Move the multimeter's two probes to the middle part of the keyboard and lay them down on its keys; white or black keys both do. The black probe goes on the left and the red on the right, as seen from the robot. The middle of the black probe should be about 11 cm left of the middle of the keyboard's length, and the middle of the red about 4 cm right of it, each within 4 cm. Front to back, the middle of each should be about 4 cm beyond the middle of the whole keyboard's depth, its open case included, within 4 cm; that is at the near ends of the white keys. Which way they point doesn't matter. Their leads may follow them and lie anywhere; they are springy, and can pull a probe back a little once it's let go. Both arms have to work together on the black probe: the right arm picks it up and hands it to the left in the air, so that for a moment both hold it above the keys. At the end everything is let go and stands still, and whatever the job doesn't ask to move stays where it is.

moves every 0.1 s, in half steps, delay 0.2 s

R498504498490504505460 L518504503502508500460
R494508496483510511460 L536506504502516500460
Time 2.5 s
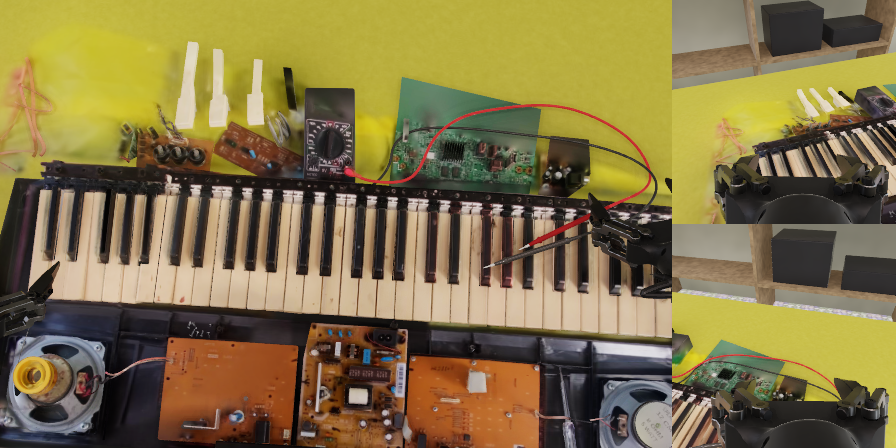C570 R577752356483557580598498522090e594694201 L413748334527552581595501468089e400699189

R488502503479514515460 L556514505502522500460
R486506501477516517460e518494539 L569514508504524502470
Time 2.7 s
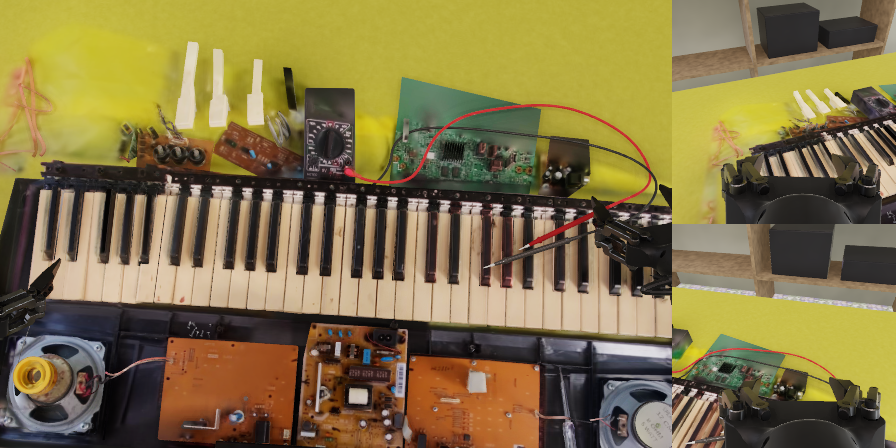C570 R577754355483562577598502520070e593695202 L416748334530551580593501464069e400699190

R490496507487510511468e536478530 L548512505502516500481
R494504500486506505480 L546512505500514500491
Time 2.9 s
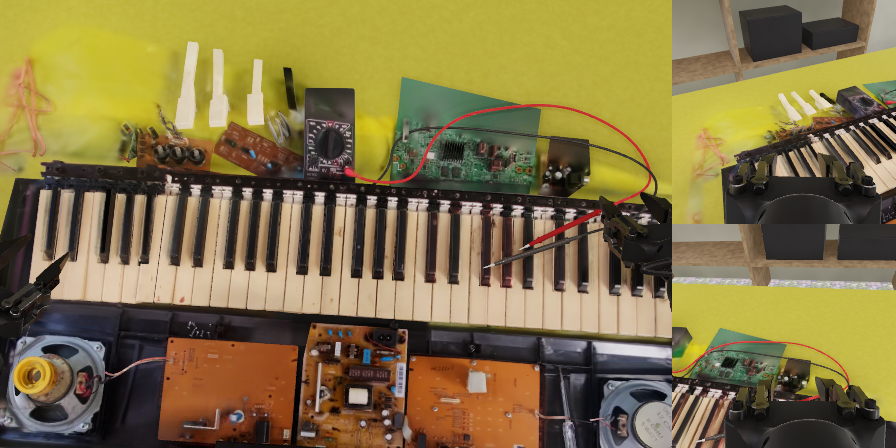C570 R576755355484567572599509513043e593696204 L422749335536550578590502457043e398699192

R490512497481512509493 L559514508502518502500
R490510497483510509500e557450541 L561512508502518502500
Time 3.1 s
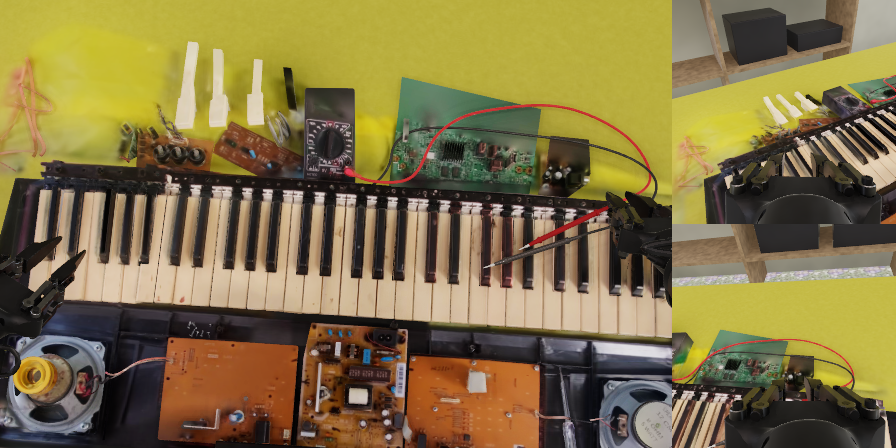C570 R575756355484571569599515508018e598693209 L427751335541550576587502451030e397700195

R496508496482510507500e547454543 L560514506500516502500
R498514496480514507500 L567514508500520504500
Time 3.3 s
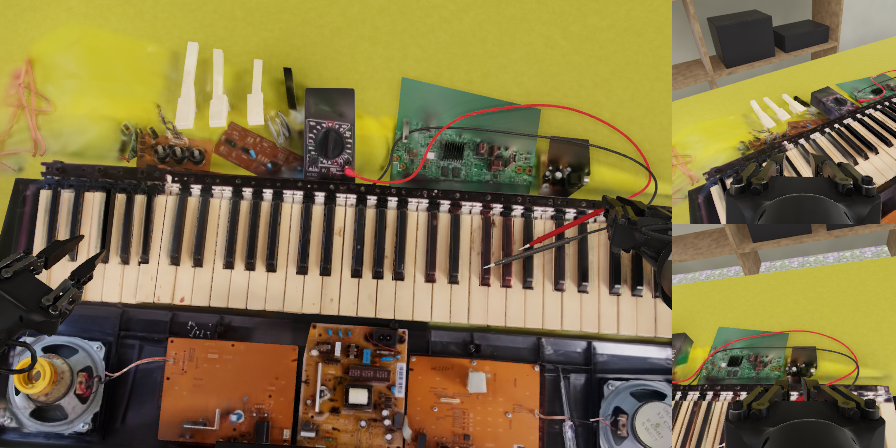C570 R573757354483575565598520502017e602689212 L434752336546549574584503445030e396700197

R494510498484512507500 L560510506502518502500
R490510499485514509500e514482537 L557512509502516504500
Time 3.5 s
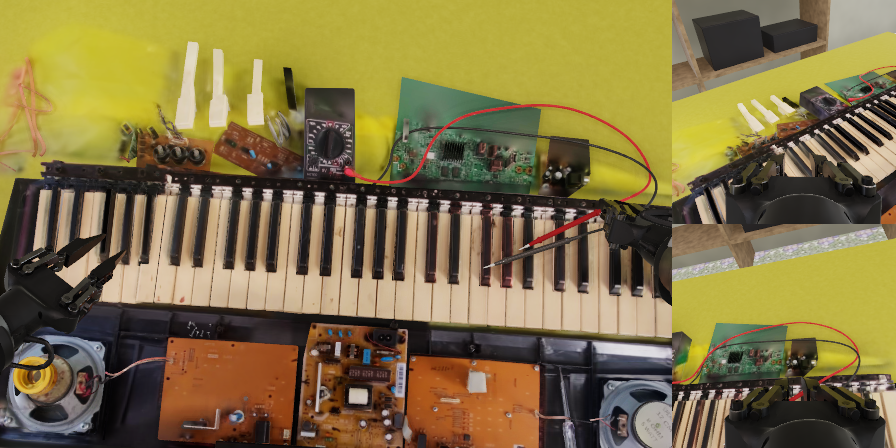C570 R574758354484578561597522497017e605686215 L439753337549550572581504442030e396701199

R490514497481518509500e512484539 L566518506500518504500
R494510500484514507500 L562512506500518504500
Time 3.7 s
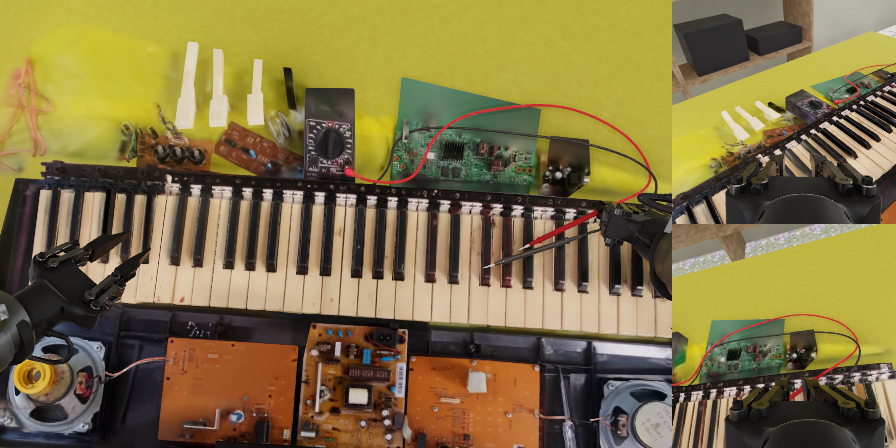C570 R572760353485581556596526488017e607684219 L446754338553550568577506436030e396702203

R492506502486516507500 L558512506500518504500
R488514497483520509500e494502530 L565514508500520506500
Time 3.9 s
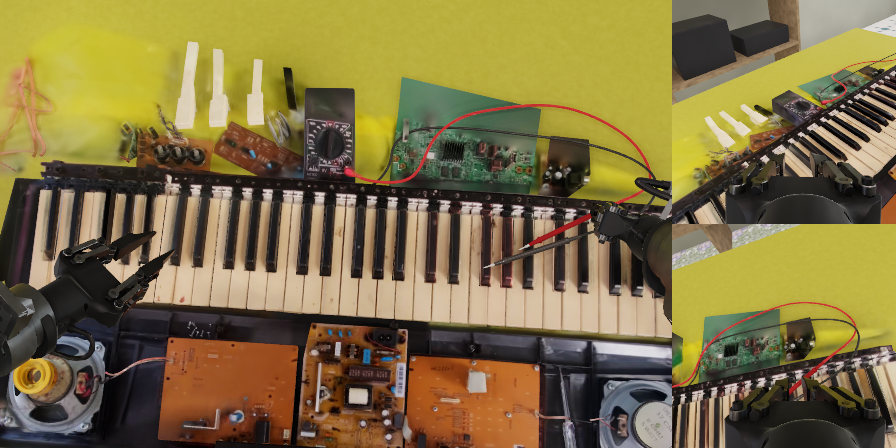C570 R572762353486584552594527481017e607684223 L453756338557551565572507431030e396703207

R482508501487516511500e504492532 L558512506500516506500
R492508500488516507500 L560512506498516506500
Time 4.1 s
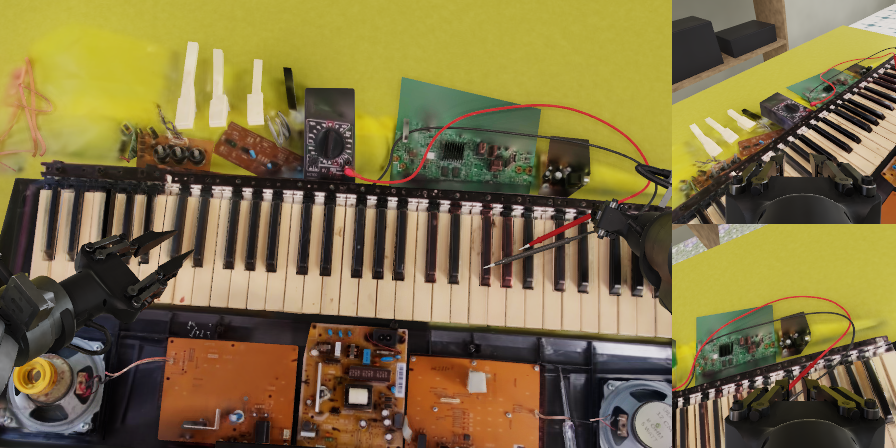C570 R571764352486587547592529472017e606684225 L459757339560552561567509426030e396704211

R494512496484522507500 L568514506498518508500
R486512499486518507500e500494530 L561510508500516506500
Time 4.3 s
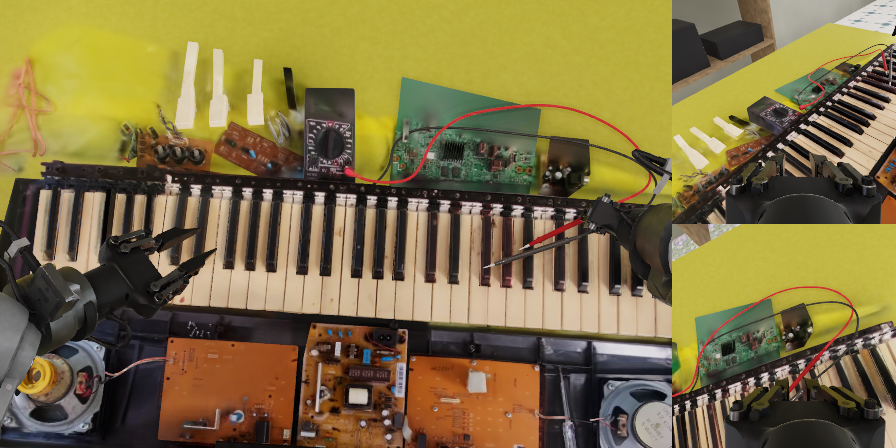C570 R571765351487589544589530466017e606684228 L465758339562554557563510423030e397705215

R484508505488520507500e506486534 L560512506498516508500
R496512496486522505500 L565516508497516510500
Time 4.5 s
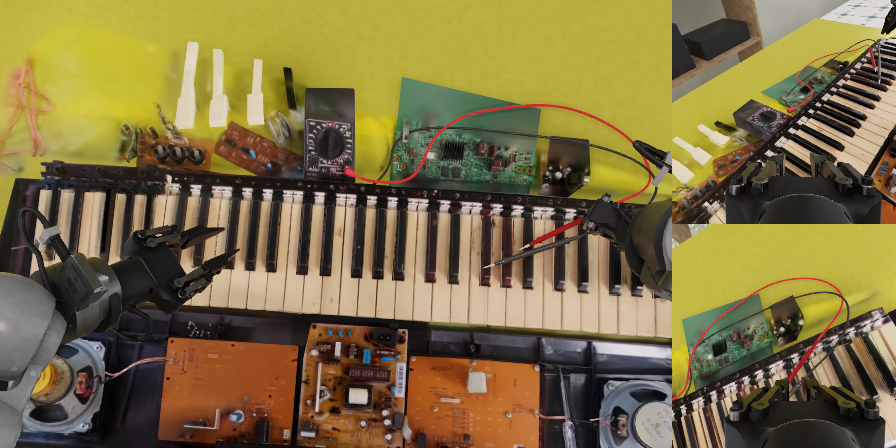C570 R570766351487591541586530459017e605685230 L470759340563555555559511420030e397706219

R492510498488518505500 L563510508498514508500
R486514499488520505500 L560512506498514508500
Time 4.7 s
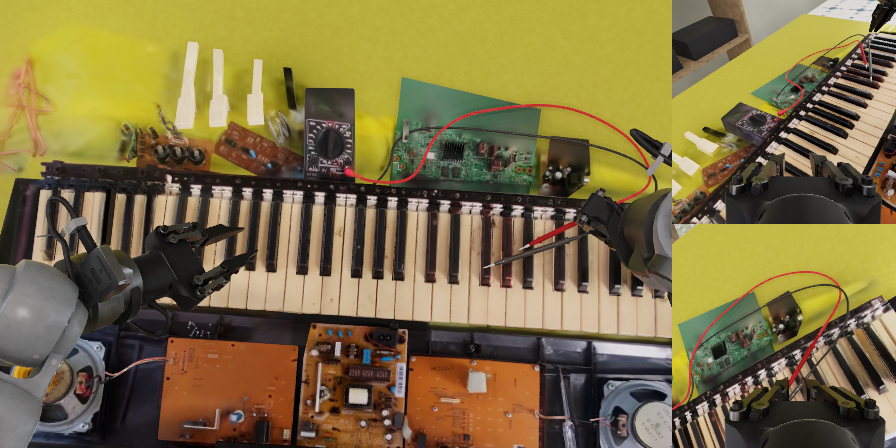C570 R570767351489592537582530451017e605684233 L476760341564557551554513417030e399706223

R484514499488524507500e490502529 L564516506499516512500
R482512499490520507500e494498526 L560510506499514510500
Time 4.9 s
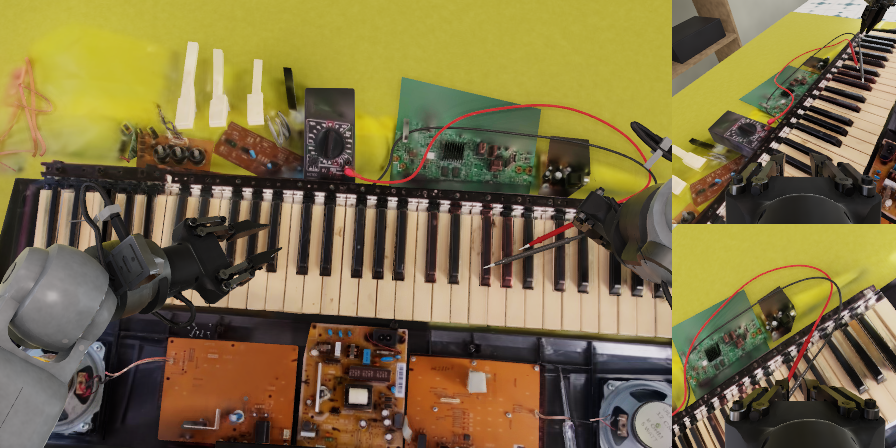C570 R570769350491594533577528443017e603685236 L483762341565560546549514414030e401707229

R492512496488520503500 L557510507497514510500
R490512497488524503500 L551514507497514512500
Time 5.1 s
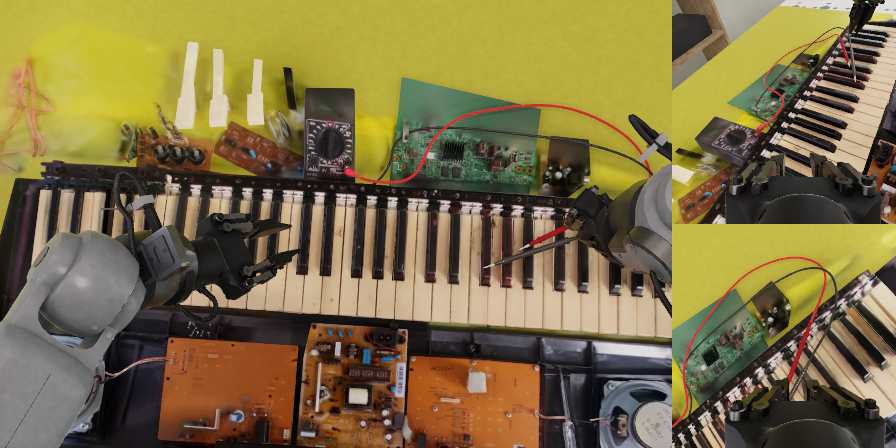C570 R568771349490595530571528436017e602686238 L490763342565563543543516411030e404708234

R482512499490520503500 L549510507499512512500
R482510499490522503500 L536510504499512514500
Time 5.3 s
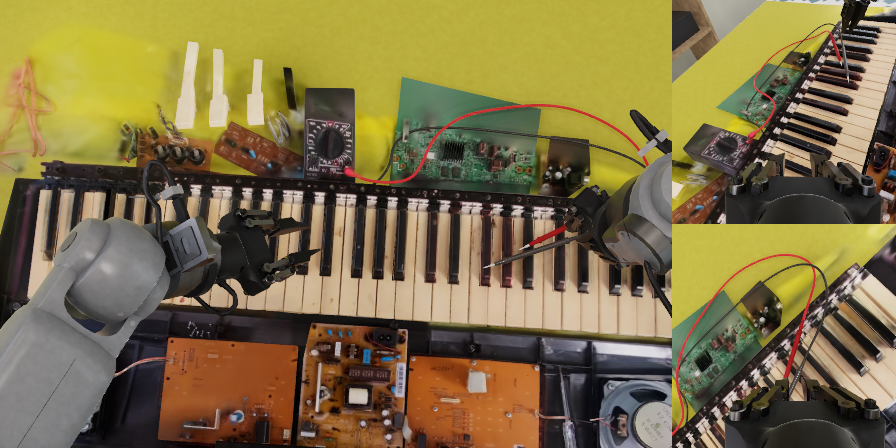C570 R568773348493596526565525428017e601687240 L495764343564566539538516409030e406708239

R486510499490524503500 L530508502497512514500
R484510501492520504500e489500523 L526504504499510512500
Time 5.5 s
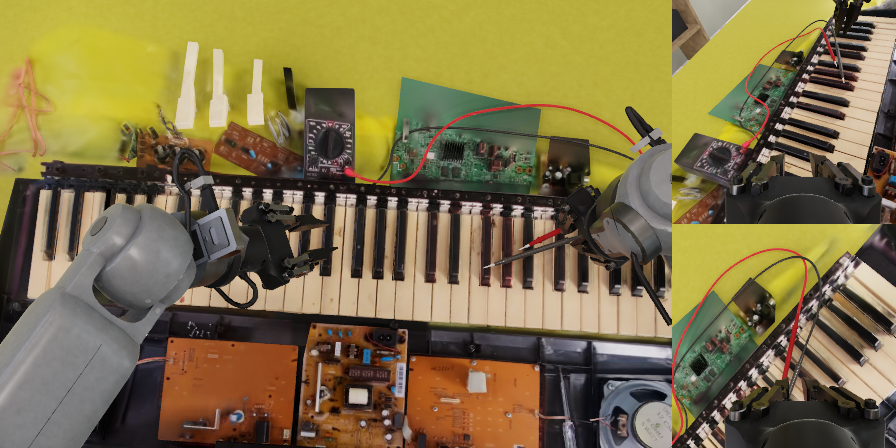C570 R567774348494597523559522423017e598688242 L499765343563569536534517408030e408708244

R488506503494512502500e499492518 L516504503498506506500
R498504500494512500500 L512504501498506508500
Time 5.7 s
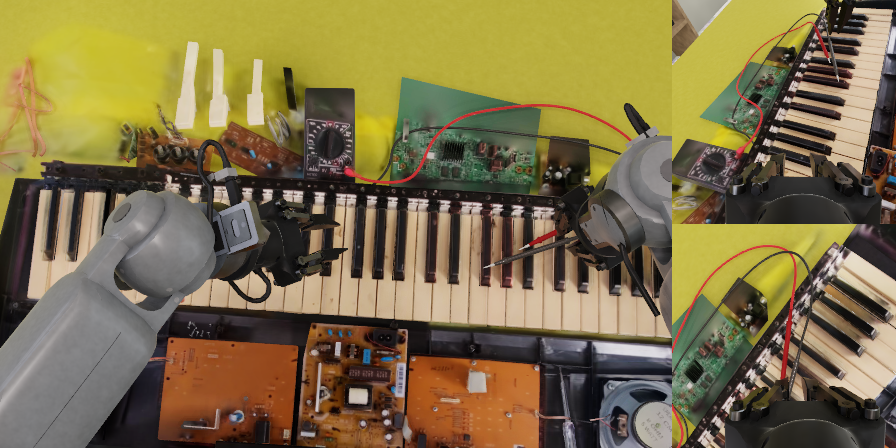C570 R566775347495598521554521419017e597689243 L501765343561572534531518407030e409707247

R498504500492518500500 L510506503497508512500e520498527
R492506498492520500500 L518502503499510512500e526496530
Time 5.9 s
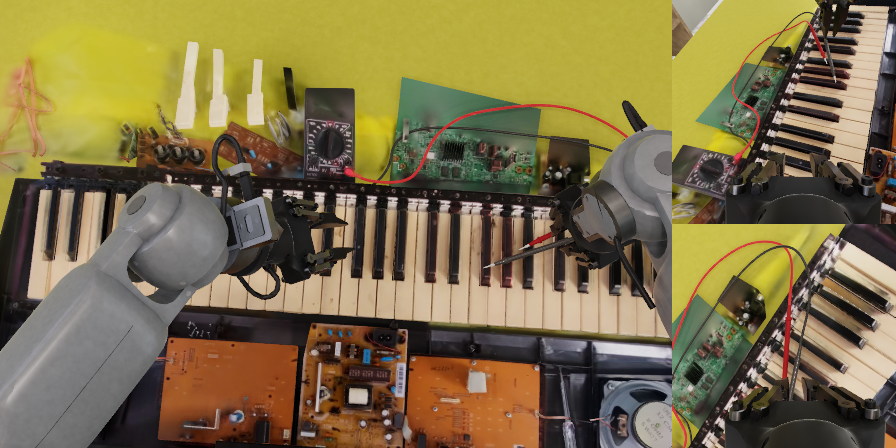C570 R566776347495598519549519415017e596689246 L502766343559574532528518406030e411707250

R490502503494516500500 L514502503498506508500
R492504502494516500500e499490522 L510504501497506512500
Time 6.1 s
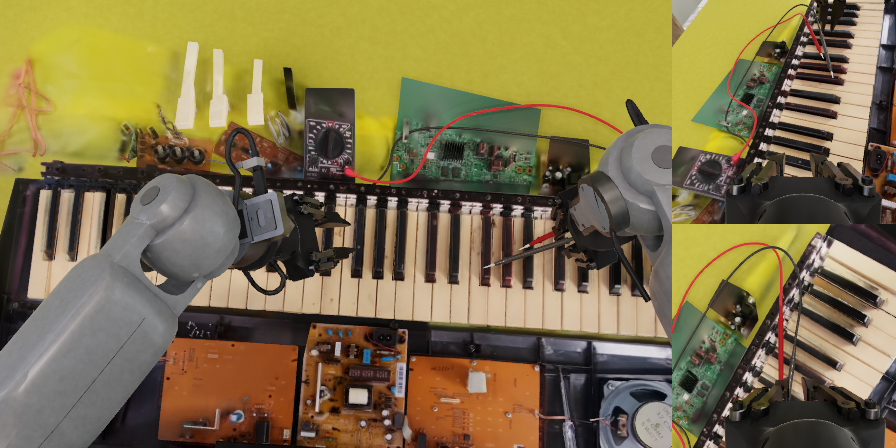C570 R566777346497599516543516411017e595689247 L504766344557576529523519405030e412707253

R494504502492522500500e500486528 L512504501497508516500
R500502502496514498500 L512500503501506510500
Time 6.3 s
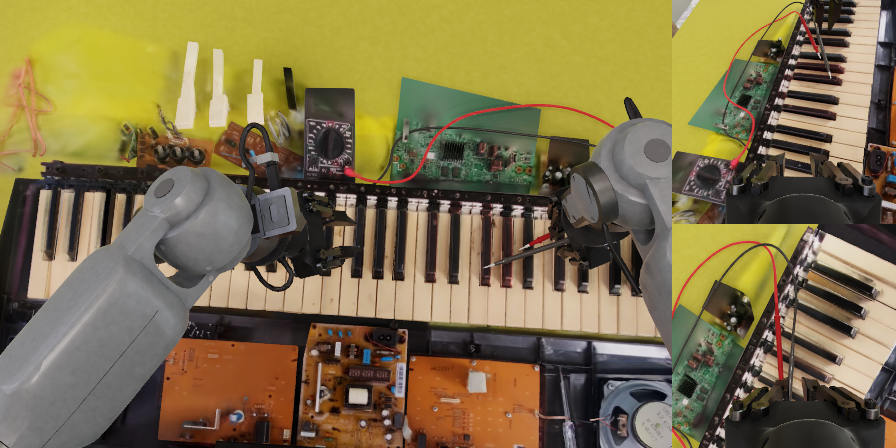C570 R565777346497599514537514408017e594689249 L505767343555579527521519404030e414706256

L504500502
L496504500
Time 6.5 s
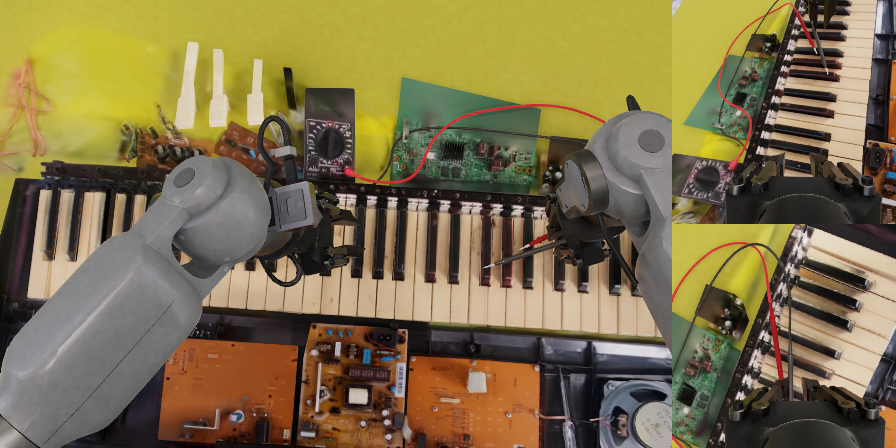C570 R565778346498599512532512406017e594688251 L507766344552581526518520404030e415705258

L496502500
hold
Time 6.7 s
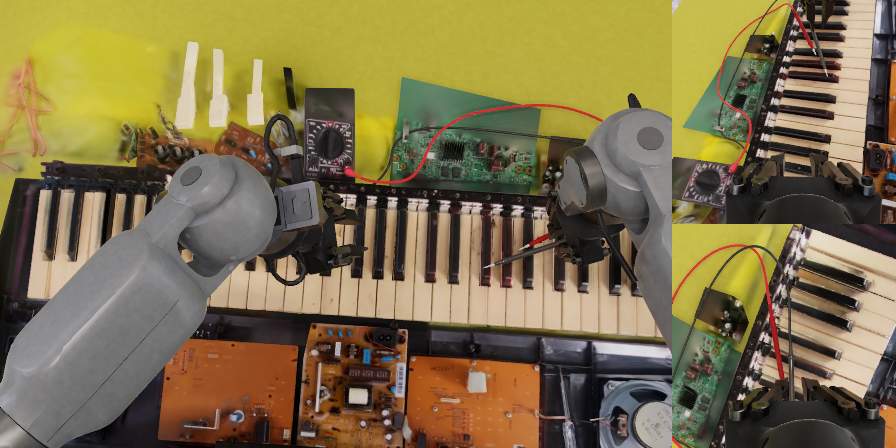C570 R565778346499599512532512406017e594688251 L506766344552581526518520404030e415705258

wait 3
R500508500
R500514500
R500518498
R500518498e507488510
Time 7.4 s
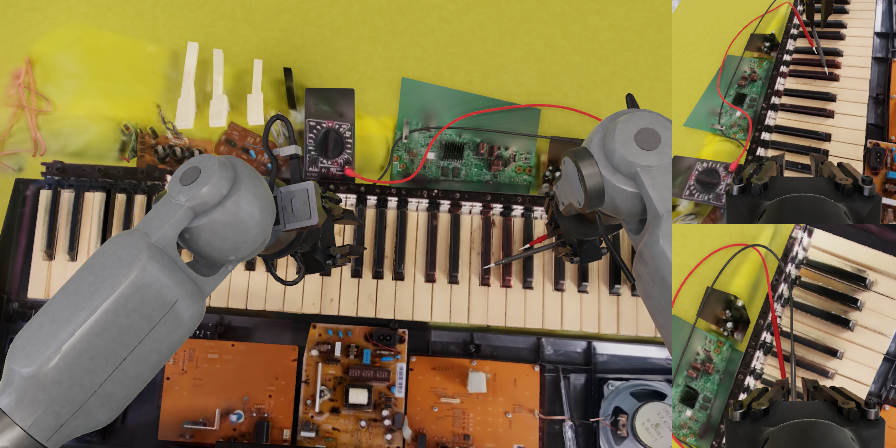C570 R565778347499599513532512406017e594688251 L506767344552581526518520404030e415705258

R500516496e511484511
R508510500
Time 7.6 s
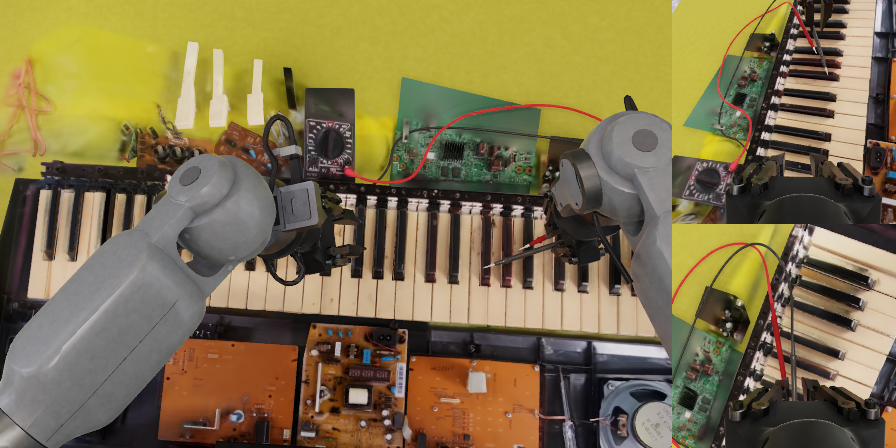C570 R564781347498599512532513406017e594688252 L506767344552581526518520404030e415705258

R508508502
R504510502
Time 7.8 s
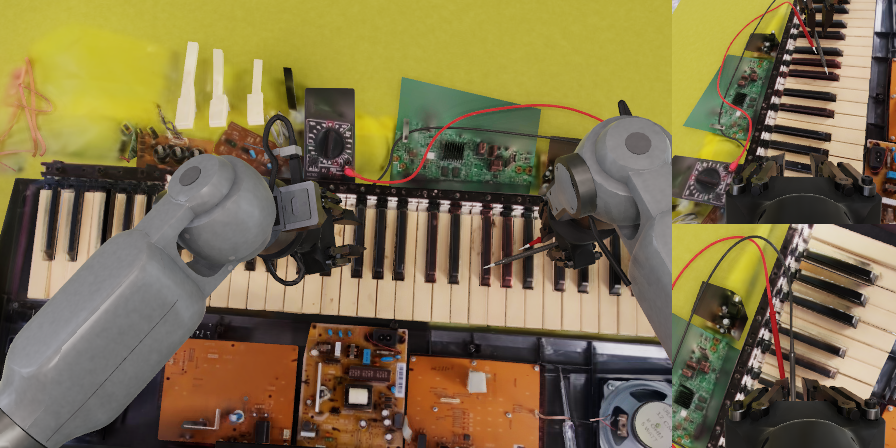C570 R565782347499599512532512406017e595687252 L506767344552581526518520404030e415705258

R502510500
R500510500e507488510
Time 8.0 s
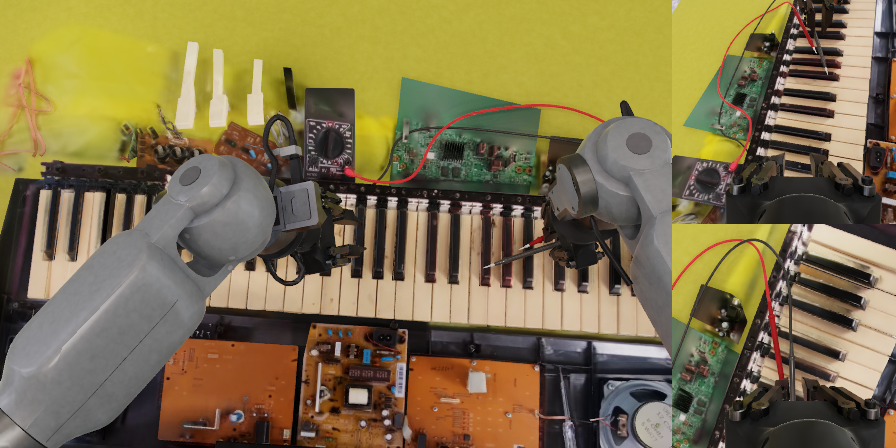C570 R565782347499599512532512406017e595687252 L506767344552581526518520404030e415705258

R502510500e507486512
R508510502
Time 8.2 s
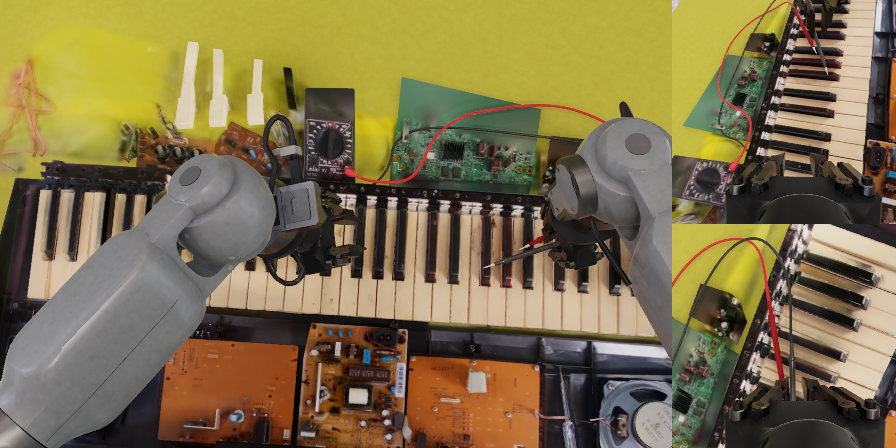C570 R564783347498599512532512406017e595686253 L506767344552581526518520404030e415705258

R506506502498500500482
R502502500498498500482
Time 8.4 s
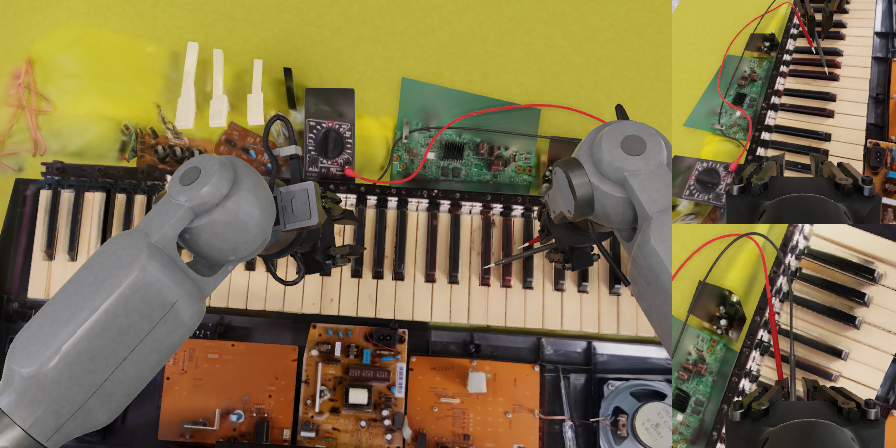C570 R565784347499599512532512406017e595685254 L506767344552581526518520404030e415705258

R500500500500500500490
R500500500500500500494
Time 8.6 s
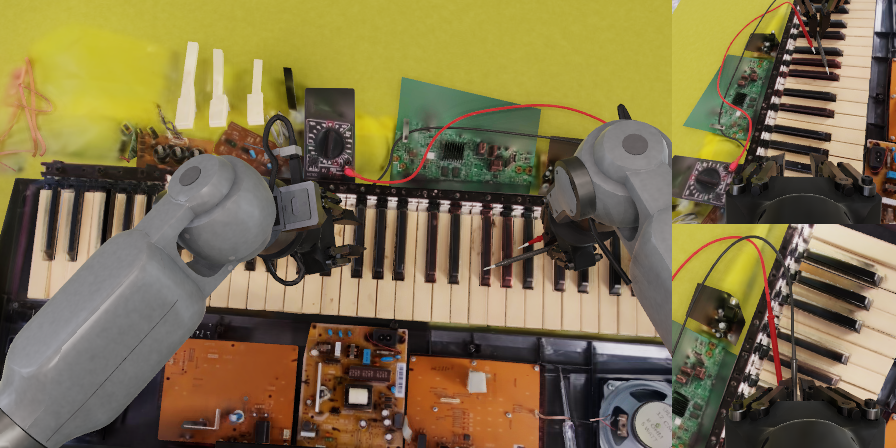C570 R565785347499599512532512406008e595685254 L506767344552581526518520404030e415705258

R500500498500500500494
R502500498500500500494
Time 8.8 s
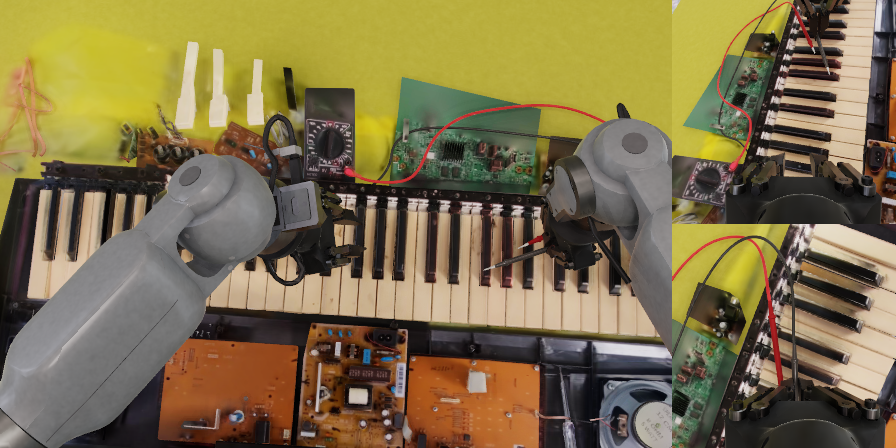C570 R565785347499599512532512406007e595685254 L506767344552581526518520404030e415705258

R500484496
R502466494
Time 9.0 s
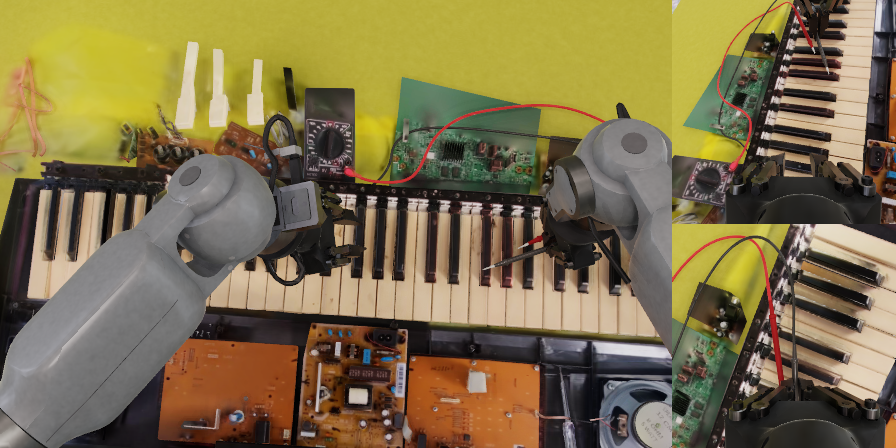C570 R565784347498599512532512406007e595685254 L506767344552581526518520404030e415705258

R478454499500504502494
R458450507502508506494
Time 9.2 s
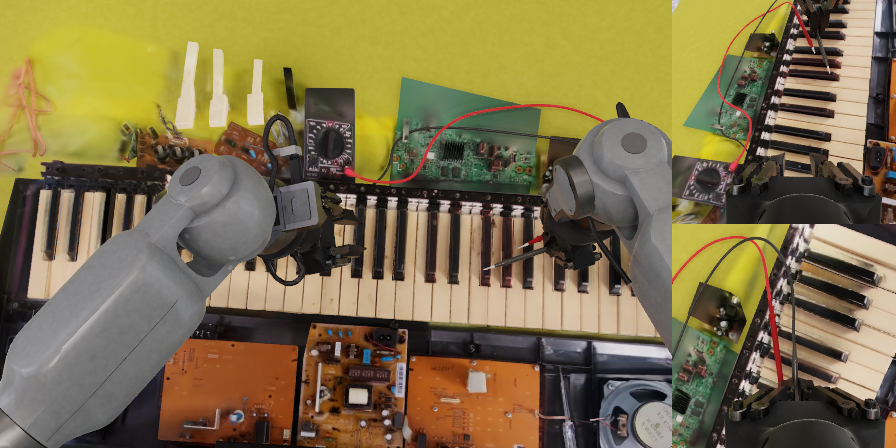C570 R564782346499599512533511406007e596685254 L506767344552581526518520404030e415705258

R435462512504506508494e499492516
R427478512504506508494e491494521
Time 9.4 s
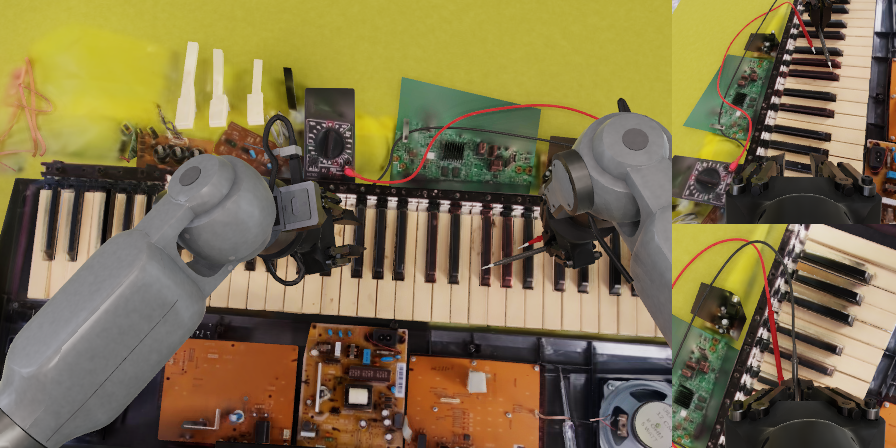C570 R561777346498599512529512405007e596684254 L506767344552581526518520404030e415705258

R424486511502504506494
R446490507
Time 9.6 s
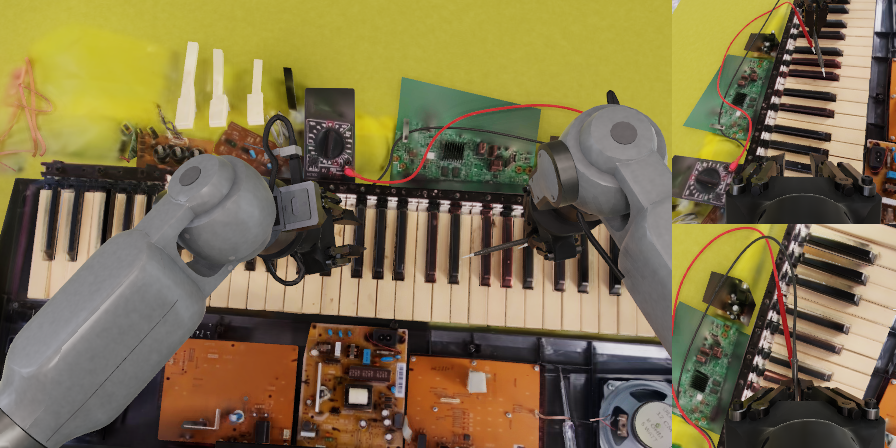C570 R554775347496599514526514405007e595684255 L506767344552581526518520404030e415705258

R442492507502504504494
R436494508502506504494
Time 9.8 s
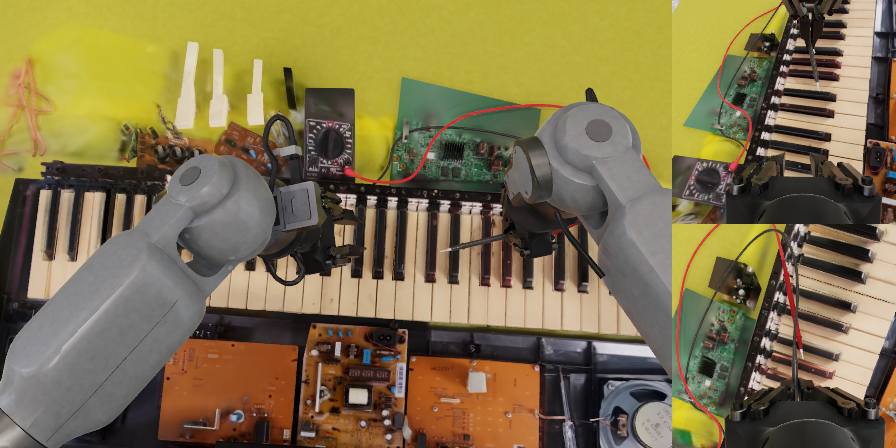C570 R548774348494599514525515404007e594684257 L506767344552581526518520404030e415705258

R418492507502504506494e477502525
R442494505e489494523
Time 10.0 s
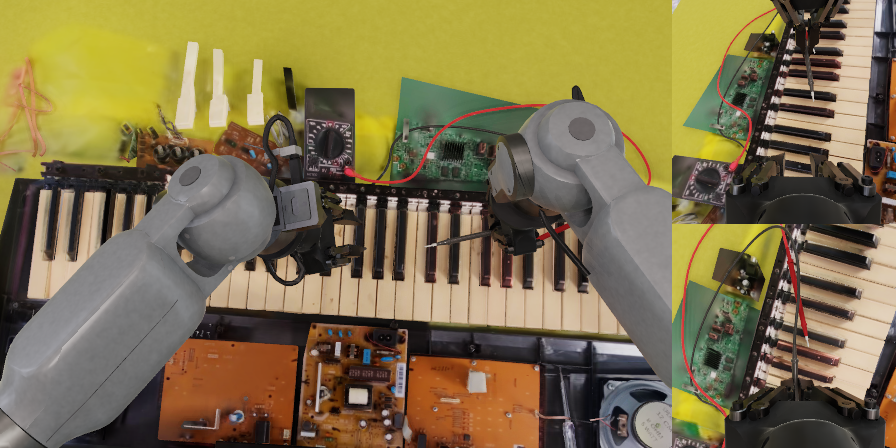C570 R543774349494599515522516404007e592685259 L506767344552581526518520404030e415705258

R446492503502502504494
R442492501
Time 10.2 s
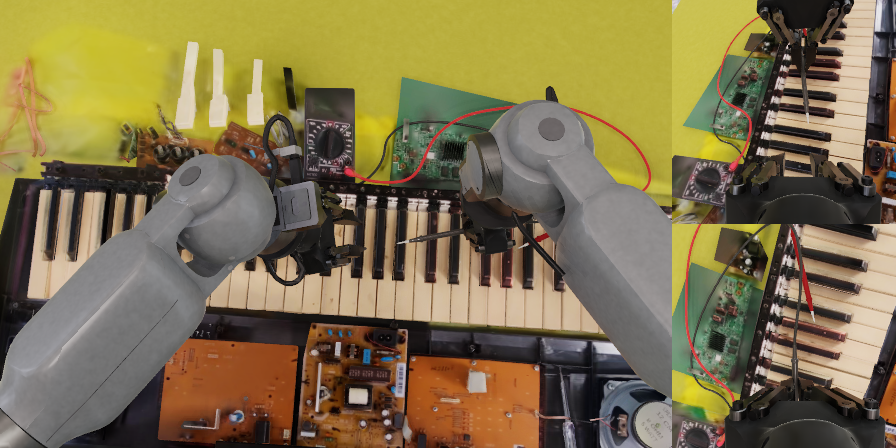C570 R537773349493599516521517404007e590685260 L506767344552581526518520404030e415705258

R434492500500502504494
R444494499500502504494
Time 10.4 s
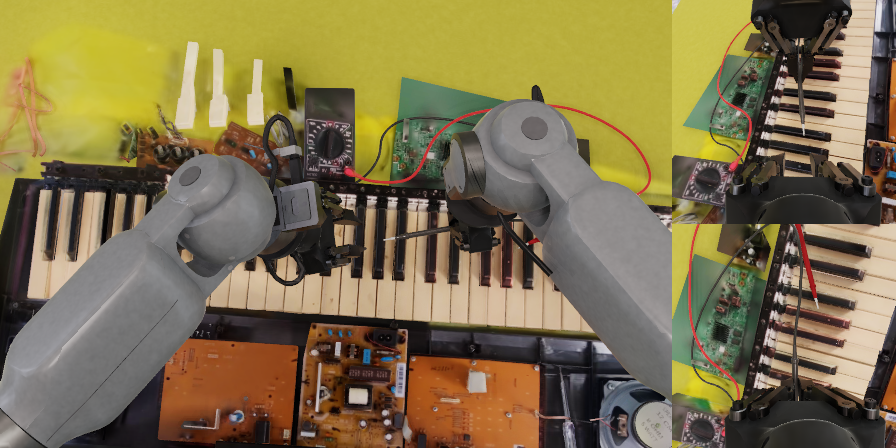C570 R533773350492598516519518404007e589685262 L506767344552581526518520404030e415705258

R466494502
R474496498e499490514
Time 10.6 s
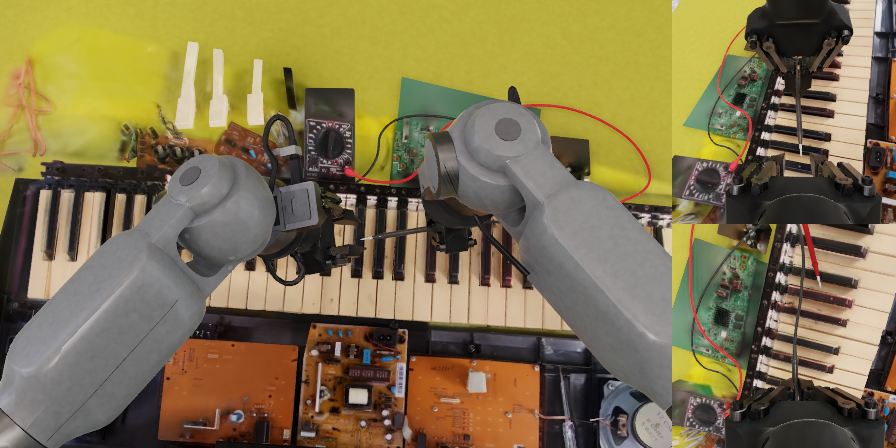C570 R526772349491598517518518403007e586687263 L506767344552581526518520404030e415705258

R476496497e499488516
R480494499
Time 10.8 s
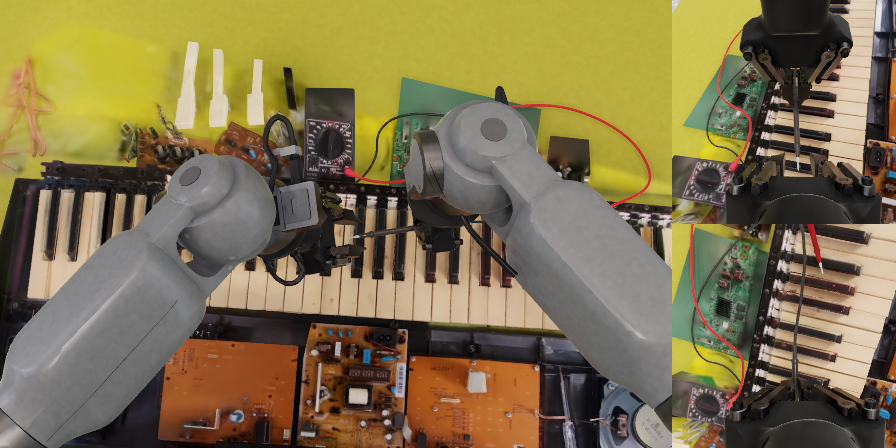C570 R523772349490598517517518403007e585686264 L506767344552581526518520404030e415705258

R482494499
R482496497
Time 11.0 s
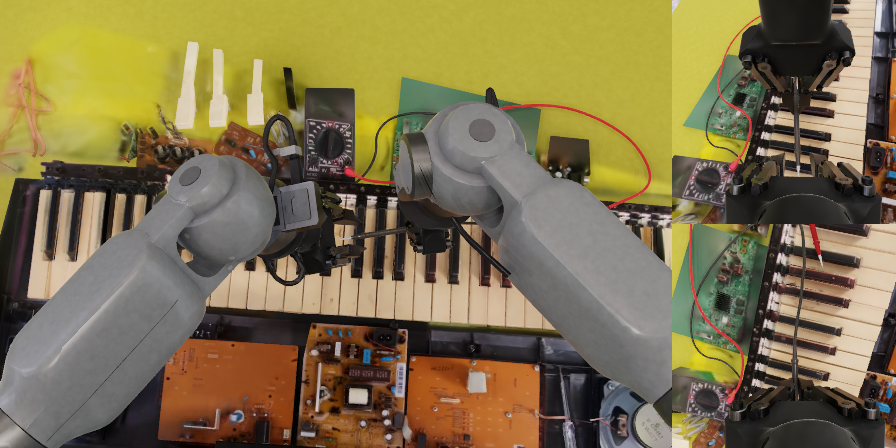C570 R521772349491598517518518403007e585686266 L506767344552581526518520404030e415705258

R484498499
R484498499
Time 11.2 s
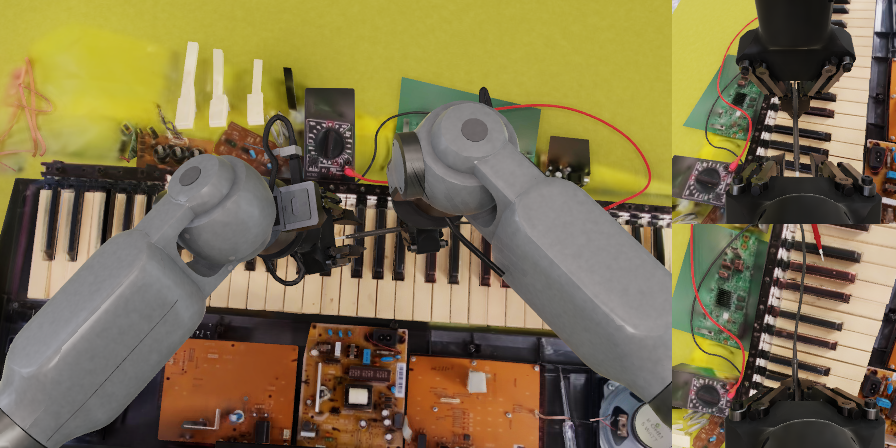C570 R519771349491598517518518403007e584686266 L506767344552581526518520404030e415705258

R484496499
R490498499
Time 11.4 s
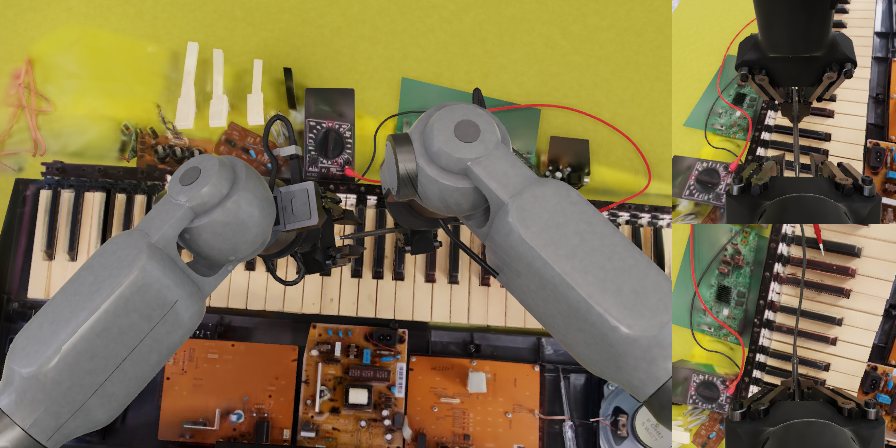C570 R518771349490598517518518403007e583686266 L506767344552581526518520404030e415705258

R496498500
Re506492506
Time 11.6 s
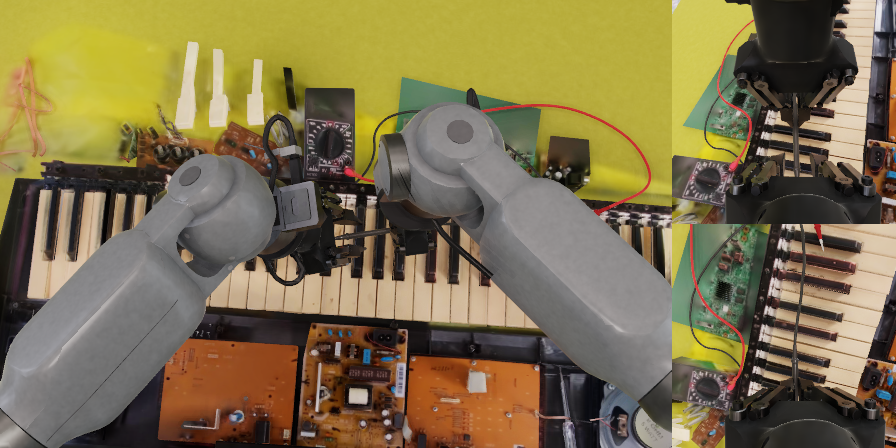C570 R516771348490598517518518403007e583686267 L506767344552581526518520404030e415705258

Re506492504
R502498502
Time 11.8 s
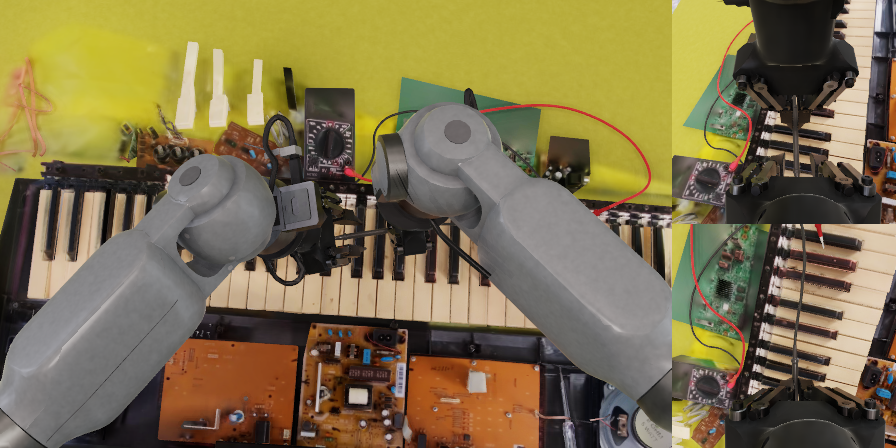C570 R516771348490598517518518403007e583686267 L506767344552581526518520404030e415705258

hold
hold
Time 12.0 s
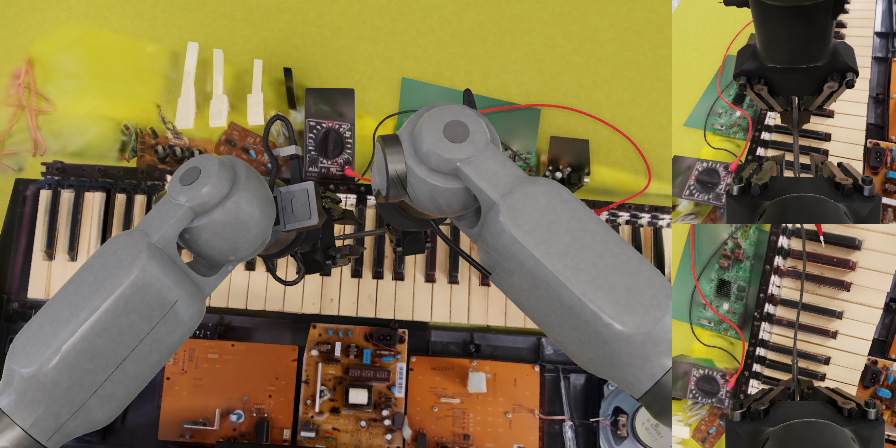C570 R516771348490598517518518403007e583685267 L506767344552581526518520404030e415705258

hold
L500500502500500500470
L500500504500500500470
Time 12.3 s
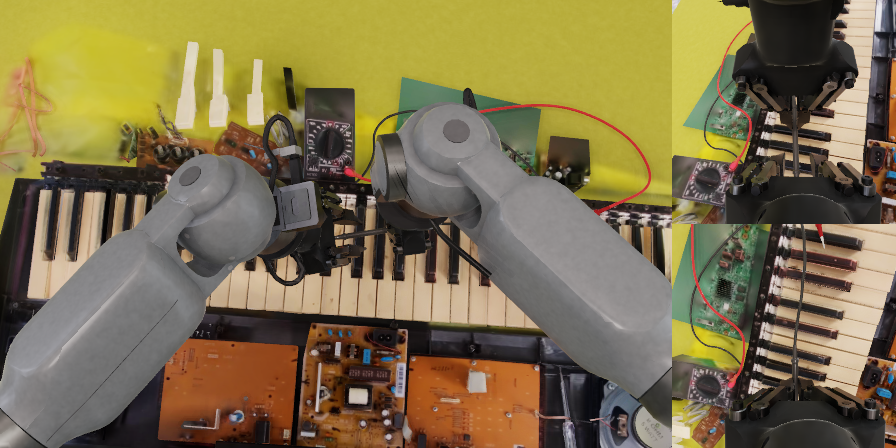C570 R516771348490598517518518403007e583685268 L506767344552581526518520404030e415705258

L502500504500500500480
L502500502498500498493
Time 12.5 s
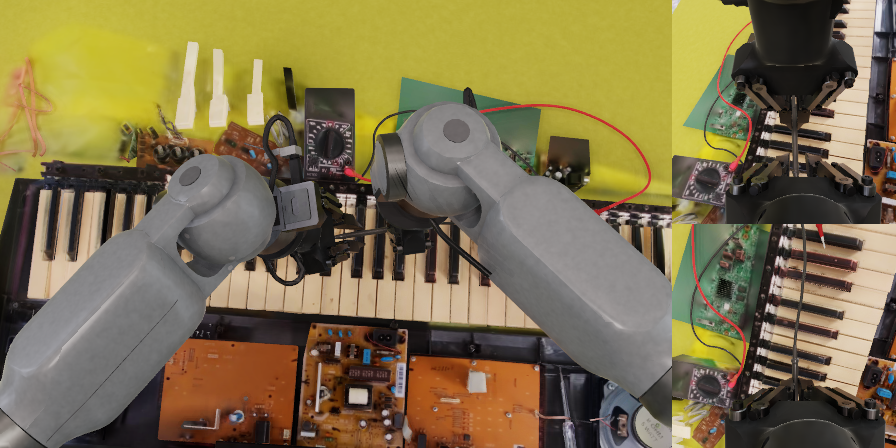C570 R516771348490598517518518403007e583685268 L506767344552581526518520404013e415705258

L502500502498500498493
L502500502500500500493
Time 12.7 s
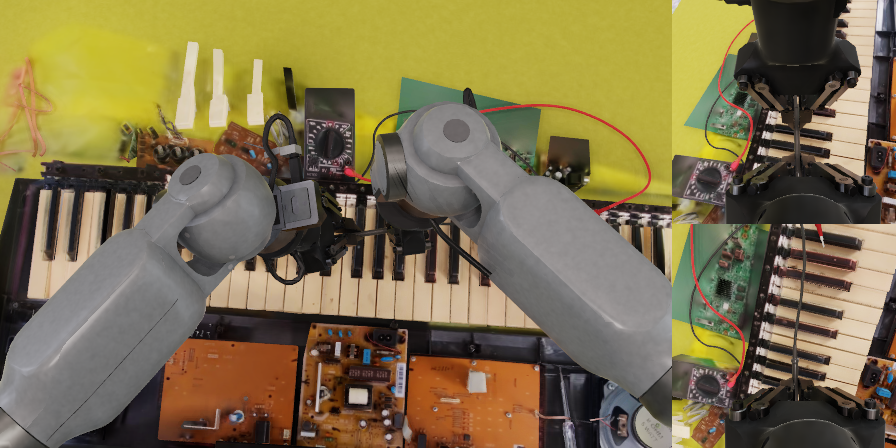C570 R516771348490598517518518403007e583685268 L506767344552581526518520404007e415705259

L502498500
L500498500
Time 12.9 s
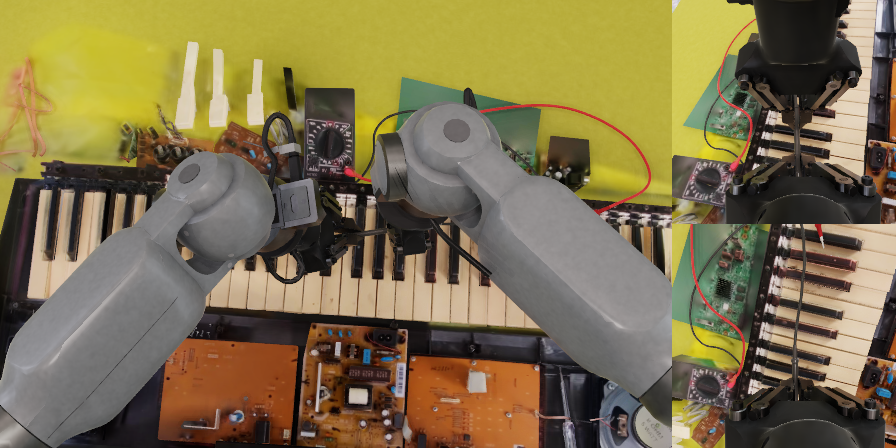C570 R516771348490598517518518403007e583685268 L506767344552581526518519403007e415705259

hold
hold
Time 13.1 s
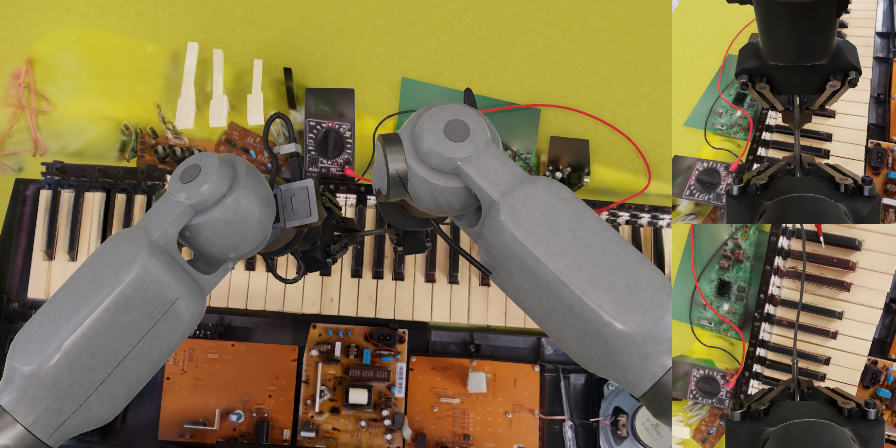C570 R516771348490598517518518403007e583685268 L506767344552581526518519404007e415705259

R502500500500500500514
R502500500500500500512
R502500500500500500510
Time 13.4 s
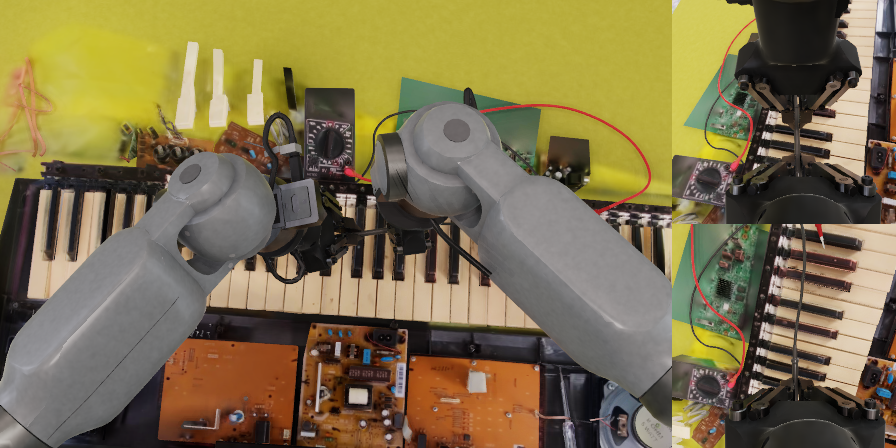C570 R516771348490598517518518403007e583685268 L506767344552581526518519404007e415705259

hold
hold
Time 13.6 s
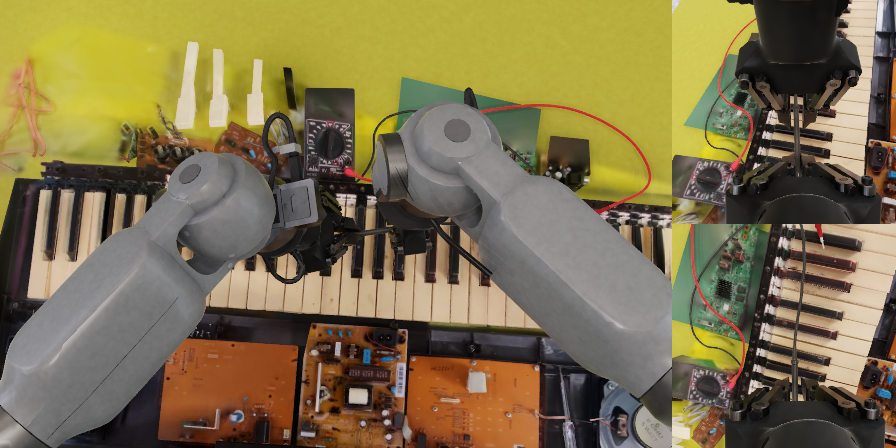C570 R517771348491598517518518403017e583685268 L506767344552581526518520404007e415705259

hold
hold
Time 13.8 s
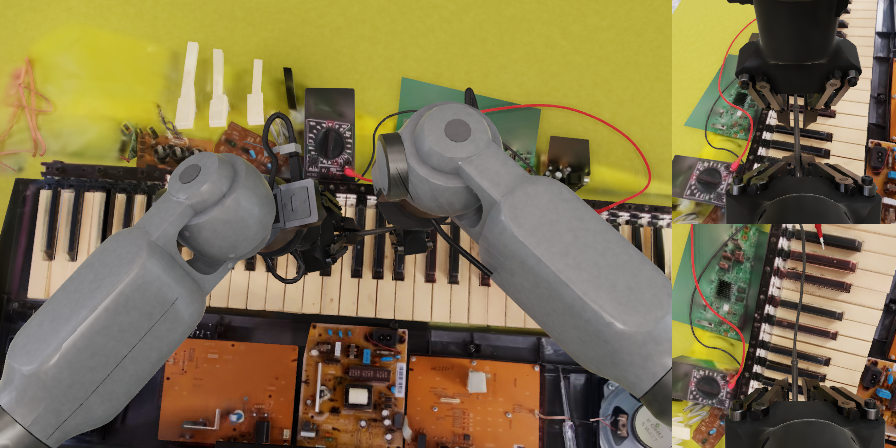C570 R517771348491598517518518403018e583685267 L506767344552581526518520404007e415705259

R508484502 L482504495498502498493
R520468503 L463506488498506496493
R545468507500496500500 L439512486498506496493
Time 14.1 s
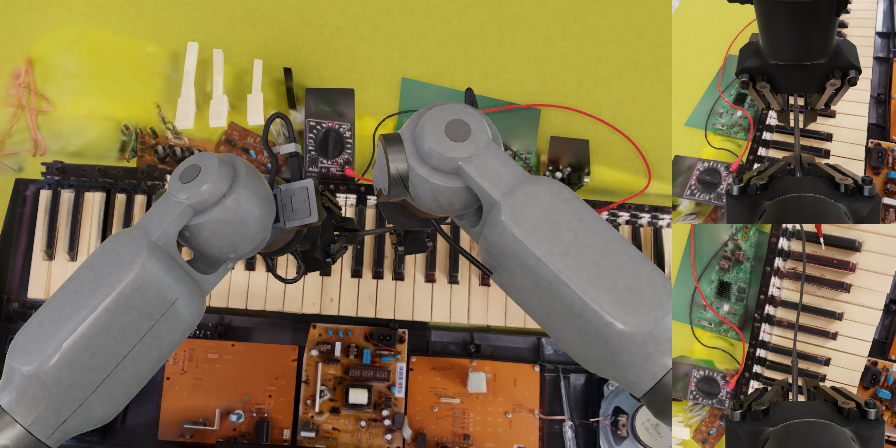C570 R517770348491598516518518403018e584685267 L506766344553581525517519403007e414705258

R564480506500492500500 L433512482498506496493
R558492504 L447508487
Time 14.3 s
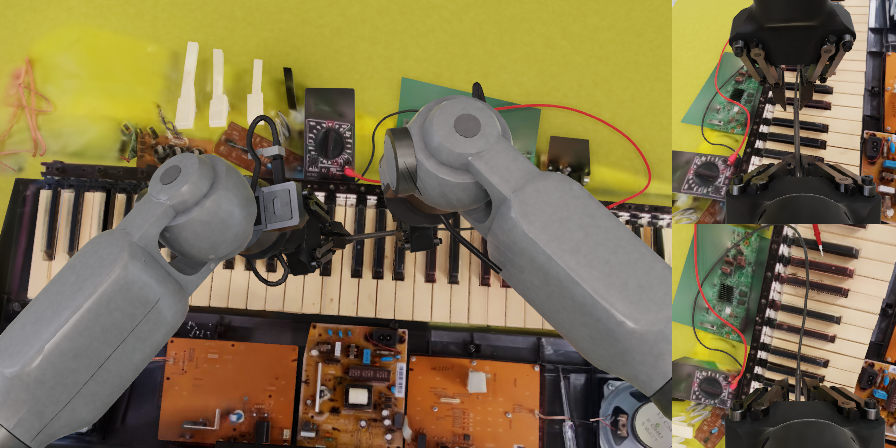C570 R519768349490598516519518404018e585684267 L501767343554581524515518403007e411704257

R560502502498494500500 L451506487498502498493e478502473
R564508500496490500500 L451506483498504496493e476502469
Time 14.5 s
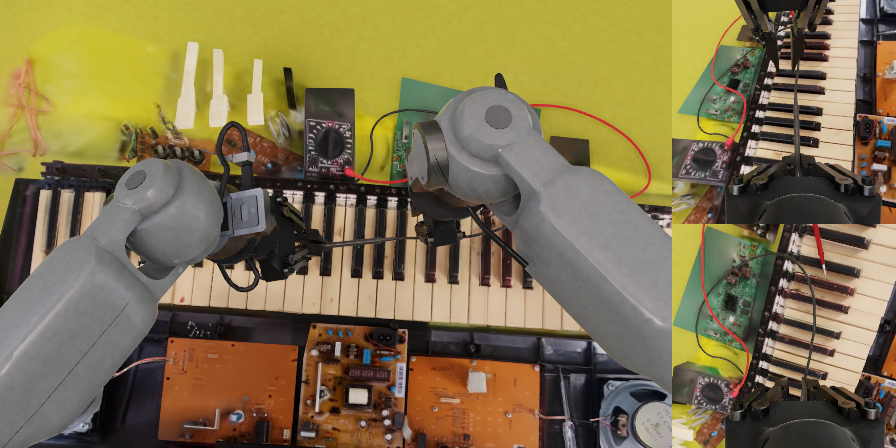C570 R525766349490598516522518404018e589682266 L495769341555581522513518402007e407704255

R584514503496492498500 L437512484498504496493
R560512502 L455508491
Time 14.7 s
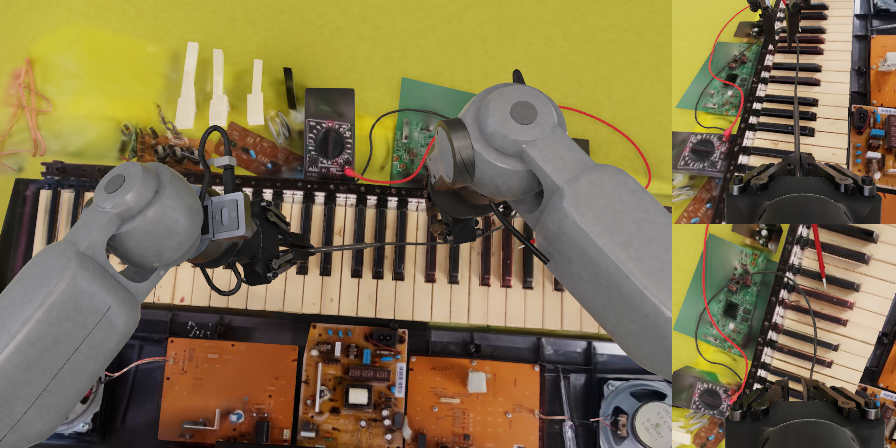C570 R531766349488598515527517405018e592680264 L489770339556580520512517402007e403704252

R560512502498496498500 L463512492498502498493
R564514500496492500500 L465518488498504496493
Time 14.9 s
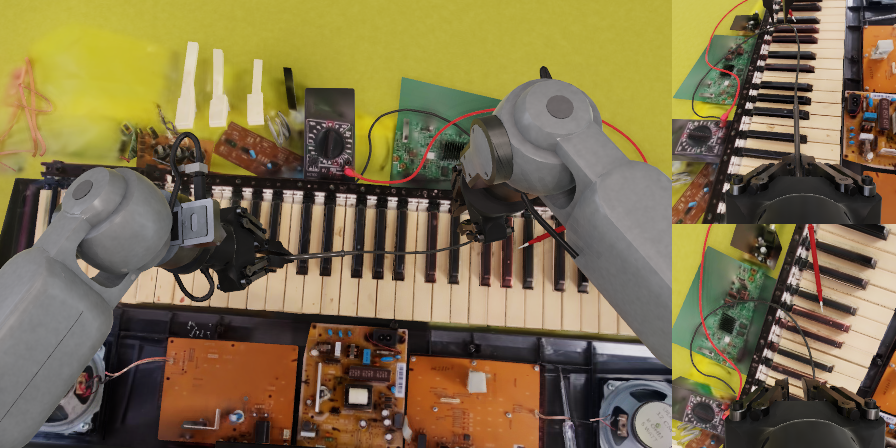C570 R538767350489598514528516406018e595679263 L483771338557580519511516402007e400703250

R582516501496492500500 L451526487498504498493
R560510502 L465522492
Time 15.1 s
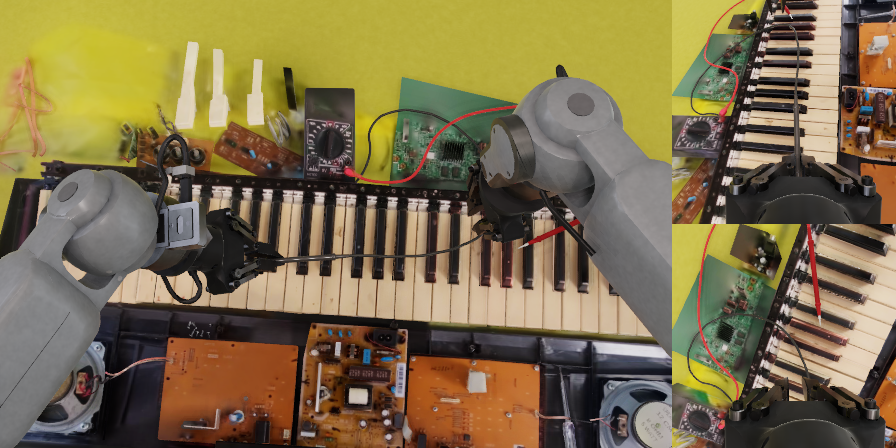C570 R541768350488598513532516406018e596678262 L482771337559579518509516402007e399703249

R560510502498496498500 L480524495498502498493
R562514502496490500500e506500492 L486528497498504496493
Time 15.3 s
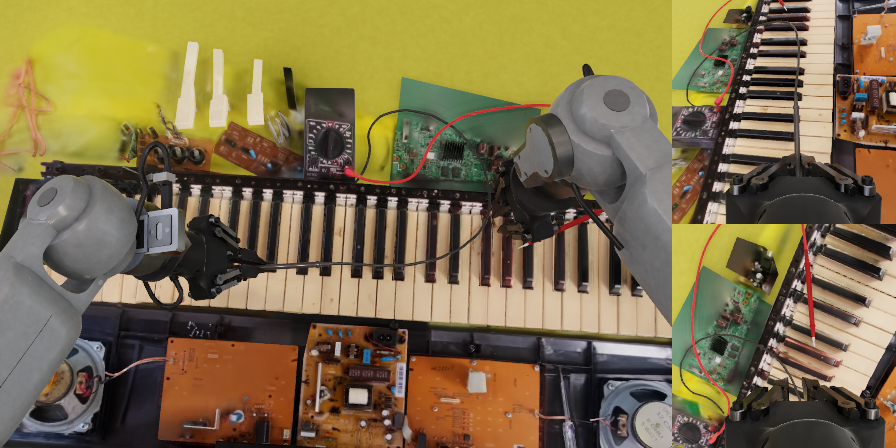C570 R550770350488599511534515407018e599677261 L477774336559579517508515401007e396702247

R570514502496490498500e504502492 L482532497
R564516500496492498500 L488532501
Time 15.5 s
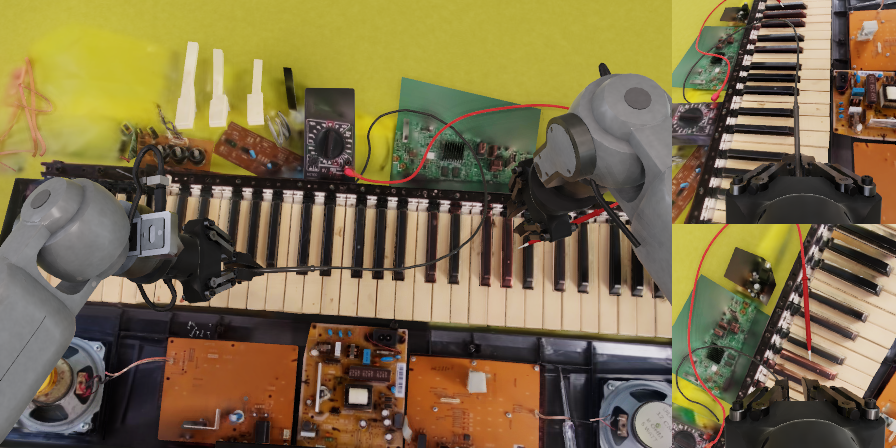C570 R553770350487599510538515408018e599676260 L477775335560578516506515401007e396702247

R560516496496490500500 L494530500
R542510499 L498528498
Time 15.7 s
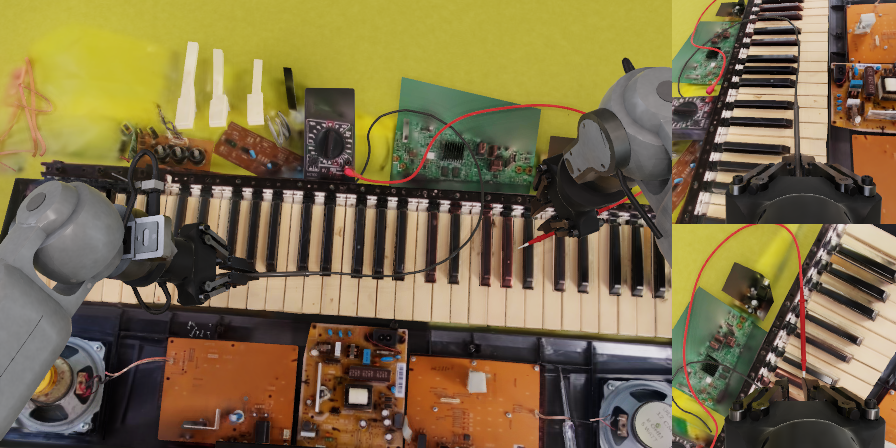C570 R561772351487599508542513410018e600676259 L475779335561578515506515401007e396702247

R518502501 L498524498
L498514498498500500514
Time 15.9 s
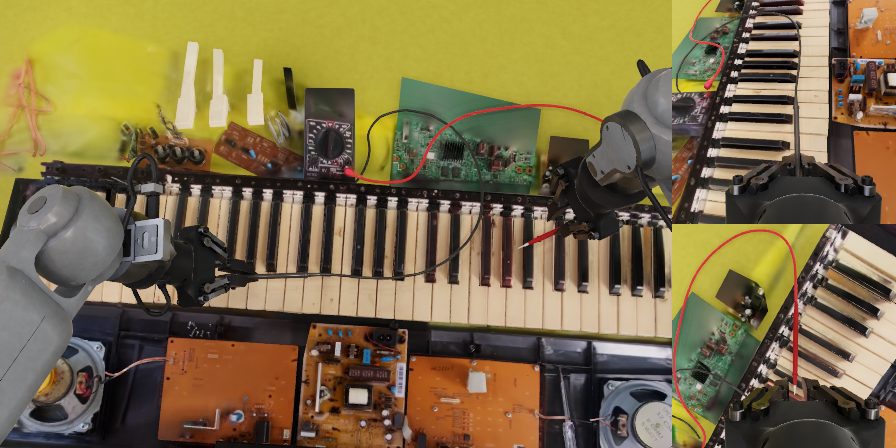C570 R565773350487599507544512411018e601676259 L475781335561578515506514401007e397702247

L498508500498500500508
L500502502500500500506
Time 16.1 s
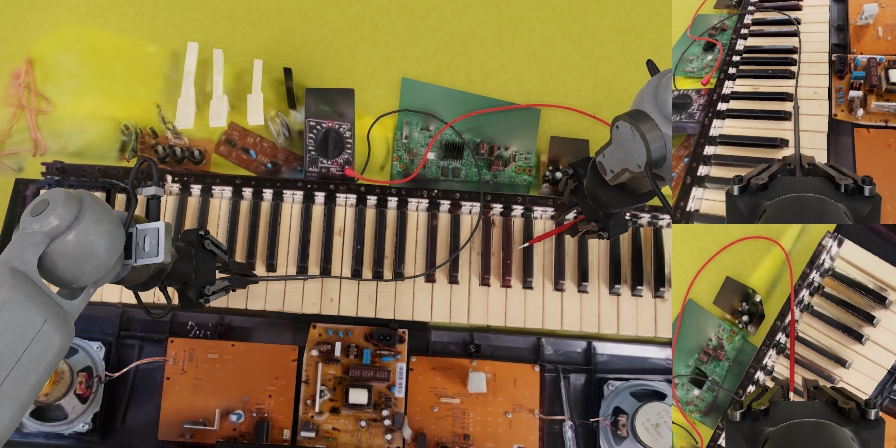C570 R566773350487599507544512411018e601675259 L475783335561578515506514401008e397703247

hold
hold
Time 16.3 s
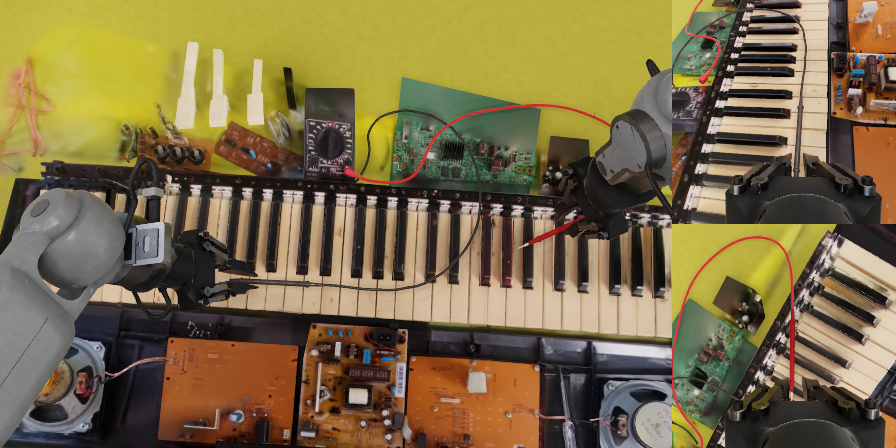C570 R566773350487599507544512411018e601675259 L475783335561578514506514401015e397703247

hold
L500480500
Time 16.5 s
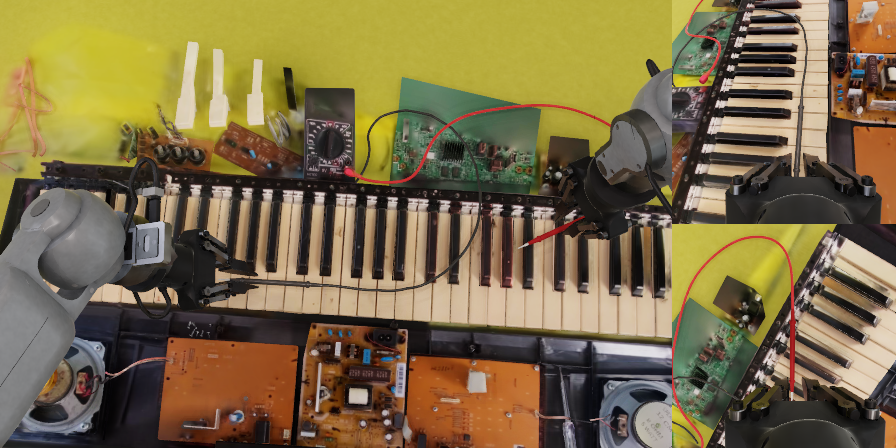C570 R566773350487599507544512411018e601675259 L475783335561578515506514401015e397703247

L500460500
L492440502500500498525
L488438505500500498525
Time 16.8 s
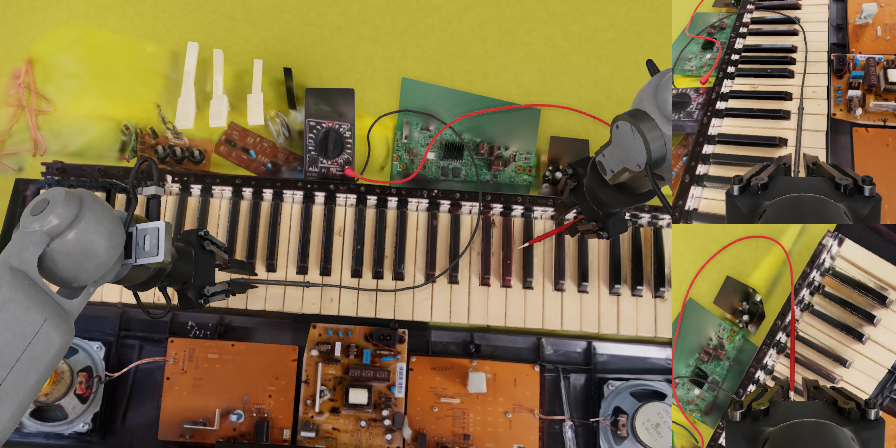C570 R566773350487599507544512411018e601675259 L474781335560578514506514401015e397702247

L484444505502500500517
L494464504
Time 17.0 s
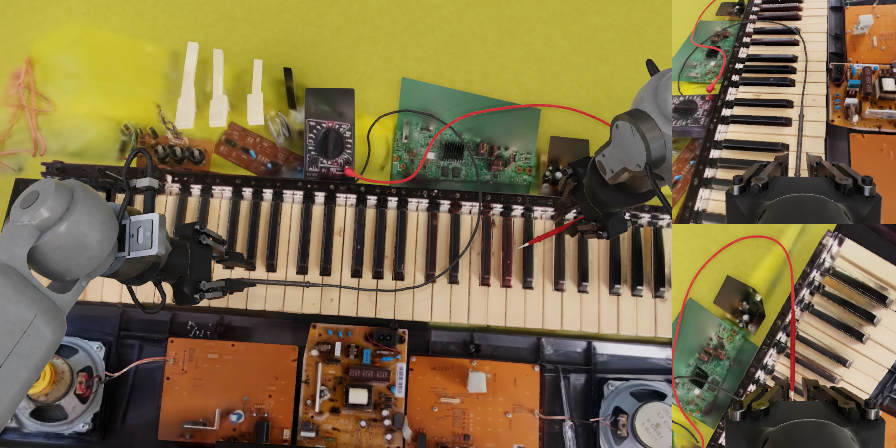C570 R566773350487599507544512411018e601675259 L473774335561578514506513401035e394701247

Re494508500 L492472502
Re492510500 L488474501
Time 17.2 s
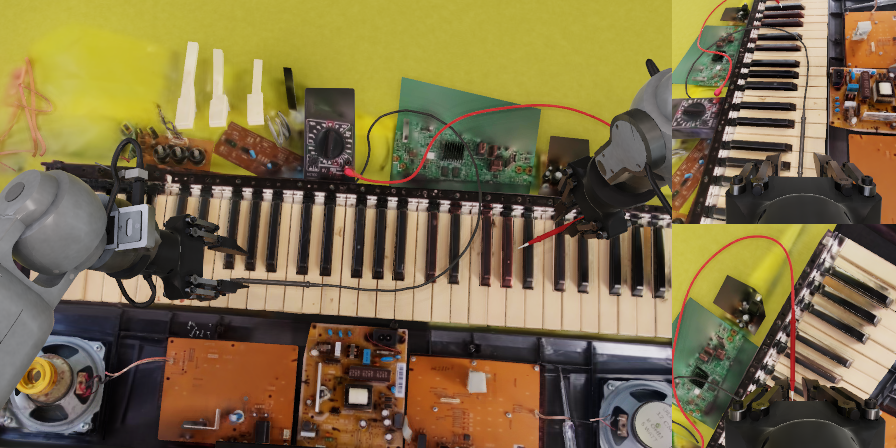C570 R566773350487599507544512411018e601675259 L472771335561578514506514401039e393700247

L486472503
R502506496 L490478503
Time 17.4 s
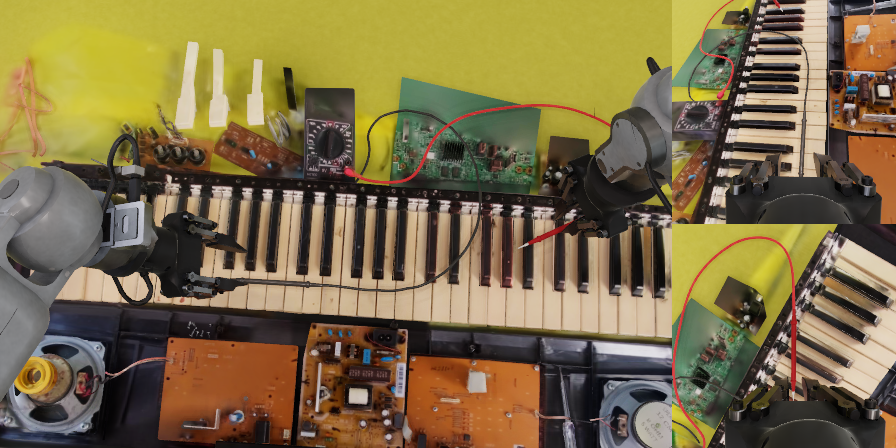C570 R566773351487599507544513411018e600676259 L471768335561578514506514401039e391700247

R502504498 L492482502
R502504498 L492484502
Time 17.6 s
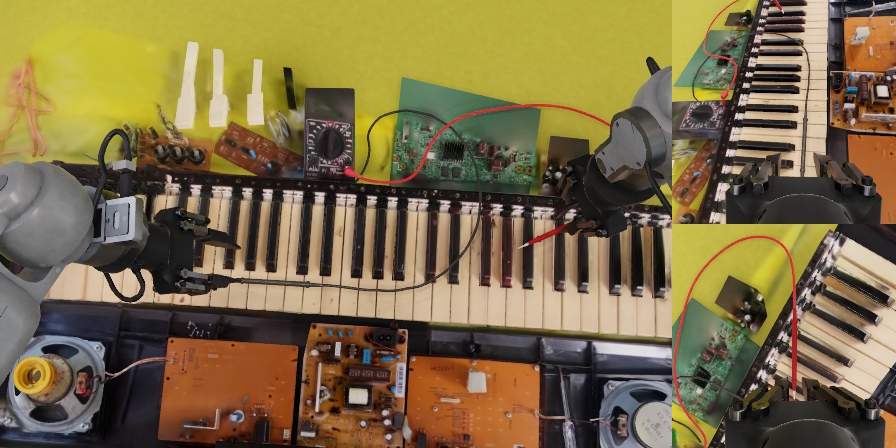C570 R565773351486599507544513411018e600676259 L470766335561578514506514401039e390699247

R502502498 L492484502
R504502498 L492482502
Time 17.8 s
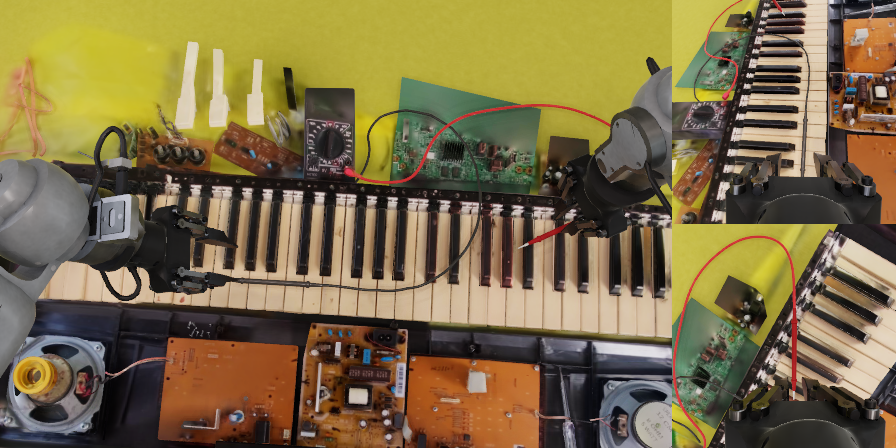C570 R565773351486599507544513411018e600676259 L469765335561578514506514401039e390699247

R504502498 L494484502
R504502498 L496490502
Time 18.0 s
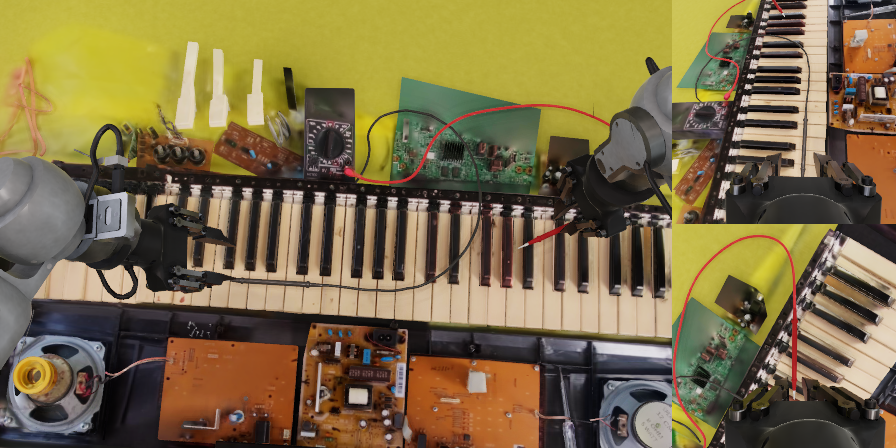C570 R565773351487599507544513411018e600676259 L469763335561578514506514401039e389698247

R502502498 L498494502
L498496502
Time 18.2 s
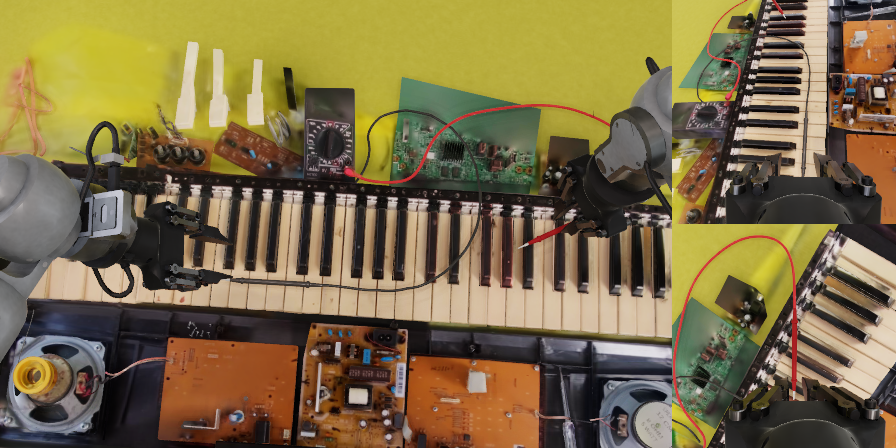C570 R566773351487599507544512411018e600676259 L469763335561578514506514401039e389698246

L500496502
L500496502
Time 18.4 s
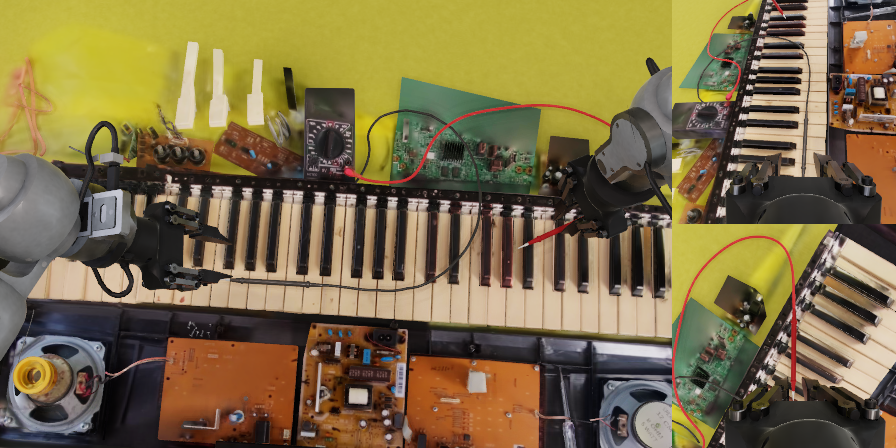C570 R566773351487599507544512411018e600676259 L468762335561578515506514401039e389698247

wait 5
R496516500
R494532502
R490542501498502500500
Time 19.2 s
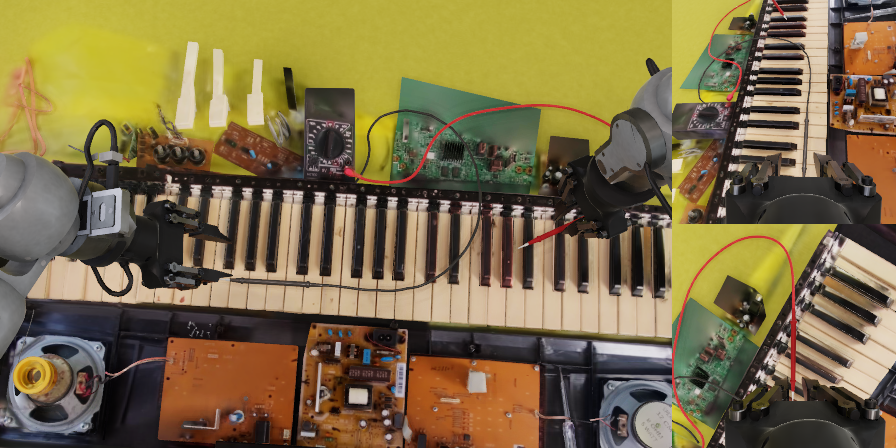C570 R566773351487599507544512411018e600677259 L468762335561578515506514401039e389698247

R488544499
R488536499
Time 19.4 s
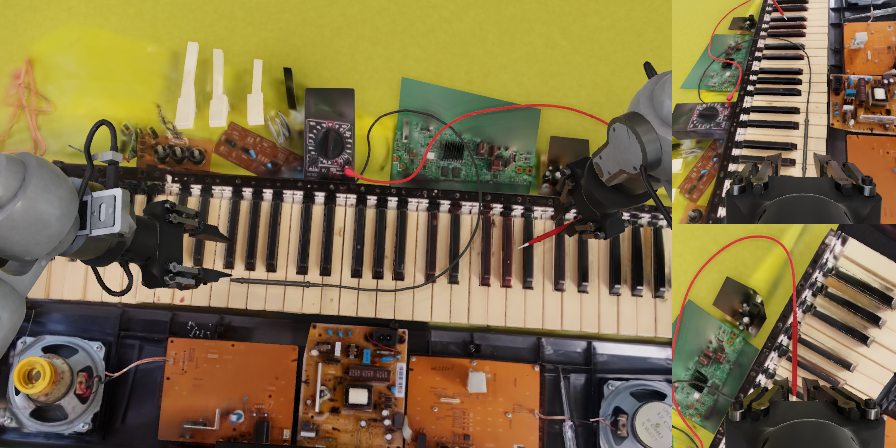C570 R566778351487599507543512411018e598678260 L468762335561578515506514401039e389698247

R492530496498502500500
R494522498
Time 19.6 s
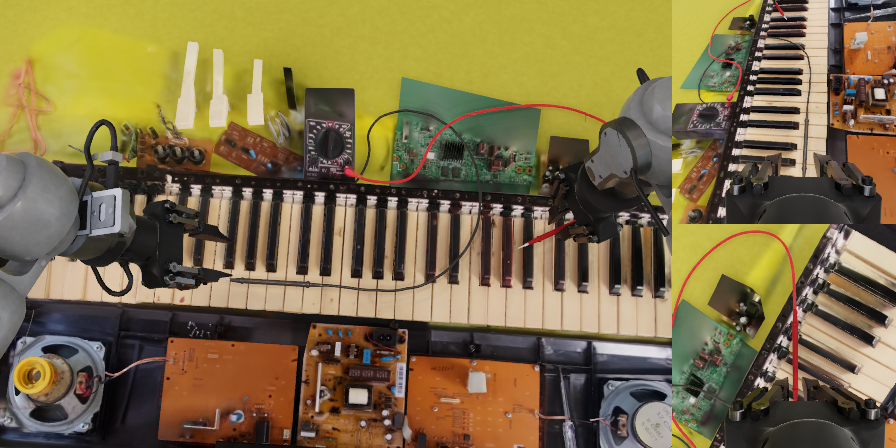C570 R565781352487599507543512410018e597679260 L468762335561578515506514401039e389698247

R494518500
R494510500500500500482
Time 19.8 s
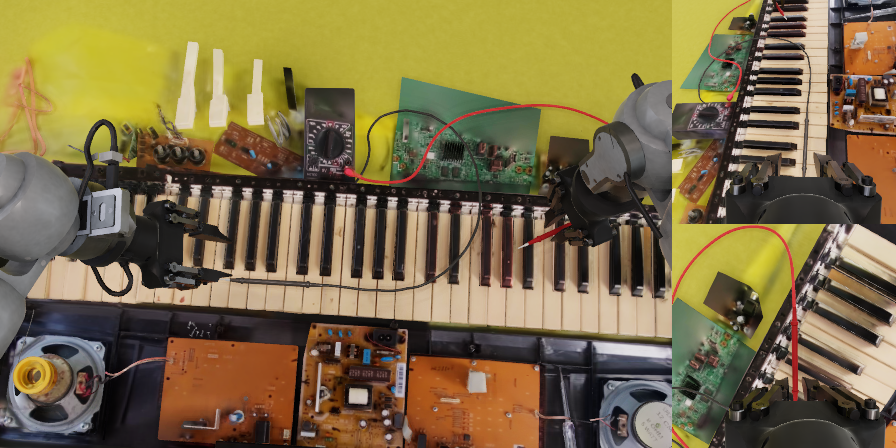C570 R565783351487599507542512410018e596680261 L468762335561578515506514401039e389698247

R496504498500500500482
R498502498500500500489
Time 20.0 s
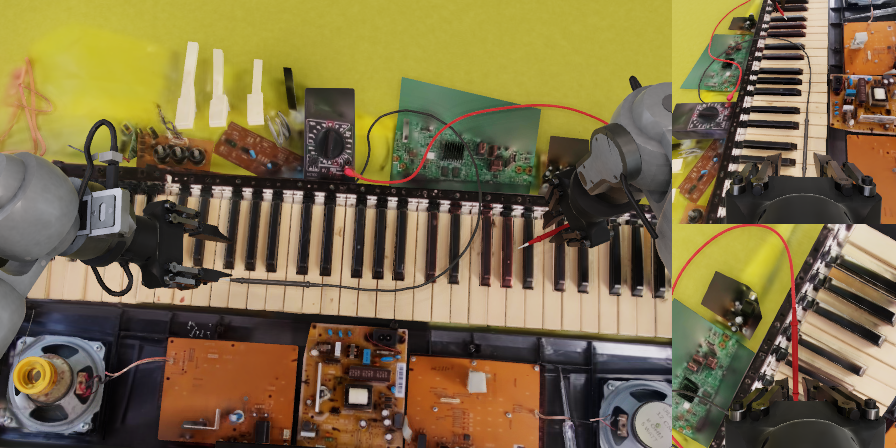C570 R564784352487599507542512410011e595680261 L468762335561578515506514401039e389698247

R498502498500500500493
R498502498500500500493
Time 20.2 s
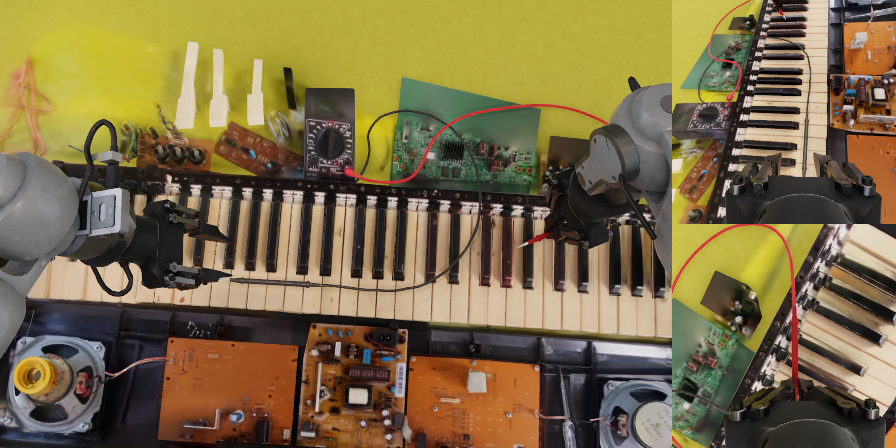C570 R564784352487599507542512410007e595680261 L468762335561578515506514401039e389698247

R498502498500498500493
R498486498
R496470498
R490452499
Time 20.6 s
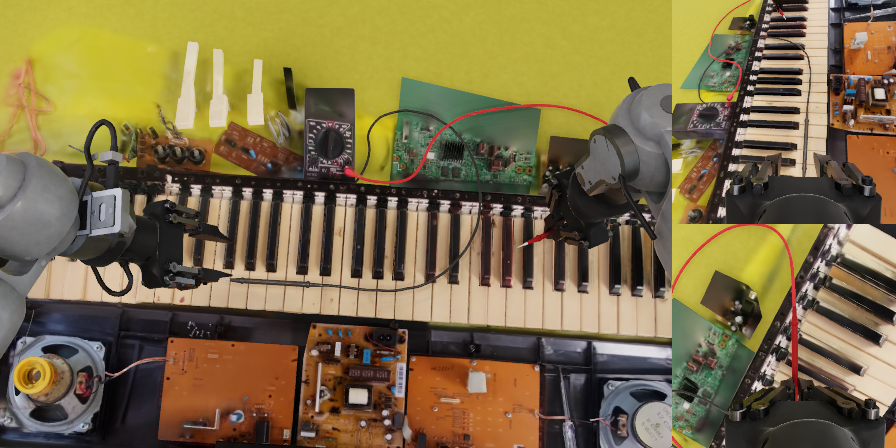C570 R564784351487599507542511410007e595680261 L468762335561578515506514401039e389698247

R486440503
R490458507e506498494
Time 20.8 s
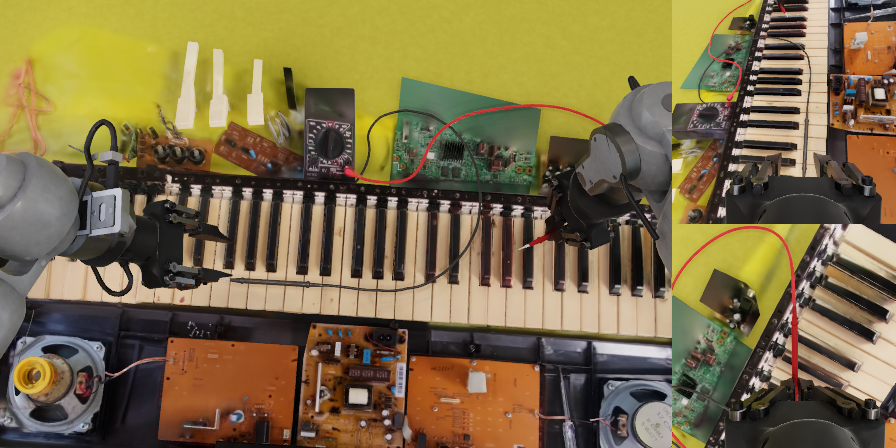C570 R564780350488599506542510410007e597679260 L468762335561578515506514401039e389698247

R496482508e500504496
R496498502
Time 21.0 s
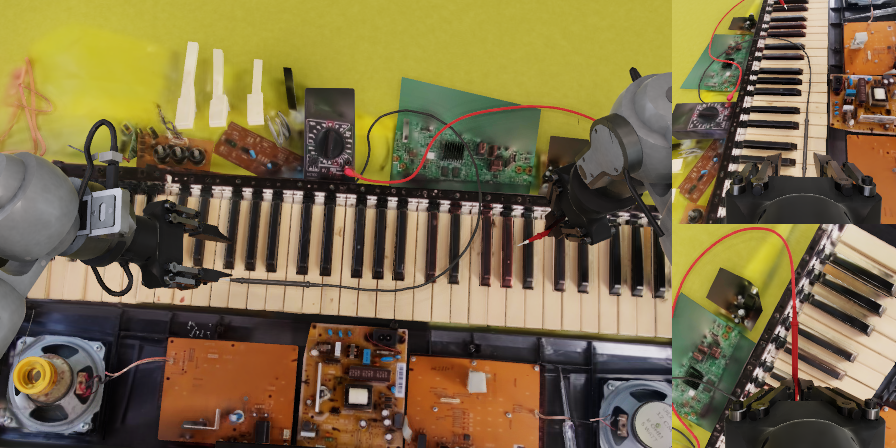C570 R563776350488599506542511410007e598678260 L468762335561578515506514401039e389698247

R494502498
hold
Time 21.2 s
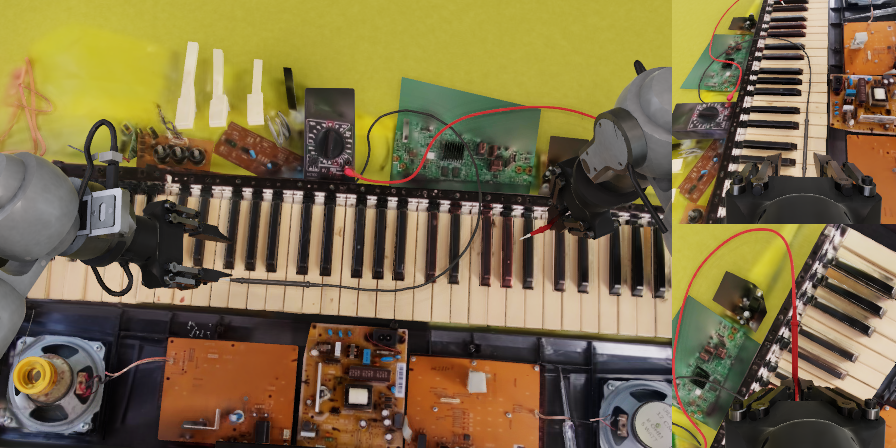C570 R563775351488599507542511410007e598679260 L468762335561578515506514401039e389698247

hold
hold
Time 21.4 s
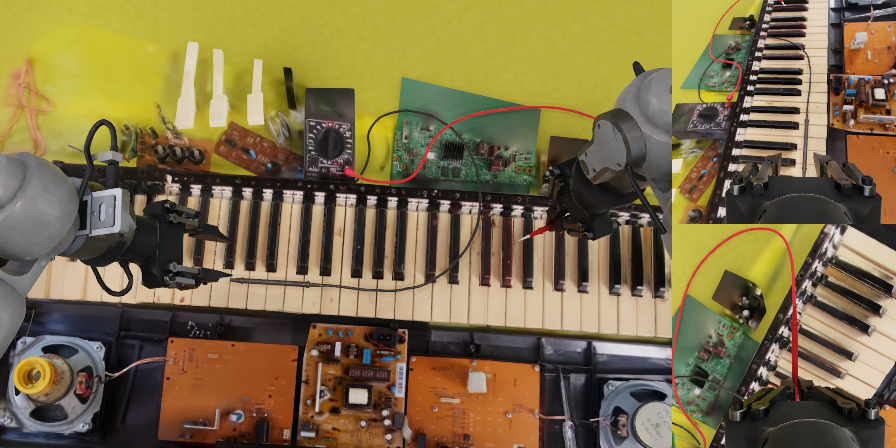C570 R563775351487599507542511410007e597679259 L468762335561578515506514401039e389698247

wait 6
R482500493502504500493
R461500486502508498493
R443502477502510498493
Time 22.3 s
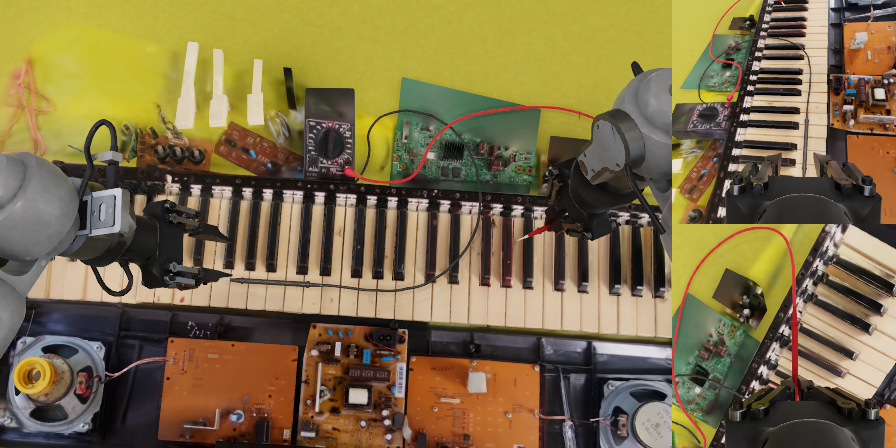C570 R562775351487599507542512410007e597679259 L468762335561578515506514401039e389698247

R430504474502510498493
R442506475
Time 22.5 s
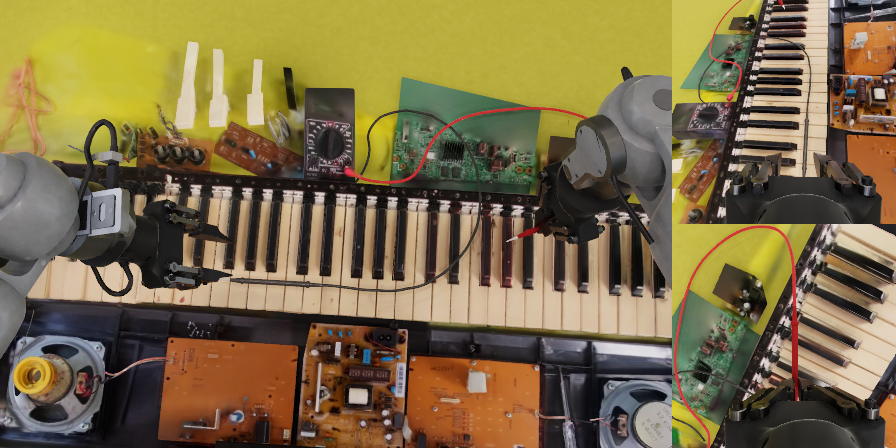C570 R557775349489599509537513408007e597681258 L468762335561578515506514401039e389698247

R440506474500504498493
R438504474502508498493
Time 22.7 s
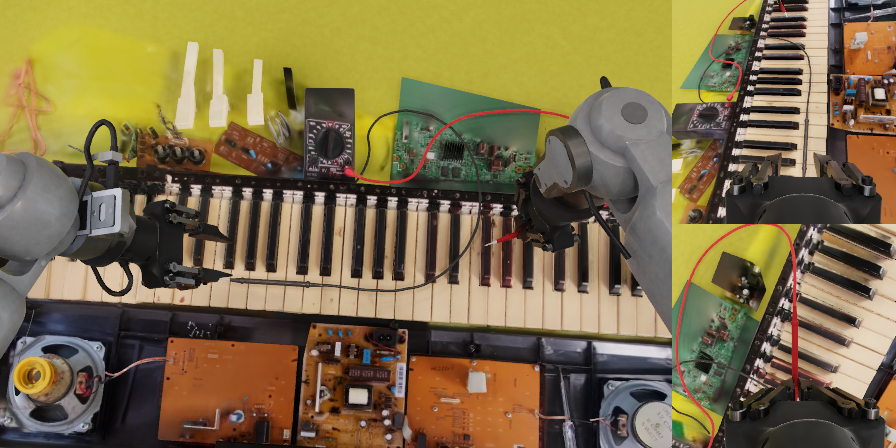C570 R552775348489599510535513407007e596682257 L468762335561578515506514401039e389698247

R428504470502506500493e492506502
R430506470500506498493e490504509
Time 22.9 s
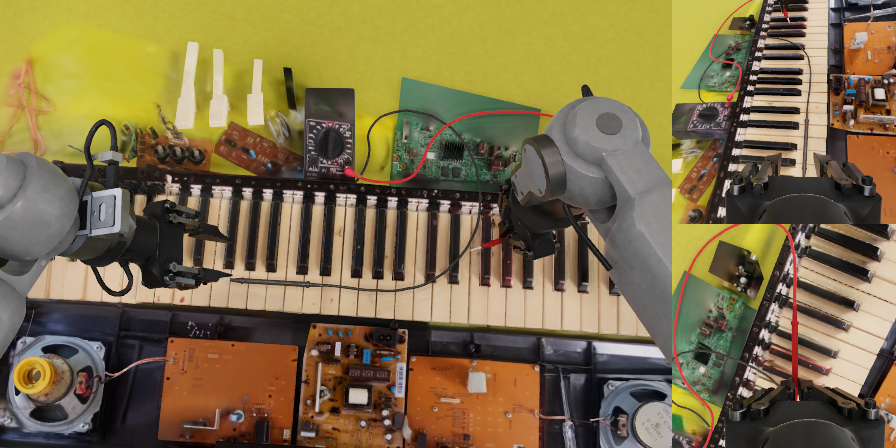C570 R547775346491599511532513406007e595683257 L468762335561578515506514401039e389698247

R430504472500506498493
R428500476502506498493
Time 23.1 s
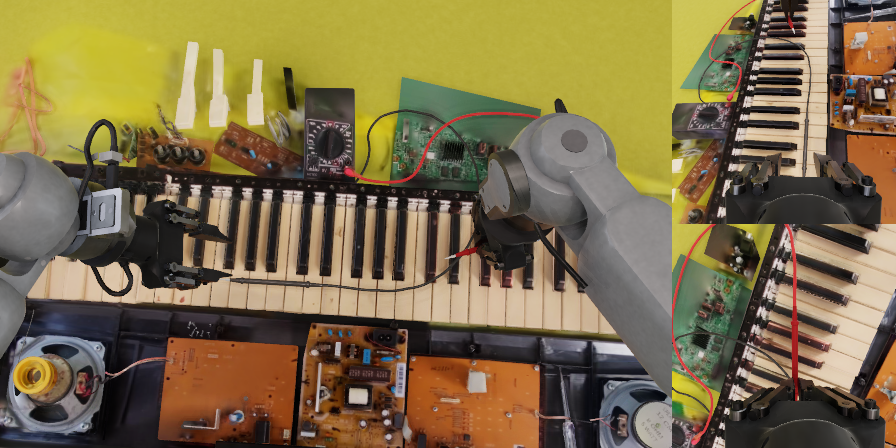C570 R539776342492599512529513405007e593684257 L468762335561578515506514401039e389698247

R428502472502506498493
R426506468502506498493
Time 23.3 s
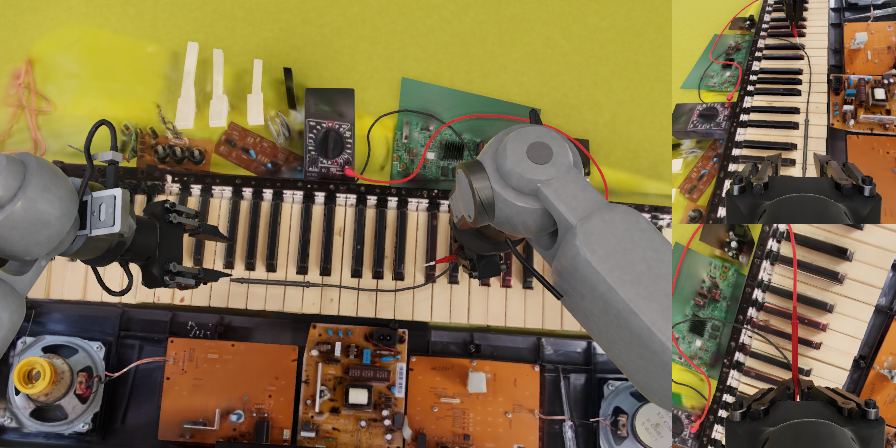C570 R533775341493599513526515404007e591686258 L468762335561578515506514401039e389698247

R428504470502506500493e477510515
R428514470500506498493e471512514
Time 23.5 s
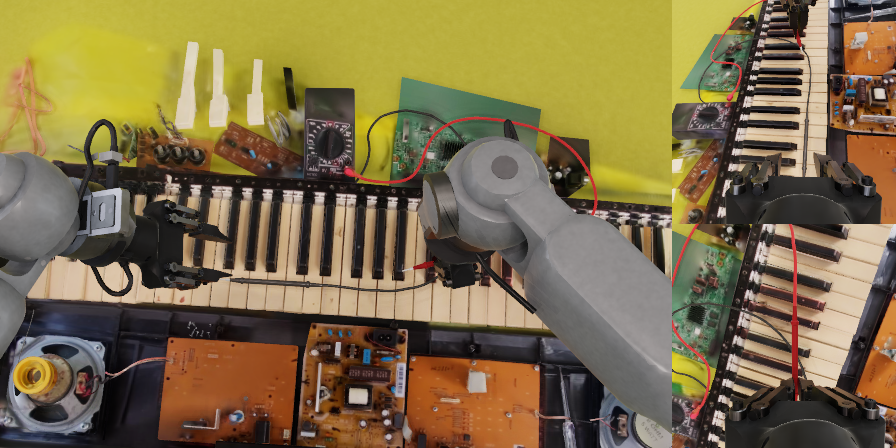C570 R528775339494599514524515404007e590687259 L468762335561578515506514401039e389698247

R430520474502508498493
R447516481
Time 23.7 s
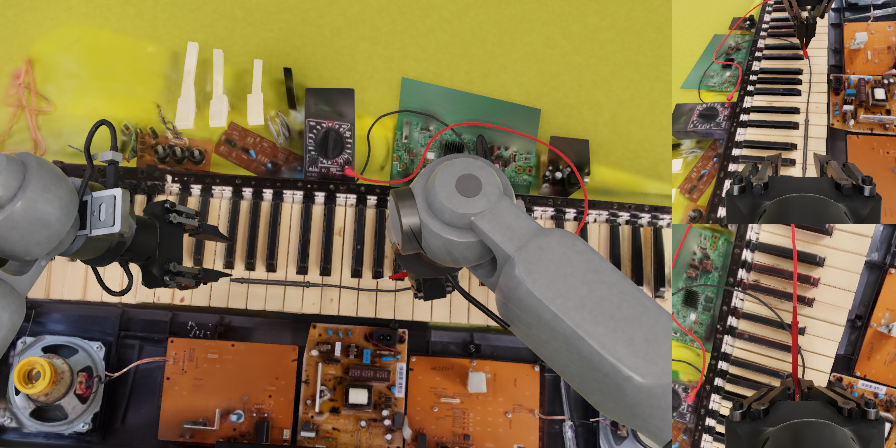C570 R521776336495599515521516403007e587688260 L468762335561578515506514401039e389698247

R465528482500504498493
R479540491502508496493
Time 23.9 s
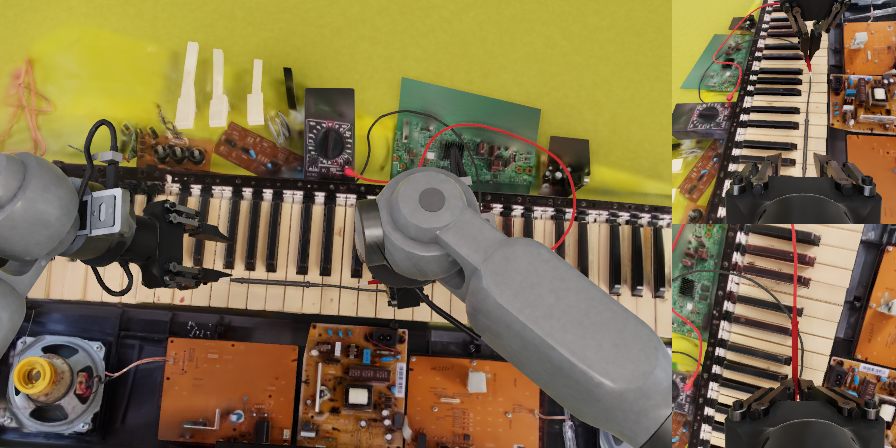C570 R514778334496599516518517403007e583690261 L468762335561578515506514401039e389698247

R483544489
R493538486
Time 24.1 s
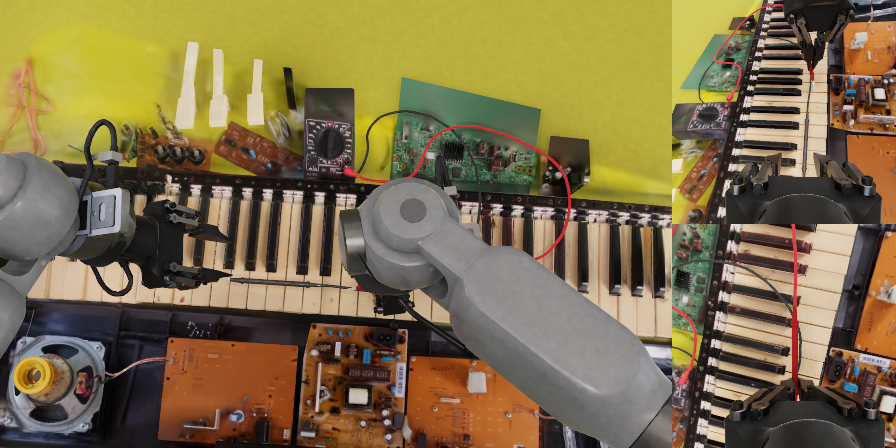C570 R512781334498598518516518403007e581692260 L468762335561578515506514401039e389698247

R500528494e483522481
R502524494e483522479
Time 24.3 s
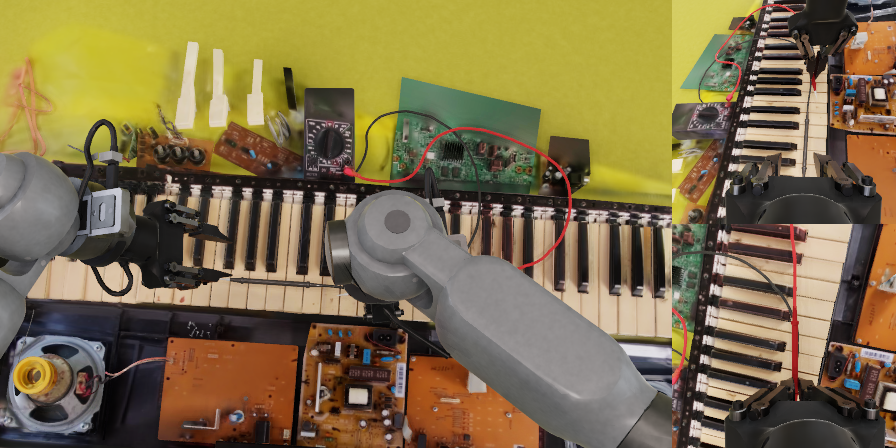C570 R511784333498598518515518403007e579694259 L468762335561578515506514401039e389698247

R498516494498502502514
R500508496498502500508
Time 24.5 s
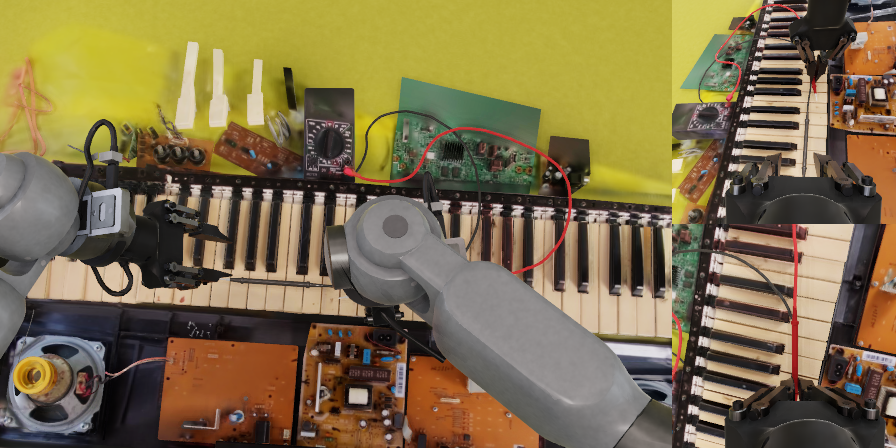C570 R512787333498598518516518403007e577696258 L468762335561578515506514401039e389698247

R502502498498500500506
hold
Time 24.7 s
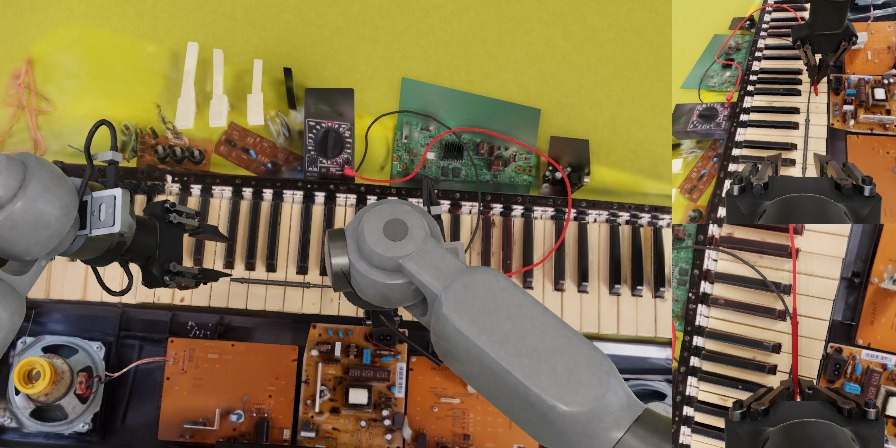C570 R511787333498598517515517403015e577696257 L468762335561578515506514401039e389698247

hold
hold
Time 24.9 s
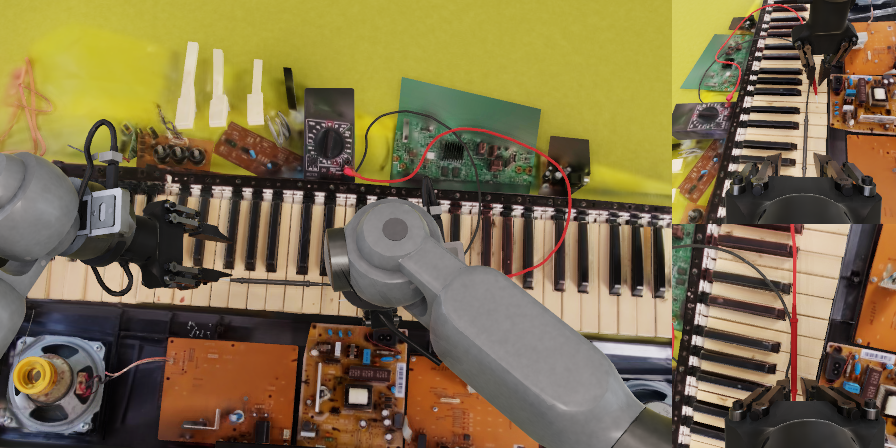C570 R511787333498599517516517403015e577697257 L468762335561578515506514401039e389698247

R504480500
R504460500
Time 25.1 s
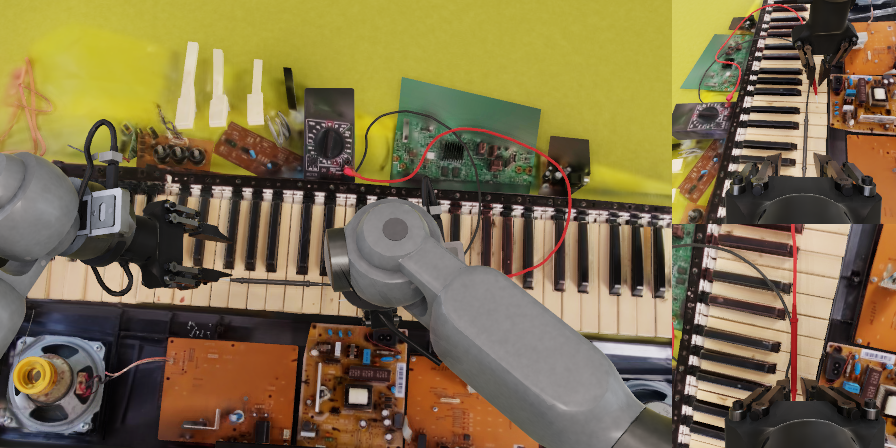C570 R511787332498599517515517403015e577696257 L468762335561578515506514401039e389698247

R508432506506500508525
R516418505513498513525
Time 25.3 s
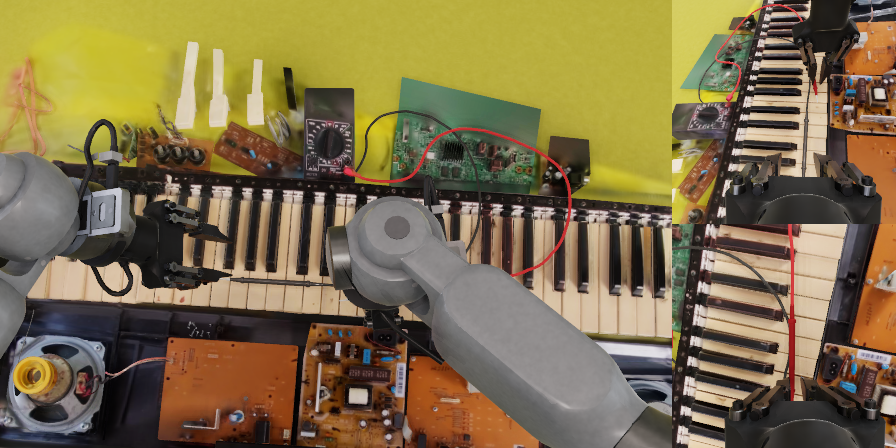C570 R512784332498599516515516402015e578695257 L468762335561578515506514401039e389698247

R534416502515498515518e561490446
R542424495513498515500e558490436
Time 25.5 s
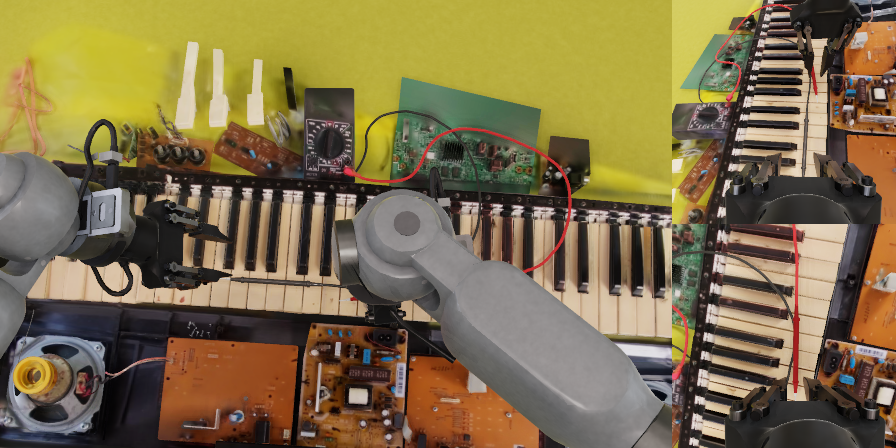C570 R512776333493598520515521403035e583694255 L468762335561578515506514401039e389698247

R532458494507502510500
R516488495
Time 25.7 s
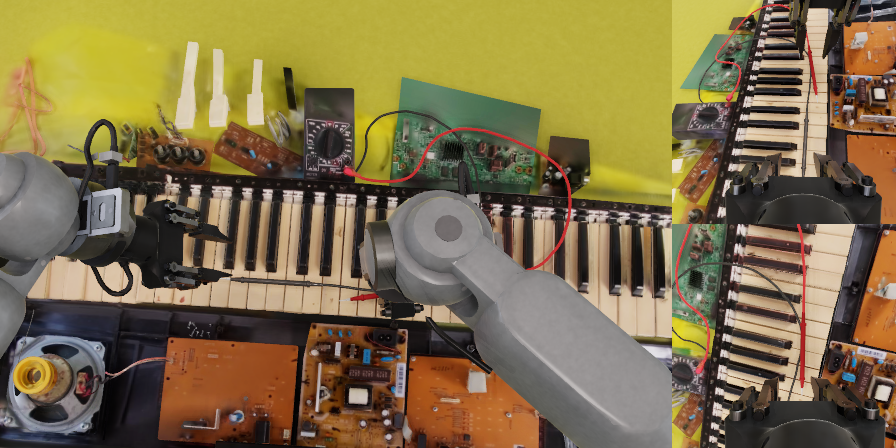C570 R515768333487596524515526405039e588693251 L468762335561578515506514401039e389698247

R502502494
hold
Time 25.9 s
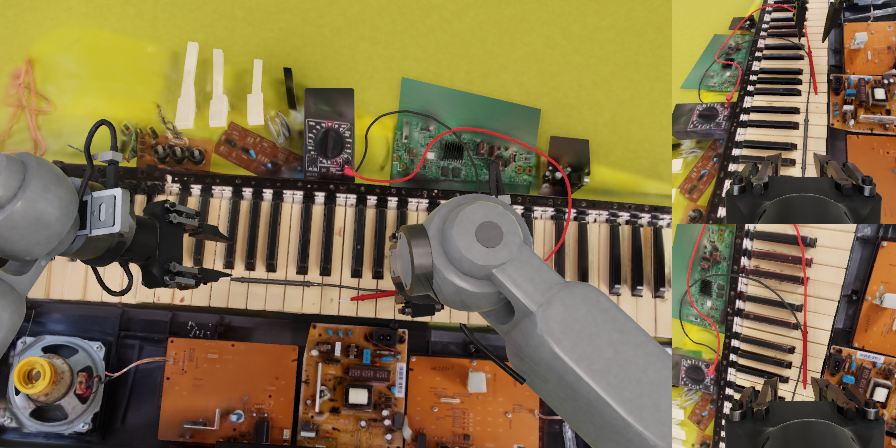C570 R517766333486596525514527405039e590693248 L468762335561578515506514401039e389698247

hold
hold
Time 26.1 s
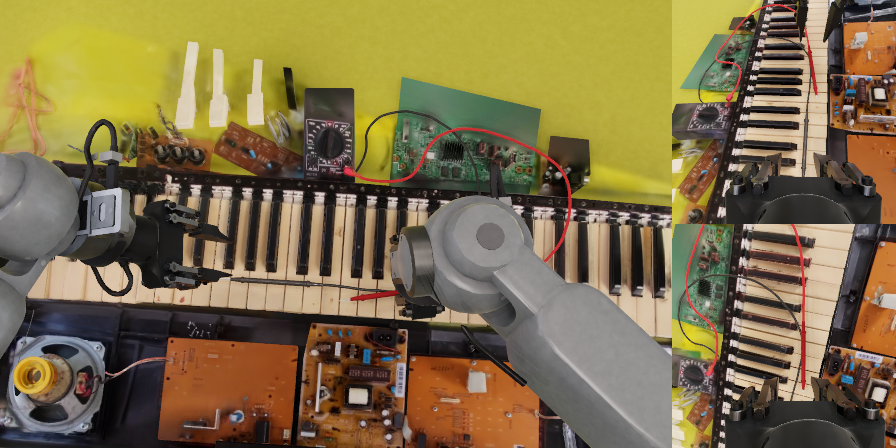C570 R517766333486596525514527405039e590693248 L468762335561578515506514401039e389698247

hold
hold
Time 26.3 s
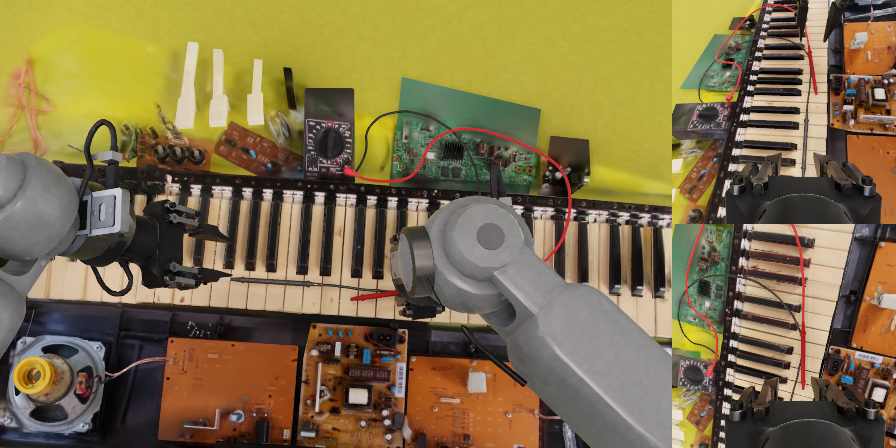C570 R517766333486596525514527405039e590693248 L468762335561578515506514401039e389698247

hold
hold
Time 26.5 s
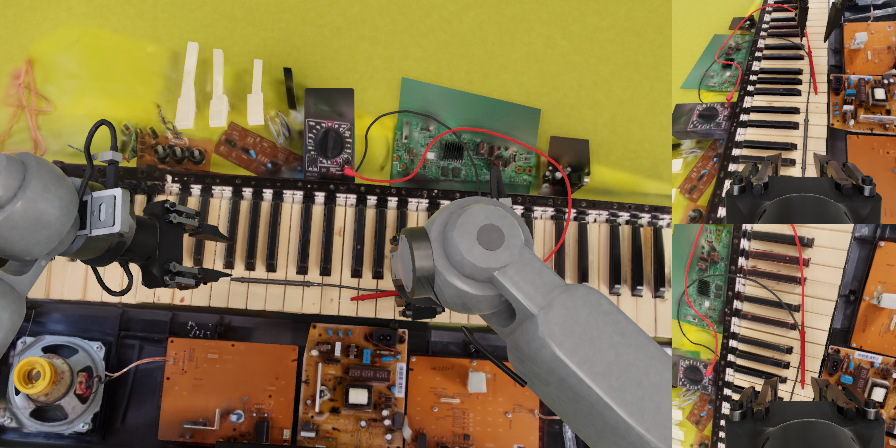C570 R517766332486596525514527405039e590693248 L468762335561578515506514401039e389698247

hold
hold
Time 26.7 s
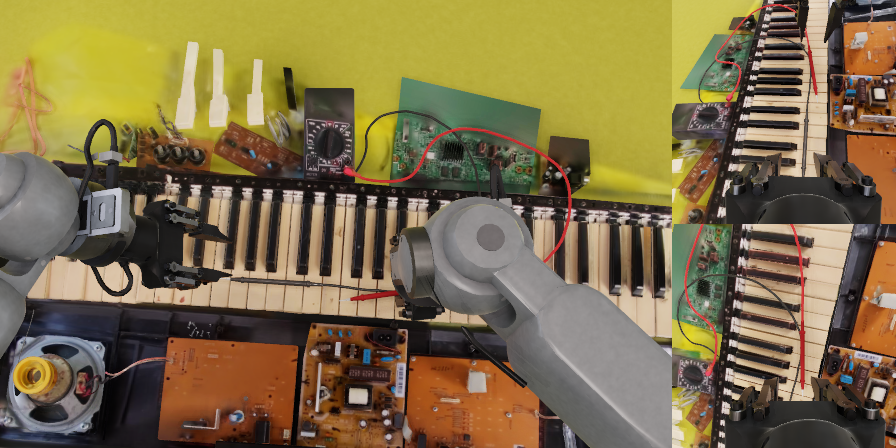C570 R517766332486596525514527405039e590693248 L468762335561578515506514401039e389698247

hold
hold
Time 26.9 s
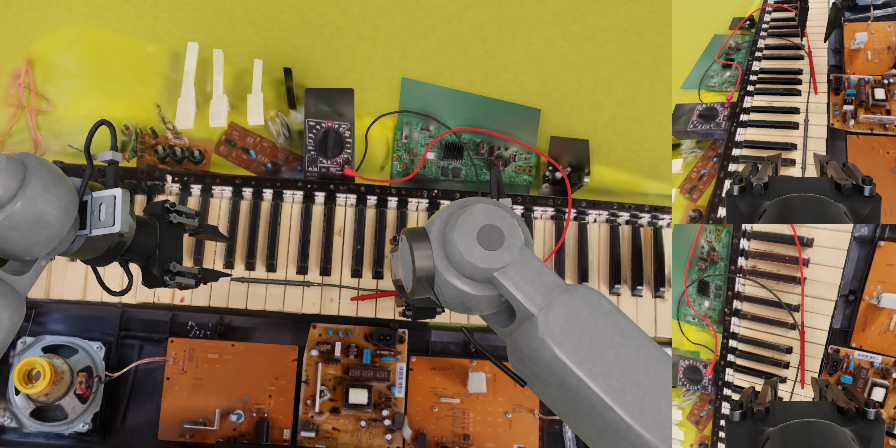C570 R517766332486596525514527405039e590693248 L468762335561578515506514401039e389698247

hold
hold
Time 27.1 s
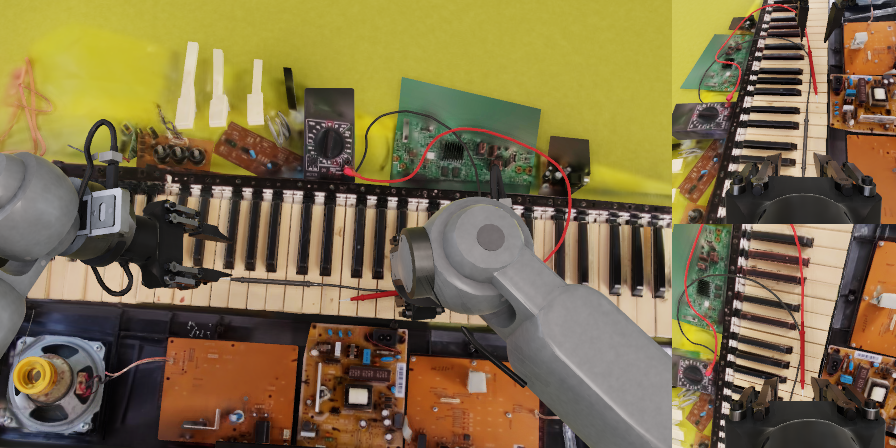C570 R517766332486596525514527405039e590693248 L468762335561578515506514401039e389698247

done
